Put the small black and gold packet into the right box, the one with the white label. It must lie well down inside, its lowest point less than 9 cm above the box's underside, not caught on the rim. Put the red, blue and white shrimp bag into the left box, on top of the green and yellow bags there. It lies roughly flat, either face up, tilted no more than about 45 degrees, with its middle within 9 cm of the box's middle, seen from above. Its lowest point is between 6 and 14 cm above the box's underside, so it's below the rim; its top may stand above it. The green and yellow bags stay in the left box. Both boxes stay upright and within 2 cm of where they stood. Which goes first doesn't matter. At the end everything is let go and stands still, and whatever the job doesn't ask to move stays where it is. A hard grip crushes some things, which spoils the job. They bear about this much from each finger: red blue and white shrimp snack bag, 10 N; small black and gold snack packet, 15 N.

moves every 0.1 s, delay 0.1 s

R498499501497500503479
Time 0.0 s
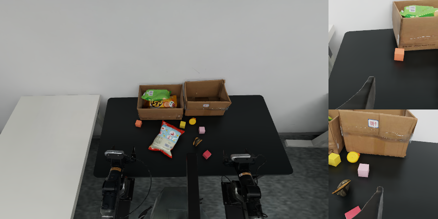C556 R585726333501534594600491502100 L438728338505535593600502494101

R495498502494500507479
R488495507486500515489
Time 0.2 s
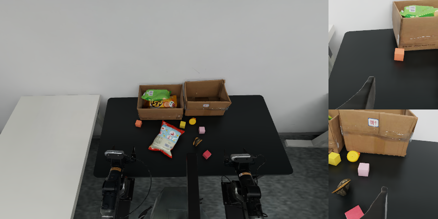C556 R585727333501536593600492502086 L438728338505536593600502494101

R482490511481501522500
R477491517477503525500
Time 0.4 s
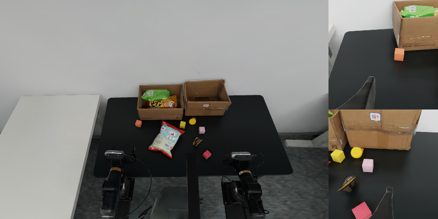C556 R583727334498544590600500502080 L438728338505536593600502494101

R474494521475504525500
R471501525473507522500
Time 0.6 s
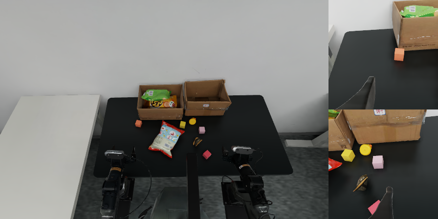C556 R579726336492555583599515500080 L438728338505536593600502494101

R469505527473509520500
R467513529472511516500
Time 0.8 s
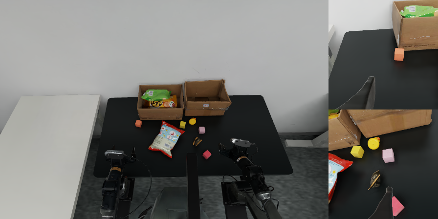C556 R574727340486565574596528493080 L438728338505536593600502494101

R465518531472512513500
R462527529472513511500
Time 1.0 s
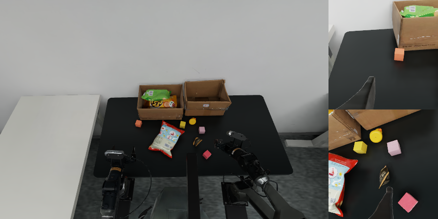C556 R569729345484575564592535482080 L438728338505536593600502494101

R460534527473514509500
R460542523474515506500
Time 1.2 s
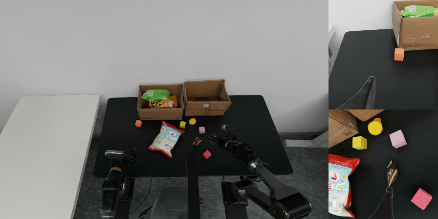C556 R563734349483584552588537469080 L438728338505536593600502494101

R459547519474515504500
R468538513481512502500
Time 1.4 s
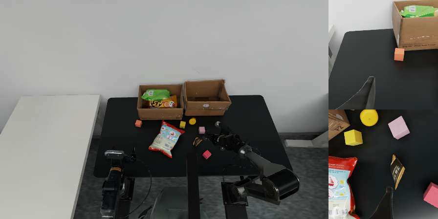C556 R557742353484591539584534457080 L438728338505536593600502494101

R477528508487509501500
R488515503493506500500
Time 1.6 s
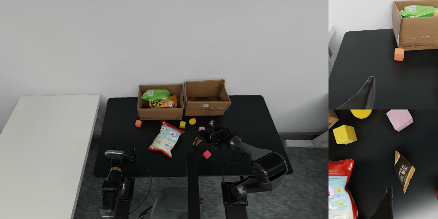C556 R552749355485594530580529448080 L438728338505536593600502494101

R494506502496503500500
R497500502
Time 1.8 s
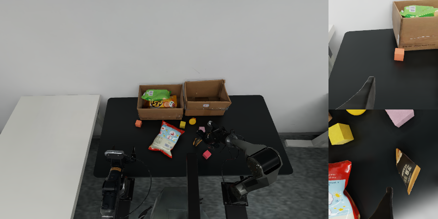C556 R550751355486595527578528444080 L438728338505536593600502494101

R498499502
R499499501
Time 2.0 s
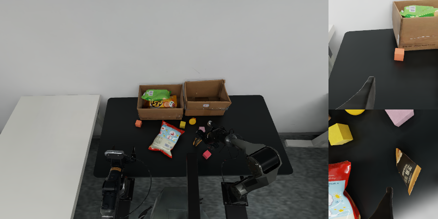C556 R550751356486595527578527444080 L438728338505536593600502494101

hold
hold
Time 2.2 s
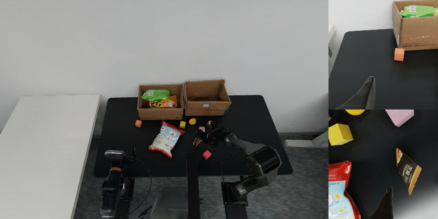C556 R550751356486595527578527444080 L438728338505536593600502494101

hold
hold
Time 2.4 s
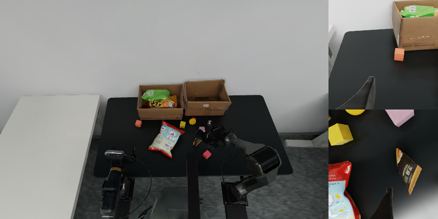C556 R550751356486595526578527444080 L438728338505536593600502494101

hold
hold
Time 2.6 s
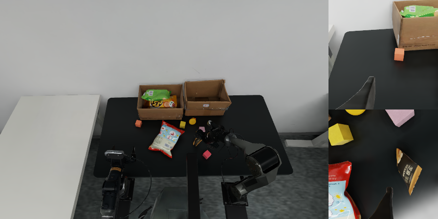C556 R550751356486595526578527444080 L438728338505536593600502494101

R498505503
R496510505
R492518510
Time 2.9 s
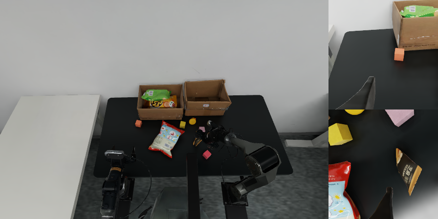C556 R550752356487596525578526443080 L438728338505536593600502494101

R489524514
R487528516
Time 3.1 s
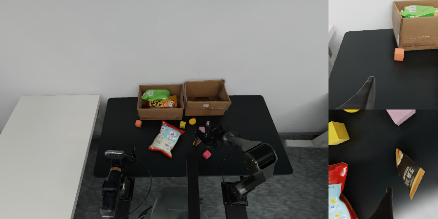C556 R549756357487596524579525444080 L438728338505536593600502494101

R487529515503501502500
R488528514503501502500
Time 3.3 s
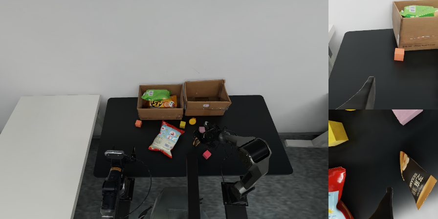C556 R547761359487596524579525444080 L438728338505536593600502494101

R489526512503500501500
R492519510
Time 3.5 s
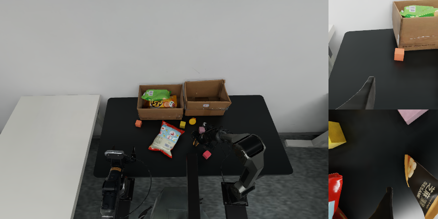C556 R545766360487596525578525443080 L438728338505536593600502494101

R494513508
R497506506502500501477
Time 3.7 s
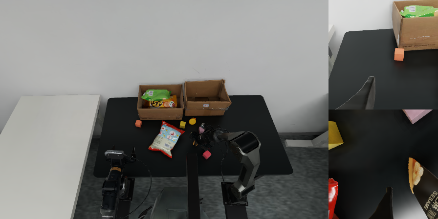C556 R544770361487596525578525443080 L438728338505536593600502494101

R498501504502500501478
R498499504502500501488
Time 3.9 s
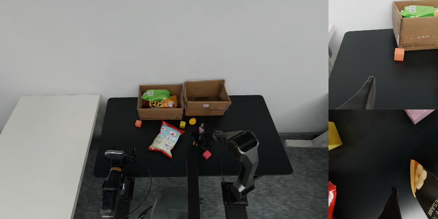C556 R544771362487596525578526443064 L438728338505536593600502494101

R499499503
R499499503
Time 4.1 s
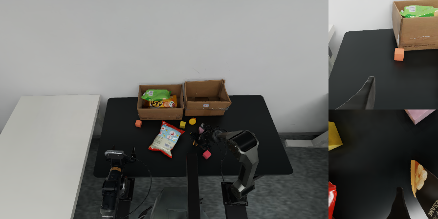C556 R544771362487596525578526443058 L438728338505536593600502494101

R499499503
R499499502
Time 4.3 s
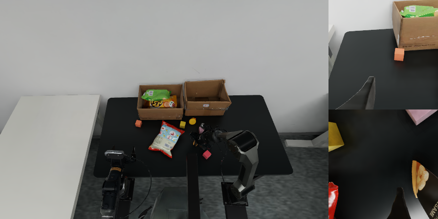C556 R544771362486596526578527443058 L438728338505536593600502494101

hold
hold
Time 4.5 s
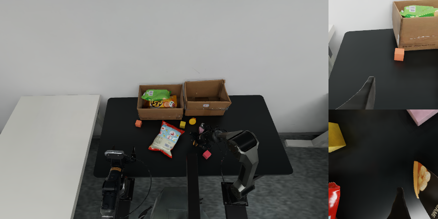C556 R544770363486595526578527444058 L438728338505536593600502494101

hold
hold
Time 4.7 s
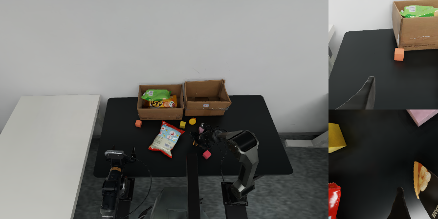C556 R544770363486595527578527443058 L438728338505536593600502494101

R500500500500500500495
R500500500500500500495
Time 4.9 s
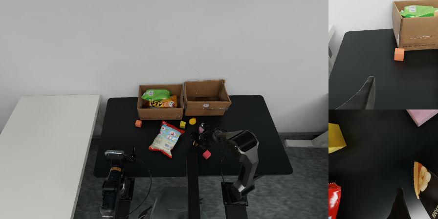C556 R544770363486595527578527443057 L438728338505536593600502494101

R500500500500500500495
R500500500500500500495
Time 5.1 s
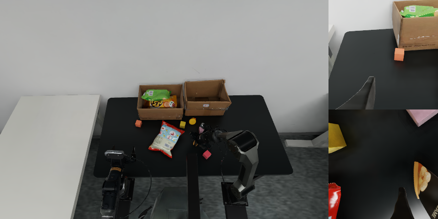C556 R544770363486595527578527443053 L438728338505536593600502494101

R500500500500500500495
R500500500500500500495
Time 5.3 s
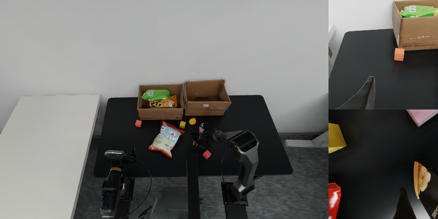C556 R544770363486595527578527443050 L438728338505536593600502494101

R500500500500500500495
R500500500500500500495
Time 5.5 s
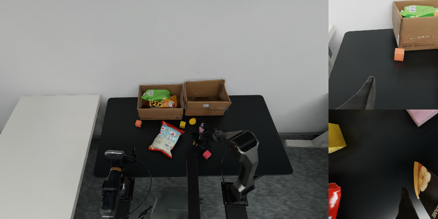C556 R544770363486595527578527443046 L438728338505536593600502494101

R500500500500500500495
R500500500500500500495
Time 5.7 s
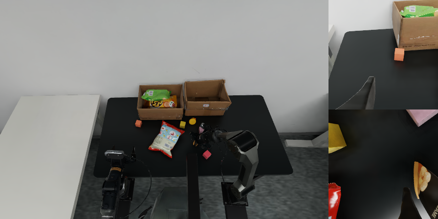C556 R544770363486595527578527443043 L438728338505536593600502494101

R500500500500500500495
R500500500500500500495
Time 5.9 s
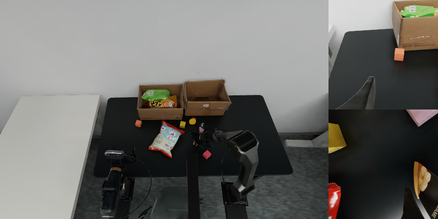C556 R544770363486595527578527443040 L438728338505536593600502494101

R500500500500500500495
R500500500500500500495
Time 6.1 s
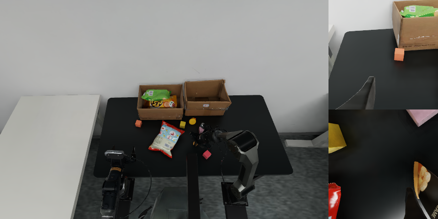C556 R544770363486595527578527443036 L438728338505536593600502494101

R500500500500500500495
R500500500500500500495
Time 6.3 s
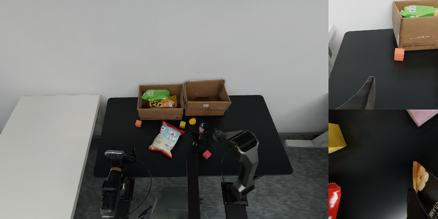C556 R544770363486595527578527443033 L438728338505536593600502494101

R500500500500500500495
R500500500500500500495
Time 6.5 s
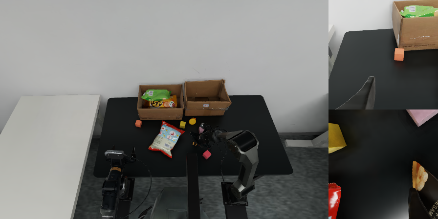C556 R544770363486595527578527443030 L438728338505536593600502494101

R500500500500500500495
R500500500500500500495
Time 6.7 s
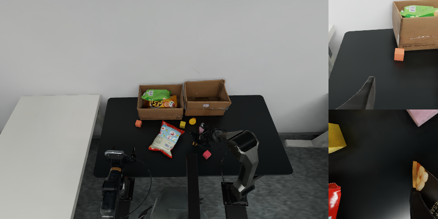C556 R544770363486595527578527443026 L438728338505536593600502494101

R500500500500500500495
R500500500500500500495
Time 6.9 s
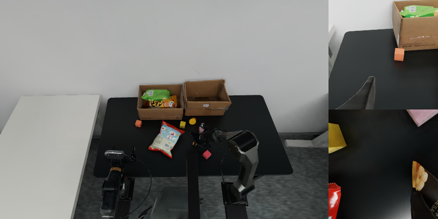C556 R544770363486595527578527443025 L438728338505536593600502494101

R500500500500500500495
R500500500500500500508
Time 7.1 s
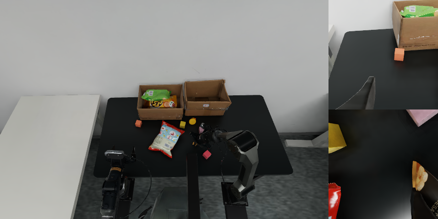C556 R544770363486595527578527443025 L438728338505536593600502494101

hold
R500492499
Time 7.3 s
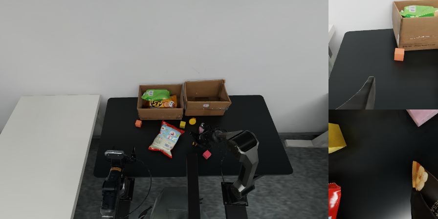C556 R544770363486595527578527443025 L438728338505536593600502494101

R500485497
R501467494
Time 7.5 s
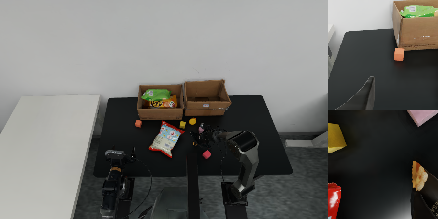C556 R544770363486595527578527443025 L438728338505536593600502494101

R501453491
R502452489
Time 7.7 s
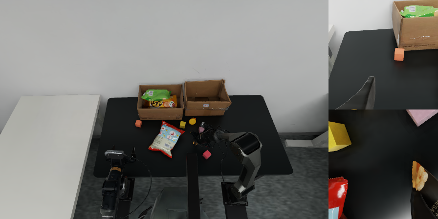C556 R544765362486595527578528444025 L438728338505536593600502494101

R503457488
R503474491
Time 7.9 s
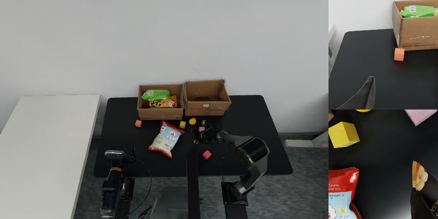C556 R544757360486595527578528444025 L438728338505536593600502494101

R502486495
R500494498
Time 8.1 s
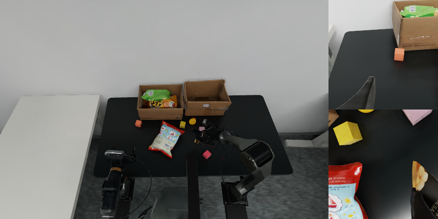C556 R544753359486595527578527444025 L438728338505536593600502494101

R499496499
R499496499
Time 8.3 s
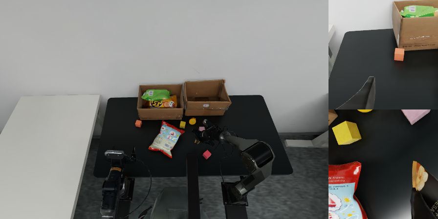C556 R544753359486595527578527444025 L438728338505536593600502494101

R499496499
R500496499
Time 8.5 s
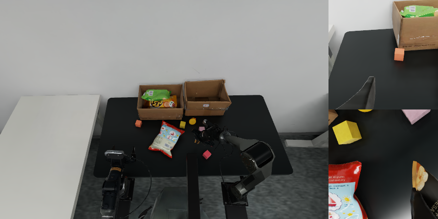C556 R544753359486595527578527444025 L438728338505536593600502494101

R500497500
hold
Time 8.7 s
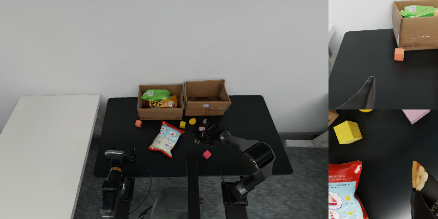C556 R544752359486595527578527444025 L438728338505536593600502494101

hold
hold
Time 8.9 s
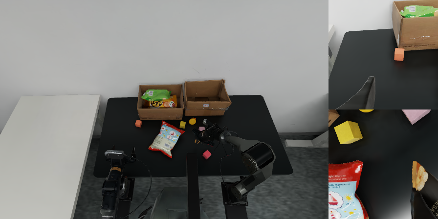C556 R544752359486595527578527444025 L438728338505536593600502494101

hold
R501492508502498500500
R503483517505495500500
R509463533510491498500
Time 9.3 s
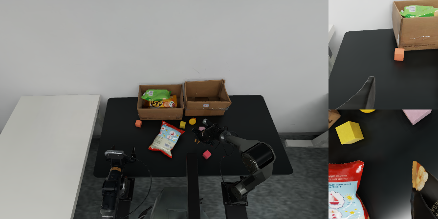C556 R544751360486595528579528445025 L438728338505536593600502494101

R516447545515487497500
R522437550518485495500
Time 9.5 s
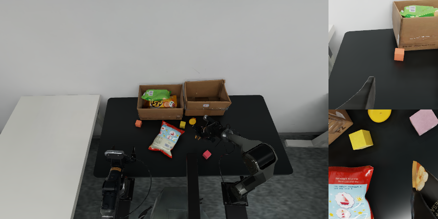C556 R545745365485593532581530450025 L438728338505536593600502494101

R526433549518484493500
R527436550517484490500
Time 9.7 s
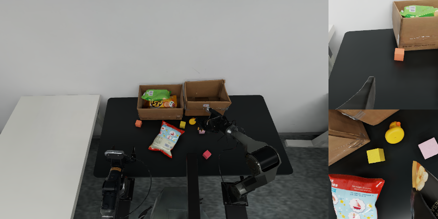C556 R549734374484590541586533460025 L438728338505536593600502494101

R527439553516484488500
R524450562515483486500
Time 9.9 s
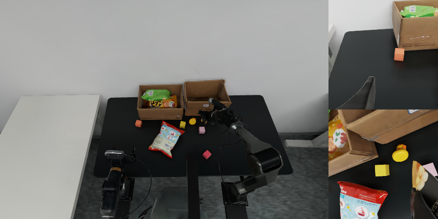C556 R553723383484586548590533471025 L438728338505536593600502494101

R520462570512482484500
R518480576509482483500
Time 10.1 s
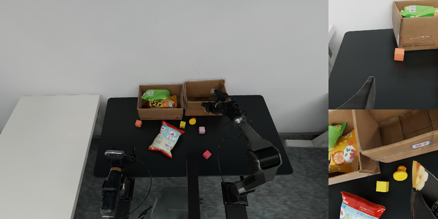C556 R557713393486583555594528482025 L438728338505536593600502494101

R517491578507482482500
R517505577506483483500
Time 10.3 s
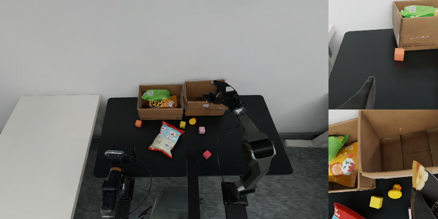C556 R560709406488581557598520493025 L438728338505536593600502494101

R517515575504484484500
R515530568502488487500
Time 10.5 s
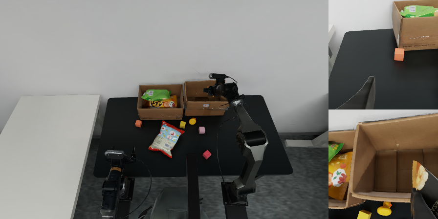C556 R563709420489580559599511503025 L438728338505536593600502494101

R512541562500490490500
R507554550498494493500
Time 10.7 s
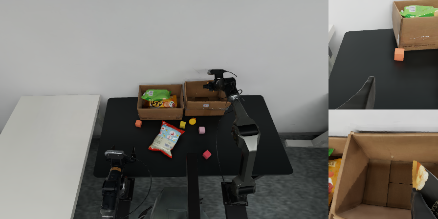C556 R565713431491580559599505510025 L438728338505536593600502494101

R504561541496496495500
R502566530495498497500
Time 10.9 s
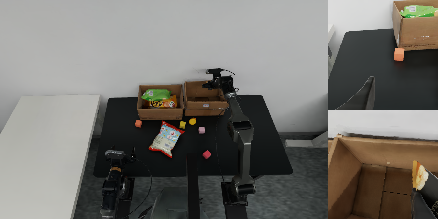C556 R566722439491581558599502513025 L438728338505536593600502494101

R502568524495499497500
R503565517495500498500
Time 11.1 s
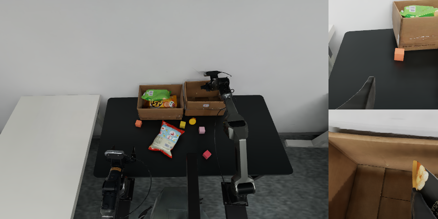C556 R566733444491583555599501514025 L438728338505536593600502494101

R503560513496500498500
R504555508496500498500
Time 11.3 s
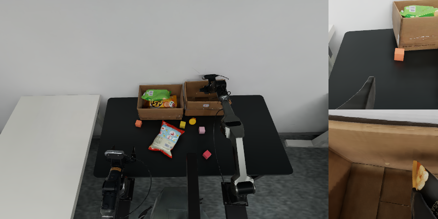C556 R566744446492585553599501514025 L438728338505536593600502494101

R504551507497500499500
R504546506
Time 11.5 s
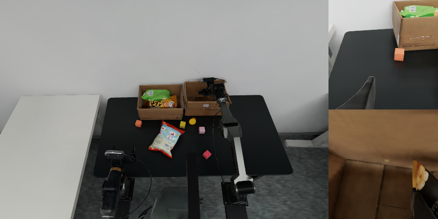C556 R566753447492586551599501514025 L438728338505536593600502494101

R504542505499500499500
R504530505
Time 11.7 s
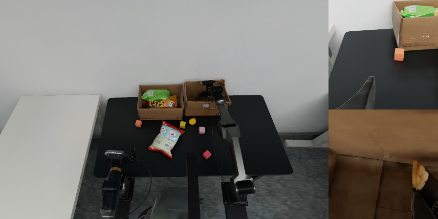C556 R566760447492587548599501514025 L438728338505536593600502494101

R504520506
R504511505
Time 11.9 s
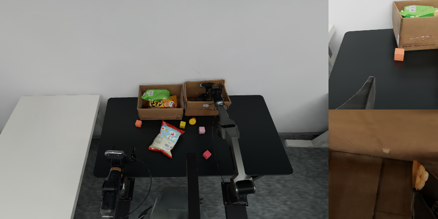C556 R566765447492587548599501514025 L438728338505536593600502494101

R504508503
R504508502
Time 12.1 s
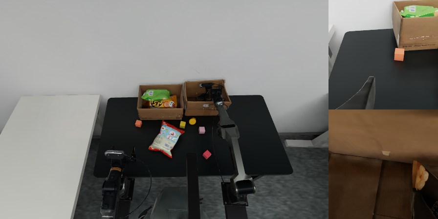C556 R566765448492587549599501514025 L438728338505536593600502494101

R504507501
R504503502
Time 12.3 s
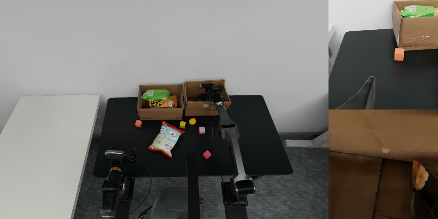C556 R566767448492587548599501514025 L438728338505536593600502494101

R504502502
R503501502
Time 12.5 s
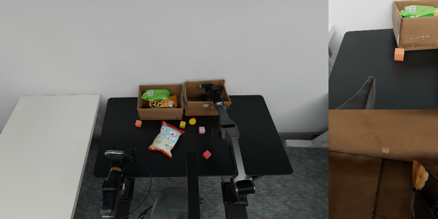C556 R566767448492587549599501514025 L438728338505536593600502494101

R503501501
R502501501
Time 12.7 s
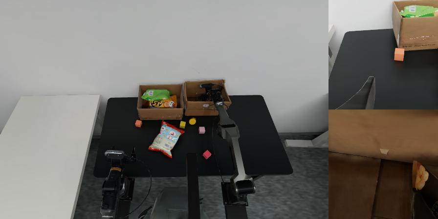C556 R566767448492587549599501514025 L438728338505536593600502494101

hold
hold
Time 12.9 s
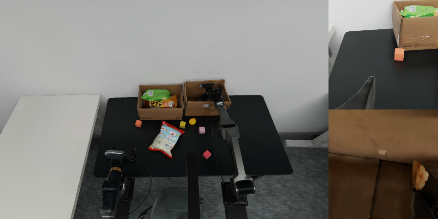C556 R567767448492587550599501514025 L438728338505536593600502494101

hold
hold
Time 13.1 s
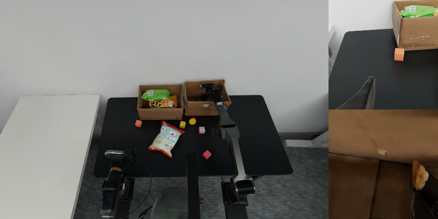C556 R567767448492587550599501514025 L438728338505536593600502494101

hold
hold
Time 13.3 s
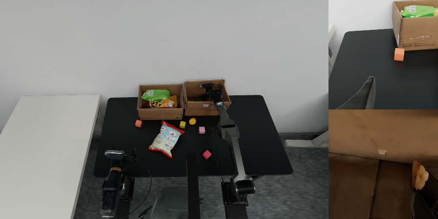C556 R567767448492587550599501514025 L438728338505536593600502494101

R500501499499500500533
R500501499499500500533
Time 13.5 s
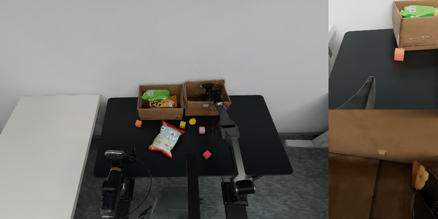C556 R567767448492587550599501514031 L438728338505536593600502494101

R500500499499500500520
hold
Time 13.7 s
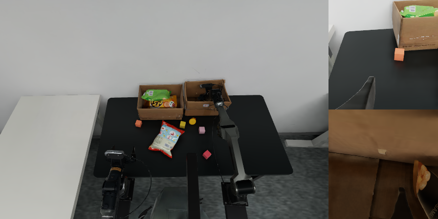C556 R567767448492587549599501514055 L438728338505536593600502494101

hold
hold
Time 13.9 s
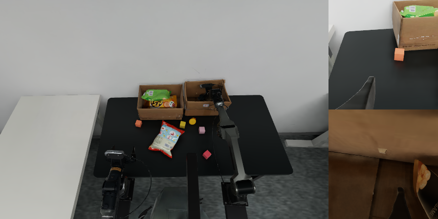C556 R567767448492587549599501514057 L438728338505536593600502494101

hold
R500492500
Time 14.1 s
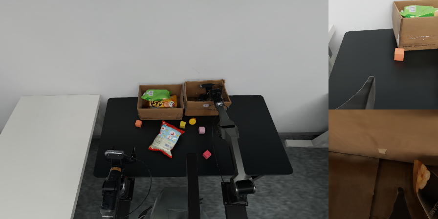C556 R567767448492587549599501514057 L438728338505536593600502494101

R500485500
R500465498501500500500
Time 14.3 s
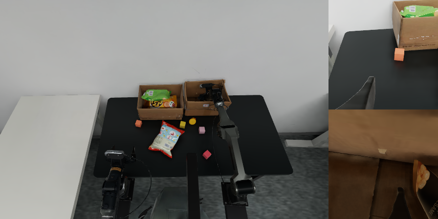C556 R567766448492587549599501514057 L438728338505536593600502494101

R500447496503500500500
R500429494505500500500
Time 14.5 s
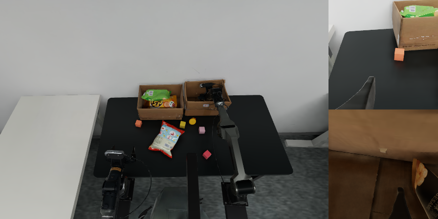C556 R567763447492587548599501514057 L438728338505536593600502494101

R501420493507500501500
R501418486507500501500
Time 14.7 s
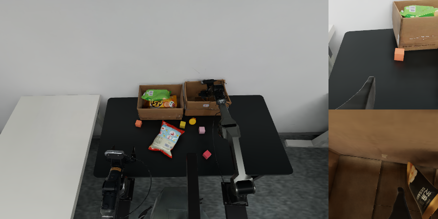C556 R567752447492586550599501515057 L438728338505536593600502494101

R502419480507500501500
R504422467507500501500
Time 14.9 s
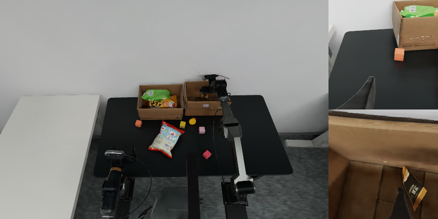C556 R567739445492585552599500515057 L438728338505536593600502494101

R504423458508500501500
R504436461508500501500
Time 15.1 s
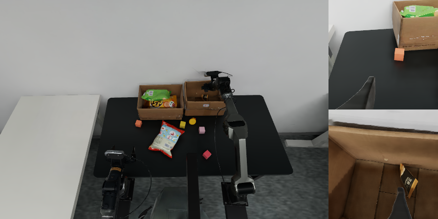C556 R567727440492584553599500514057 L438728338505536593600502494101

R502450469507500501500
R500474483504500501500
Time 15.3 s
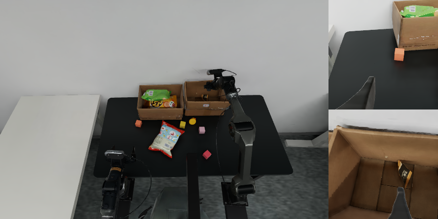C556 R568716433492582557599500514057 L438728338505536593600502494101

R499492492
R499499497
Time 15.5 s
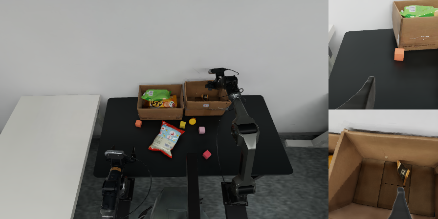C556 R568712431492580559599500514057 L438728338505536593600502494101

hold
R498498500
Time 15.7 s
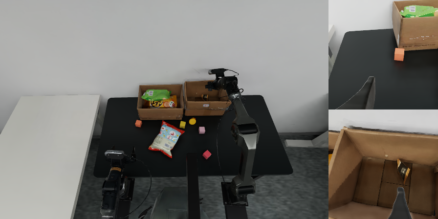C556 R568712430492581558599500514057 L438728338505536593600502494101

R498496500
R498496500
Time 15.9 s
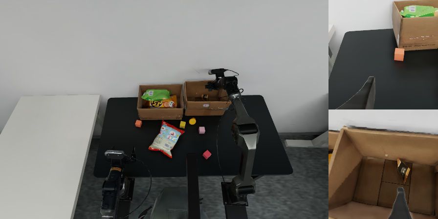C556 R568712430492581558599500514057 L438728338505536593600502494101

R499498500
hold
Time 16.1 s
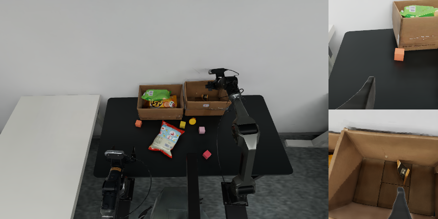C556 R568712430492580559599500514057 L438728338505536593600502494101

hold
hold
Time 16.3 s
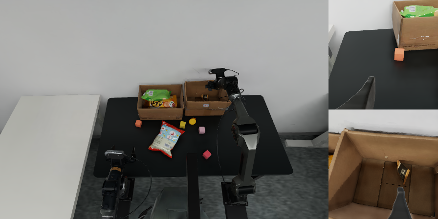C556 R568712430492580559599500514057 L438728338505536593600502494101

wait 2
R499499498502498496540
R499498495504496491540
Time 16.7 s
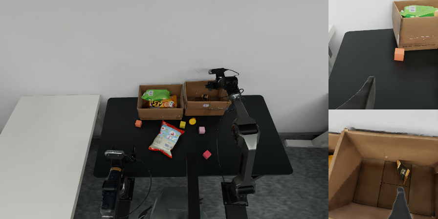C556 R568712430492580559599500514064 L438728338505536593600502494101

R497496489510489481529
R494493483514483473510
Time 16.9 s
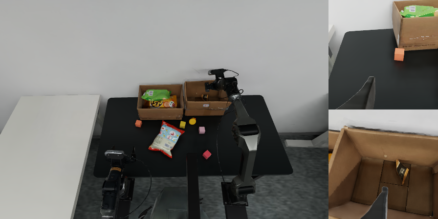C556 R568712429494579561599495516093 L438728338505536593600502494101

R489492478517477469500
R485491475517474468500
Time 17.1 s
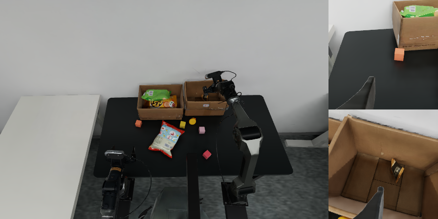C556 R567711425499576565595480525099 L438728338505536593600502494101

R479492471517472470500
R475494468517470471500
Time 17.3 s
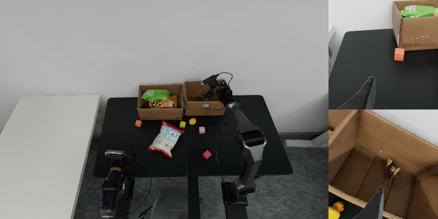C556 R564710421501570571585462536099 L438728338505536593600502494101

R470497464516468474500
R468500462515466475500
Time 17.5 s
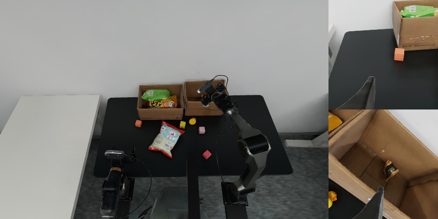C556 R559710415499564577571446546099 L438728338505536593600502494101

R465504460515465477500
R464506460515464478500
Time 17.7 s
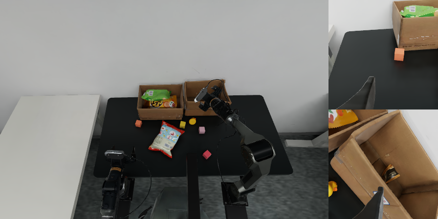C556 R554710408491559580553434554099 L438728338505536593600502494101

R463509463515464480500
R462510467514463481500
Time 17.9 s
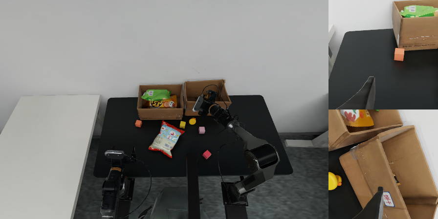C556 R548711402481555582534425557099 L438728338505536593600502494101

R462512469514462482500
R462514469514462483500
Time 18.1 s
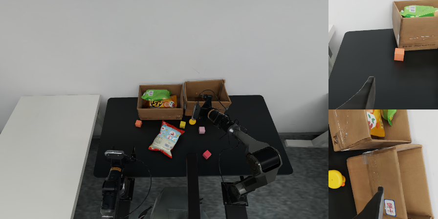C556 R542713396470551580513419557099 L438728338505536593600502494101

R463518465512461484500
R464521461511460485500
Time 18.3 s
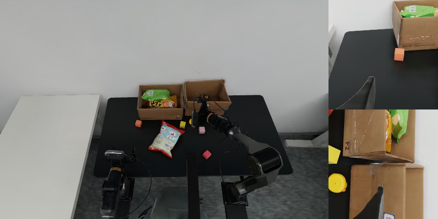C556 R535715391457549576494415552099 L438728338505536593600502494101

R467525453508459487500
R471529447506459488500
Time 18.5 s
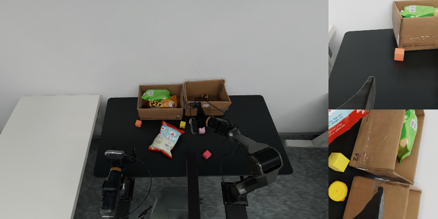C556 R529718385444549567476413543099 L438728338505536593600502494101

R477533440503459490500
R482535436501460491500
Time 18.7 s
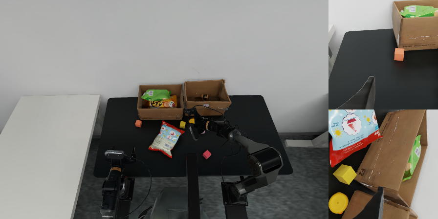C556 R523721376432550554462413533099 L438728338505536593600502494101

R490529448499469493500
R496523461498478495500
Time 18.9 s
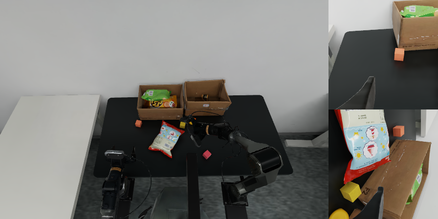C556 R520726365424552539453415522099 L438728338505536593600502494101

R500515480498489497500
R501511492498495498500
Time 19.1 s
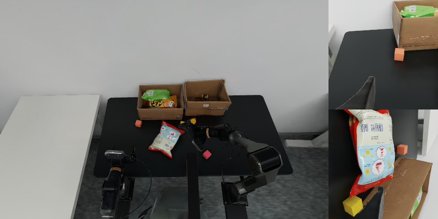C556 R519728359421554529449416517099 L438728338505536593600502494101

R502508499
R502508501
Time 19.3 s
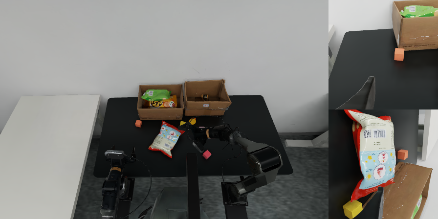C556 R519728358420554527448416515099 L438728338505536593600502494101

R502507502
R502507502
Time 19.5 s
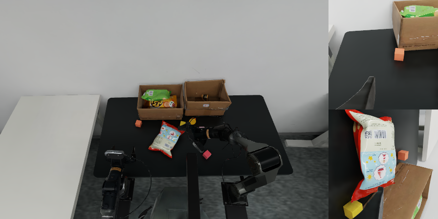C556 R519729358420554526448416515099 L438728338505536593600502494101

R502505502
R501503502
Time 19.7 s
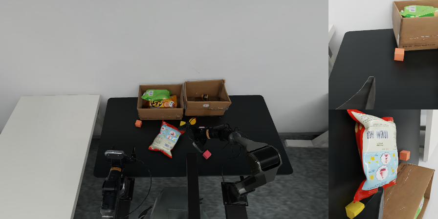C556 R519730358421555526447417516099 L438728338505536593600502494101

hold
hold
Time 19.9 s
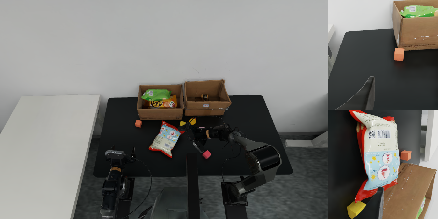C556 R519730358421555526447417517099 L438728338505536593600502494101

hold
hold
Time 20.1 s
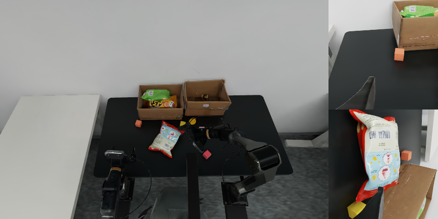C556 R519730358421556526447417517099 L438728338505536593600502494101

R497506499500499501500
R494512498499497503500
R490524496498496507500
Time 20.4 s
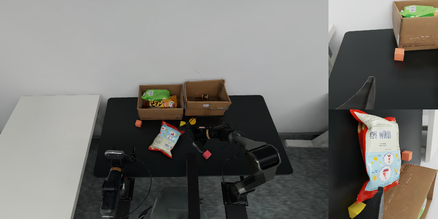C556 R519731358421556525447417517099 L438728338505536593600502494101

R487534495498495511500
R489540499500498513500
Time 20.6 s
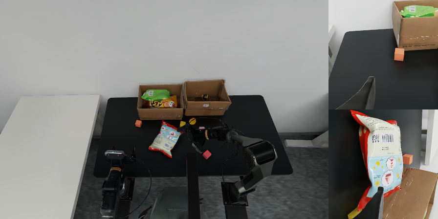C556 R517736358418553522450415517099 L438728338505536593600502494101

R492540503503502513500
R493539510506506510500
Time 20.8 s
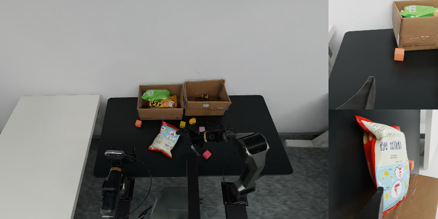C556 R515743357414548520455412516099 L438728338505536593600502494101

R493539515508508507500
R486532515507507504500
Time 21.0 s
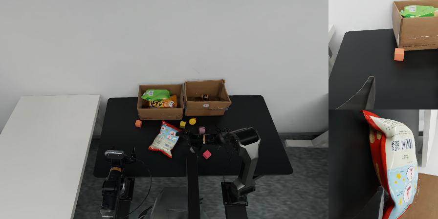C556 R514750359413543524460410515099 L438728338505536593600502494101

R479524512505504503500
R478512509503502502500
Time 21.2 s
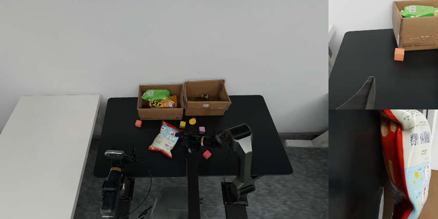C556 R513757361414541529461409515099 L438728338505536593600502494101

R482505507502501502500
R489500504
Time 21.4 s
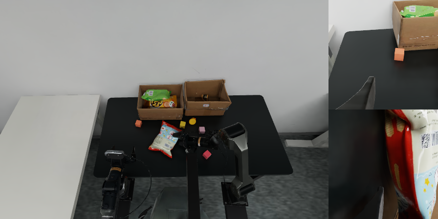C556 R510759362414540530462409514099 L438728338505536593600502494101

R494499502
R496497501
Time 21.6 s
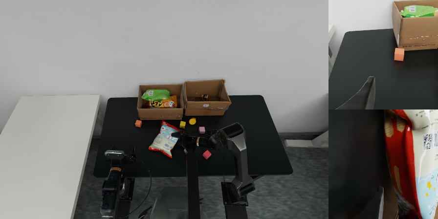C556 R508760363414540530462408514099 L438728338505536593600502494101

R497497501
R497497501
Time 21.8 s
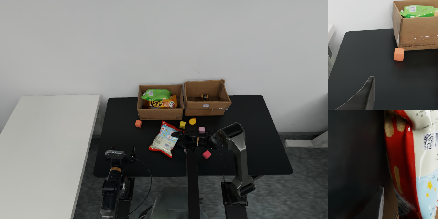C556 R508760363414540530462408514099 L438728338505536593600502494101

R497497501
R498497500
R498498500
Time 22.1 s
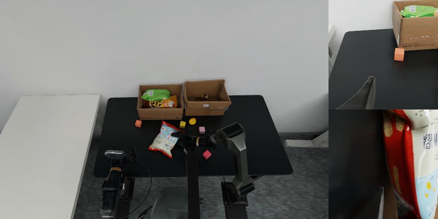C556 R508760363413540530463408514099 L438728338505536593600502494101

hold
hold
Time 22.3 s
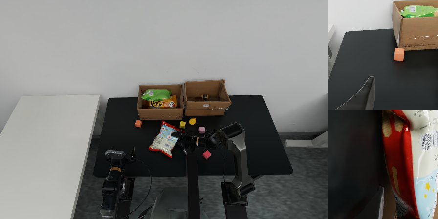C556 R508760363413539530463408513099 L438728338505536593600502494101

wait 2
R499502500
R498505501
R498506501
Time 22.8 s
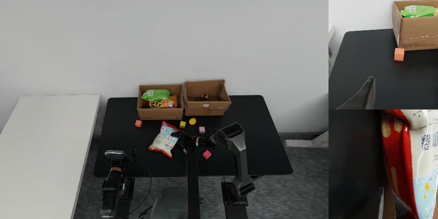C556 R507760363413539531463408513099 L438728338505536593600502494101

R498508500
R499509500
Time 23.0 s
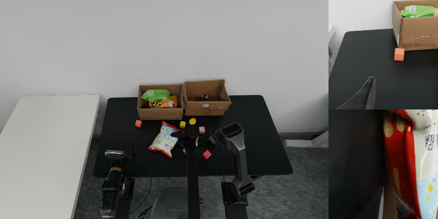C556 R507761363413539531463408513099 L438728338505536593600502494101

R499507500
R500507500
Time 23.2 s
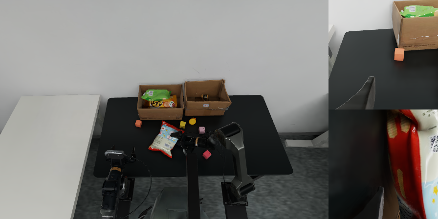C556 R507762363413539531463408513099 L438728338505536593600502494101

R500508500
R500506500
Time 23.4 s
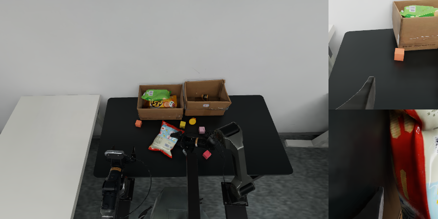C556 R507763363413539531463408513099 L438728338505536593600502494101

R500507500
R500508500
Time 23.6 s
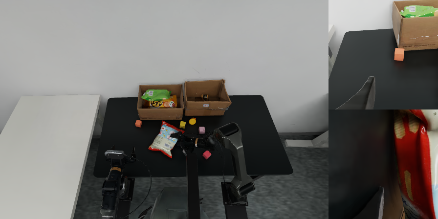C556 R507764363413539531463408513099 L438728338505536593600502494101

R500507500
R501510499
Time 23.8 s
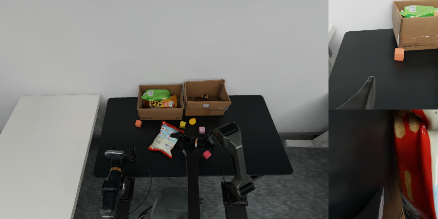C556 R506764364413538531464407512099 L438728338505536593600502494101

R502513498
R500500500500500500500
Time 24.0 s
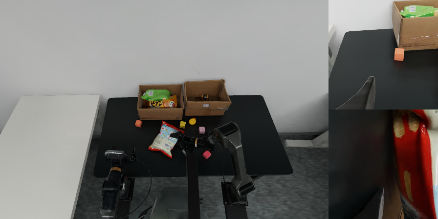C556 R506764364412536531465407512099 L438728338505536593600502494101

R500500500
hold
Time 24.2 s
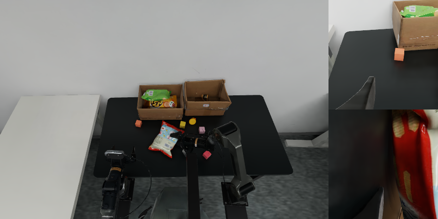C556 R506764364412536531466407511099 L438728338505536593600502494101

hold
R493501502
R487501504
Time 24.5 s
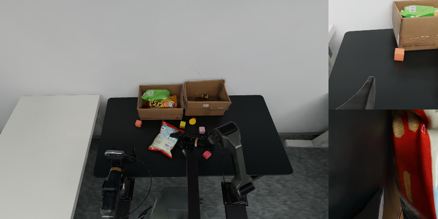C556 R505764364412536531466407511099 L438728338505536593600502494101

R484501505
R488501504
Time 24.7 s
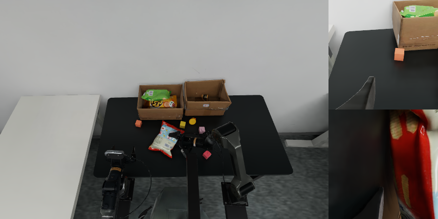C556 R503763365412536531466407511099 L438728338505536593600502494101

R491502504
R492503503
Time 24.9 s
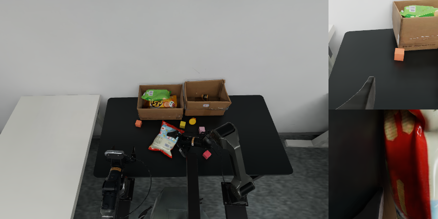C556 R501763366412536531465407510099 L438728338505536593600502494101

R492503503
R493504503
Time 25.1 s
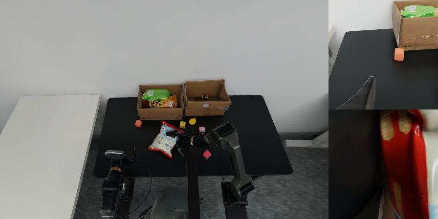C556 R499763366412536531465407510099 L438728338505536593600502494101

R493504503
R493504503
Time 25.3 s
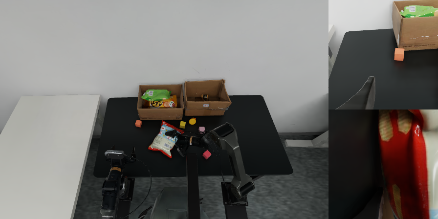C556 R498763367412536531465407511099 L438728338505536593600502494101

R496503502499501500481
R498503501499501500481
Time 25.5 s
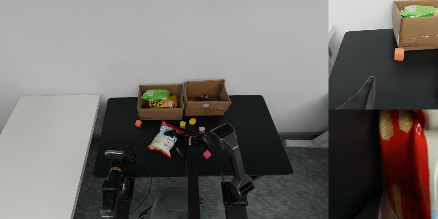C556 R497763367412537531465407511095 L438728338505536593600502494101

R500503501499501500490
hold
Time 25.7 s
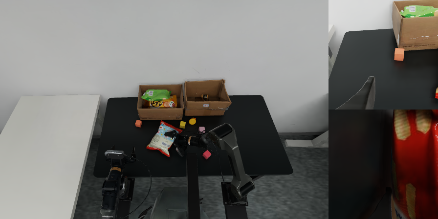C556 R497764367412537531465407511081 L438728338505536593600502494101

hold
hold
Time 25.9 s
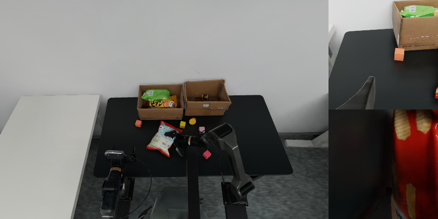C556 R497764367412537531465407511081 L438728338505536593600502494101

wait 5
R500500500500500500495
R500500500500500500495
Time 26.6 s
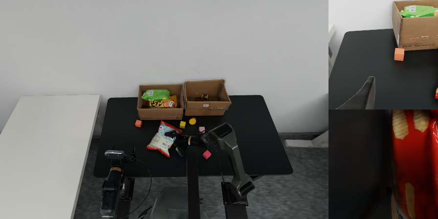C556 R497764367413537531465407512080 L438728338505536593600502494101

R500499500500500500495
R500499500500500500495
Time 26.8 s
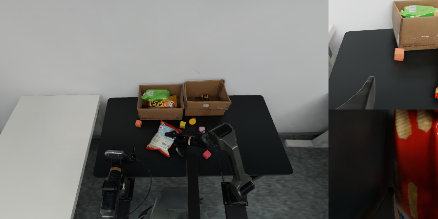C556 R497764367413537531465407512077 L438728338505536593600502494101

R500499500500500500495
R500499500500500500495
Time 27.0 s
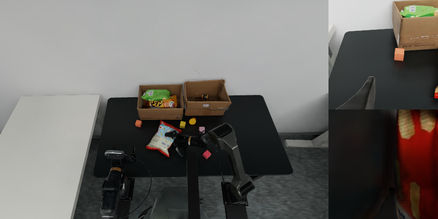C556 R497764367413537531465407512073 L438728338505536593600502494101

R500499500500500500495
R500499500500500500495
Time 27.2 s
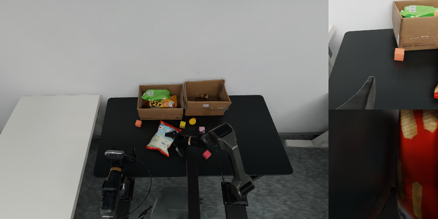C556 R497764367413537531465407512070 L438728338505536593600502494101

R500499500500499500495
R500499500500499500495
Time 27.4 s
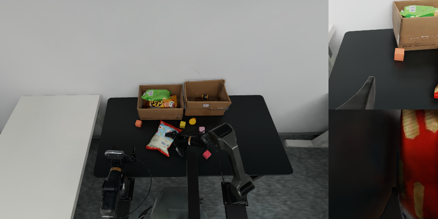C556 R497765367413537531465407512067 L438728338505536593600502494101

R499499500501499501495
R499499500501499501495
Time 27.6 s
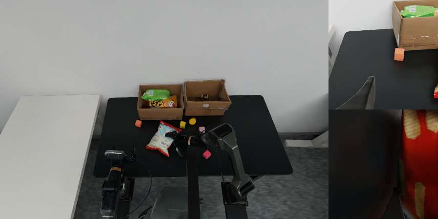C556 R497765367413537531465407513066 L438728338505536593600502494101

R499498500501499501495
R499499499501499500508
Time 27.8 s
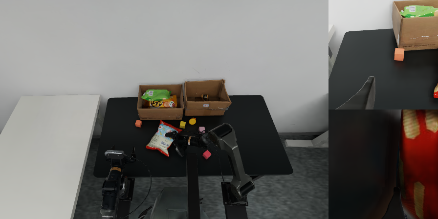C556 R497764367413537531465407513064 L438728338505536593600502494101

hold
hold
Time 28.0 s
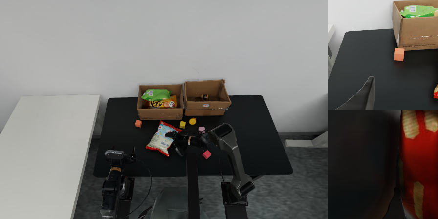C556 R497764367413537531465407512064 L438728338505536593600502494101

R499496500
R499492499
R499483498
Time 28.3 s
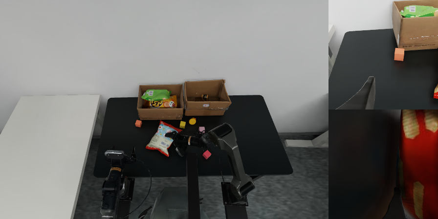C556 R497764367412537531465407512064 L438728338505536593600502494101

R499473497
R500466495
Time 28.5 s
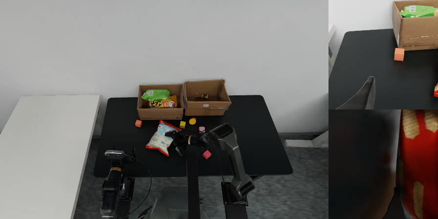C556 R496761368412536531465407510064 L438728338505536593600502494101

R501464491
R503464489497500499500
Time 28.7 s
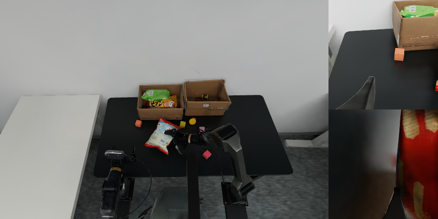C556 R496755368412535532466406510064 L438728338505536593600502494101

R505464488497501499500
R506471489497501498500
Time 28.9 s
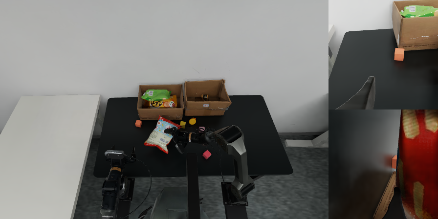C556 R495748367412535531466406509064 L438728338505536593600502494101

R505478490498501498500
R505490493498501498500
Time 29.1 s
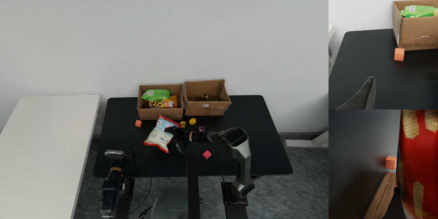C556 R496742365411535531466406509064 L438728338505536593600502494101

R504498495498501498500
R503502497498502498500
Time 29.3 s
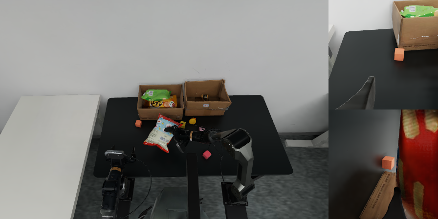C556 R496740364412535531466406509064 L438728338505536593600502494101

R503503498498502498500
R503502498
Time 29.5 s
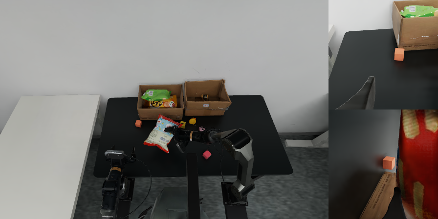C556 R496740364412536531466407510064 L438728338505536593600502494101

R503501499
R503501499
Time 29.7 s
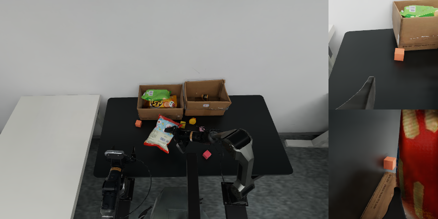C556 R496741364412536531465407510064 L438728338505536593600502494101

hold
hold
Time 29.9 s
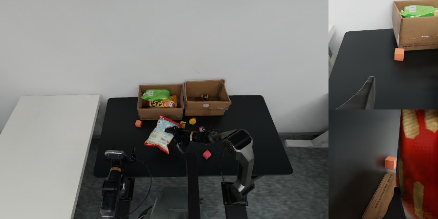C556 R497741364412537531465407511064 L438728338505536593600502494101

hold
hold
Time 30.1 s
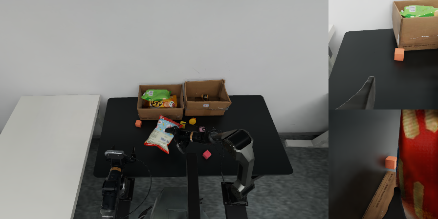C556 R497741364413537531465407511064 L438728338505536593600502494101

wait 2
R500494502
R500487504501501501500
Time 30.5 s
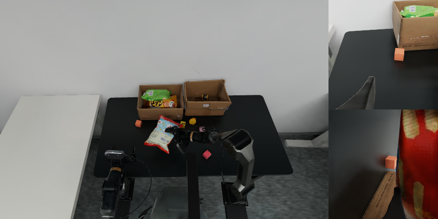C556 R497741364413537532465407512064 L438728338505536593600502494101

R500469510504503501500
R501454515507504502500
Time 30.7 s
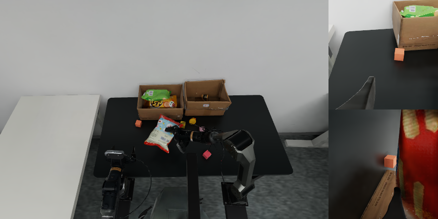C556 R497739364413537533465407512064 L438728338505536593600502494101

R502442521508507501500
R502438523508508501500
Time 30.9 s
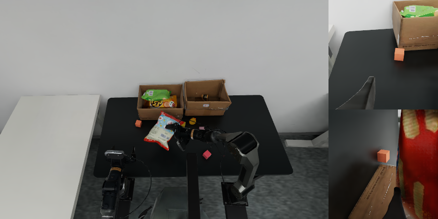C556 R498731367414535537466406510064 L438728338505536593600502494101

R501445535504513499500
R499454544500517496500
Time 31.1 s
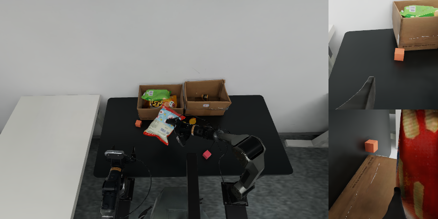C556 R498721371416533543467406509064 L438728338505536593600502494101

R498469555496523495500
R498479562494526494500
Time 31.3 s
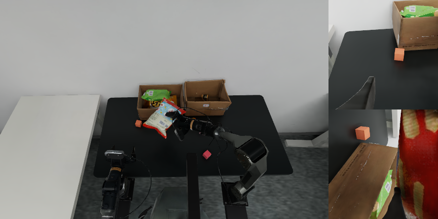C556 R498714378421535551466407512064 L438728338505536593600502494101

R498488566493529496500
R499496567493530497500
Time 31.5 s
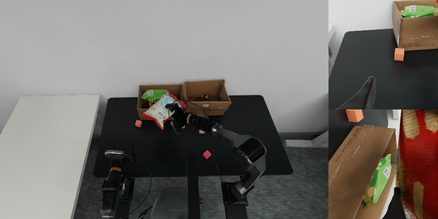C556 R498710388430538560467408520064 L438728338505536593600502494101

R499503566495531499500
R499506564496532500500
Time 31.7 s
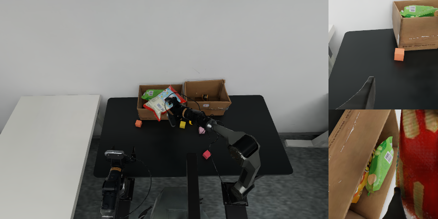C556 R497710399442542570470409529064 L438728338505536593600502494101

R499510562498532502500
R500513560500532502500
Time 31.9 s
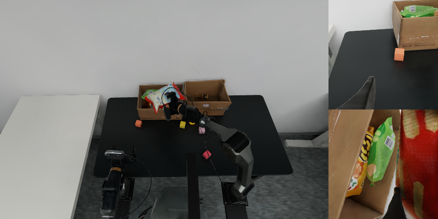C556 R497711409454544577476410537064 L438728338505536593600502494101

R502515550500526501500
R504516540499521500500
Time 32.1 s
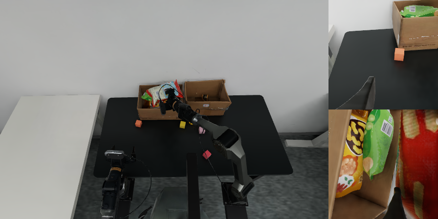C556 R497714418467544584484410540064 L438728338505536593600502494101

R504519530496516499500
R503522524493513498500
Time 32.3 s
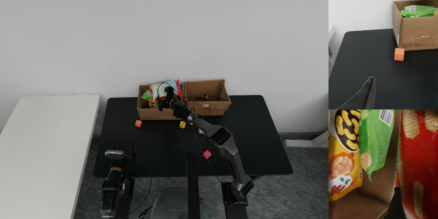C556 R497718424477545586489411543064 L438728338505536593600502494101

R500523517492508497500
R499524511491505496500
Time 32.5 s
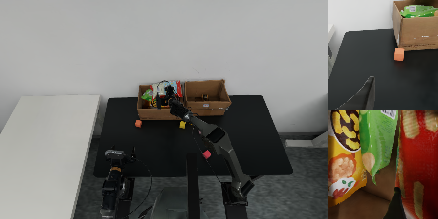C556 R497722427483549586492413548064 L438728338505536593600502494101

R499518507493502497500
R499512505495501497500
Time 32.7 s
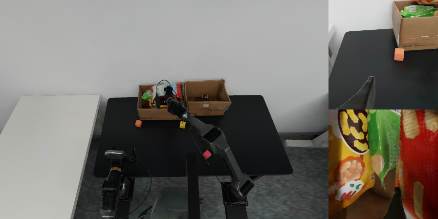C556 R497726428485554583493416553064 L438728338505536593600502494101

R500504504
R501499504
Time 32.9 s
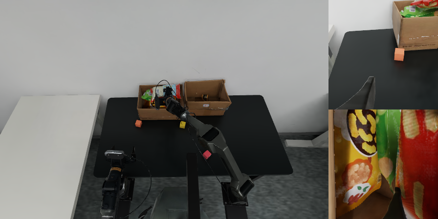C556 R496729428486556581493418556064 L438728338505536593600502494101

R502498503
R502498503
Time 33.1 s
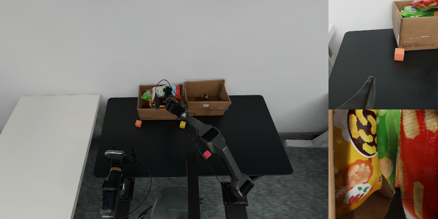C556 R496729428486557581493418557064 L438728338505536593600502494101

R502498504
R502498504
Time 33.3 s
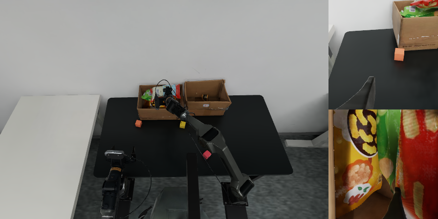C556 R496729428486557581492418557064 L438728338505536593600502494101

R502498503
R502499502
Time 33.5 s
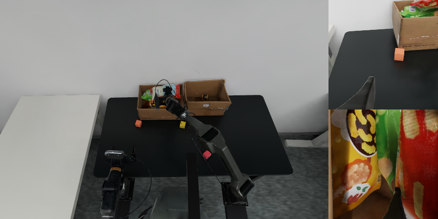C556 R496728429486557581492418556064 L438728338505536593600502494101

R502499502
R502500501
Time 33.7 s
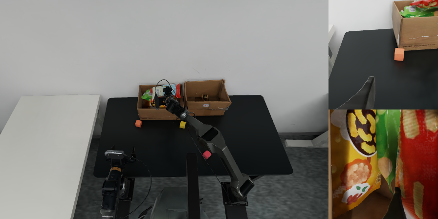C556 R496728429486557581491418556064 L438728338505536593600502494101

R502499501
hold
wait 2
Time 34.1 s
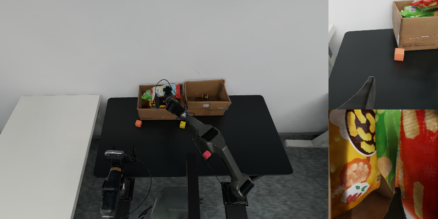C556 R496728429487557581491418556064 L438728338505536593600502494101

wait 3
R500500500500500500520
R500500500500500500520
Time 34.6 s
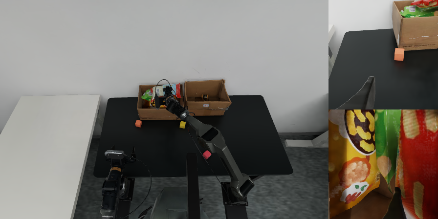C556 R496728429487556581491417556068 L438728338505536593600502494101

R500501500500500500511
R499501500
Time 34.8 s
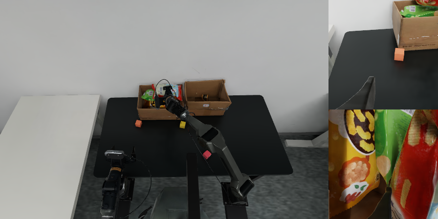C556 R496728429487556582491417556082 L438728338505536593600502494101

hold
hold
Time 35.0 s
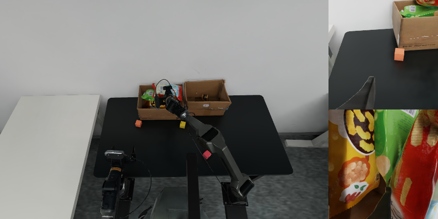C556 R496728429487556582491417556083 L438728338505536593600502494101

R500498496
R500496493
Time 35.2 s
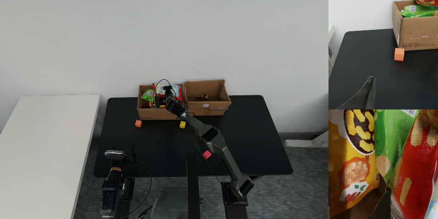C556 R496728429487556582491417556083 L438728338505536593600502494101

R501490483
R501484474
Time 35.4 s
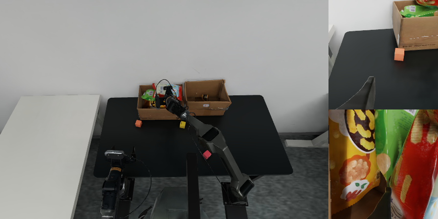C556 R497728428488557581491418556083 L438728338505536593600502494101

R503480468
R504479465500499502500
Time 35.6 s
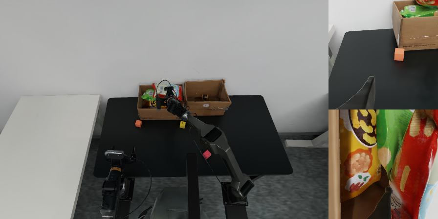C556 R499725425489557581491418556083 L438728338505536593600502494101

R518478469498502503500
R530478473496505504500
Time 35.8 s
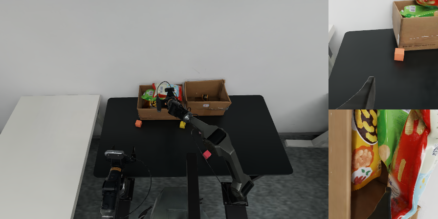C556 R500721419488557581492418556083 L438728338505536593600502494101

R549477477493509507500
R566476481491513510500
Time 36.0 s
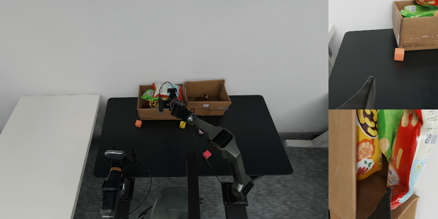C556 R504717414488558581495418558083 L438728338505536593600502494101

R577479480489516512500
R579481477488517513500
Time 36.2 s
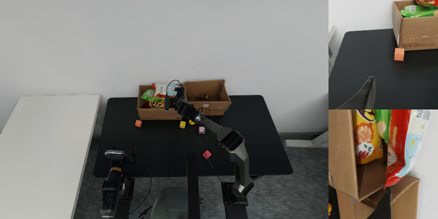C556 R515711411491560579505421561083 L438728338505536593600502494101

R575486469488516513500
R573489463488516514500
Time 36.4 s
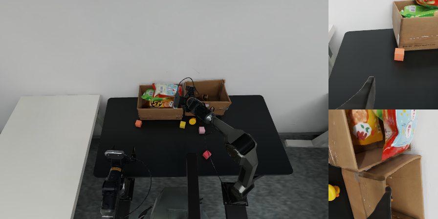C556 R529707407494564577517425564083 L438728338505536593600502494101

R569493455488516515500
R566495451489516516500
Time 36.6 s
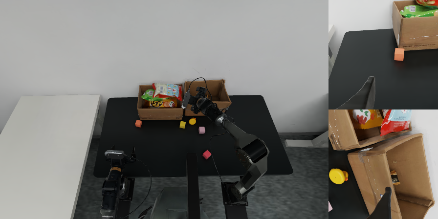C556 R541704401495567574530430565083 L438728338505536593600502494101

R560499444489515517500
R556502439490515519500
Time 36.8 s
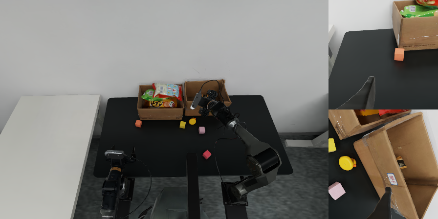C556 R552702392496570571543437565083 L438728338505536593600502494101

R547507435491515520500
R541511433492515521500
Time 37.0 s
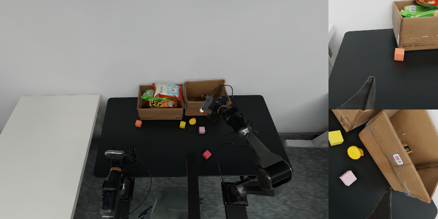C556 R561701382495572569555445562083 L438728338505536593600502494101

R527512446493511517500
R516511461495507512500
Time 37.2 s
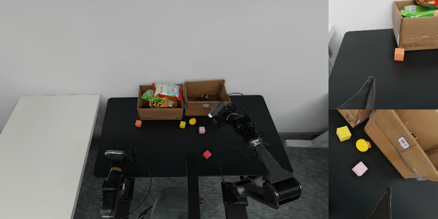C556 R568702371493574567567453558083 L438728338505536593600502494101

R505508479497503507500
R501506490498501503500
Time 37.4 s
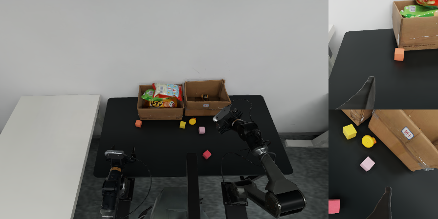C556 R570703365491574567572459556083 L438728338505536593600502494101

R499505496
R498504498
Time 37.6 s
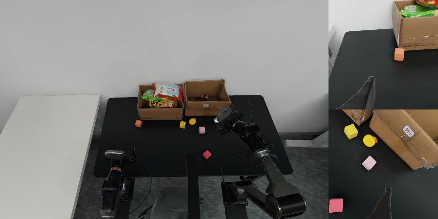C556 R571703364490574567573460555083 L438728338505536593600502494101

R498504498
R498504498
R499504498
R499503498
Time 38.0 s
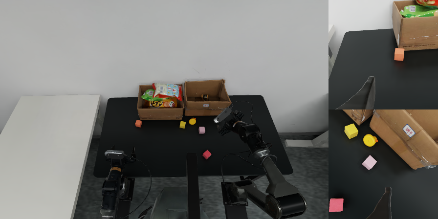C556 R571703364490574566573460555083 L438728338505536593600502494101

R499502499
hold
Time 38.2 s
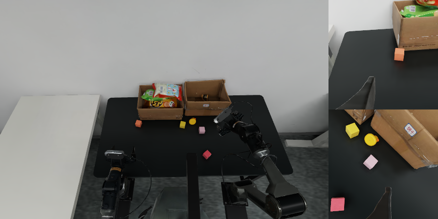C556 R571704363490575566573461556083 L438728338505536593600502494101

hold
hold
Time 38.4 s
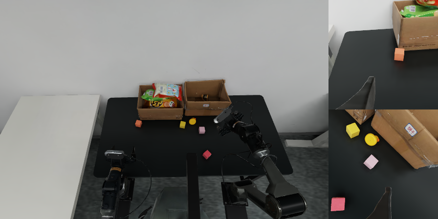C556 R571704363490575566573461556083 L438728338505536593600502494101

hold
hold
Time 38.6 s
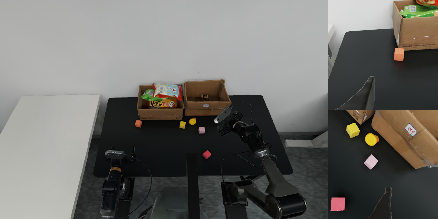C556 R571704363490575566573461556083 L438728338505536593600502494101

hold
hold
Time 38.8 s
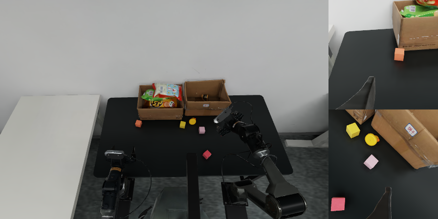C556 R571704363490575566573461556083 L438728338505536593600502494101

hold
hold
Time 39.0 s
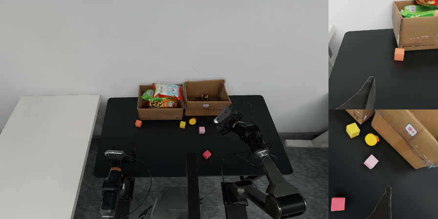C556 R571704363490575566573461556083 L438728338505536593600502494101

hold
hold
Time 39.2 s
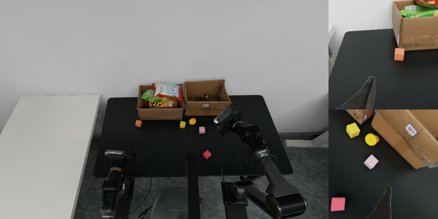C556 R571704363490575566573461556083 L438728338505536593600502494101

hold
hold
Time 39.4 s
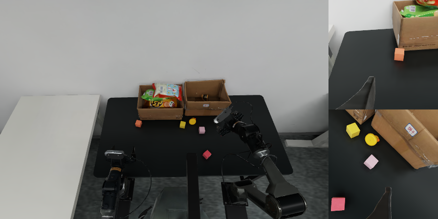C556 R571704363490575566573461556083 L438728338505536593600502494101

done
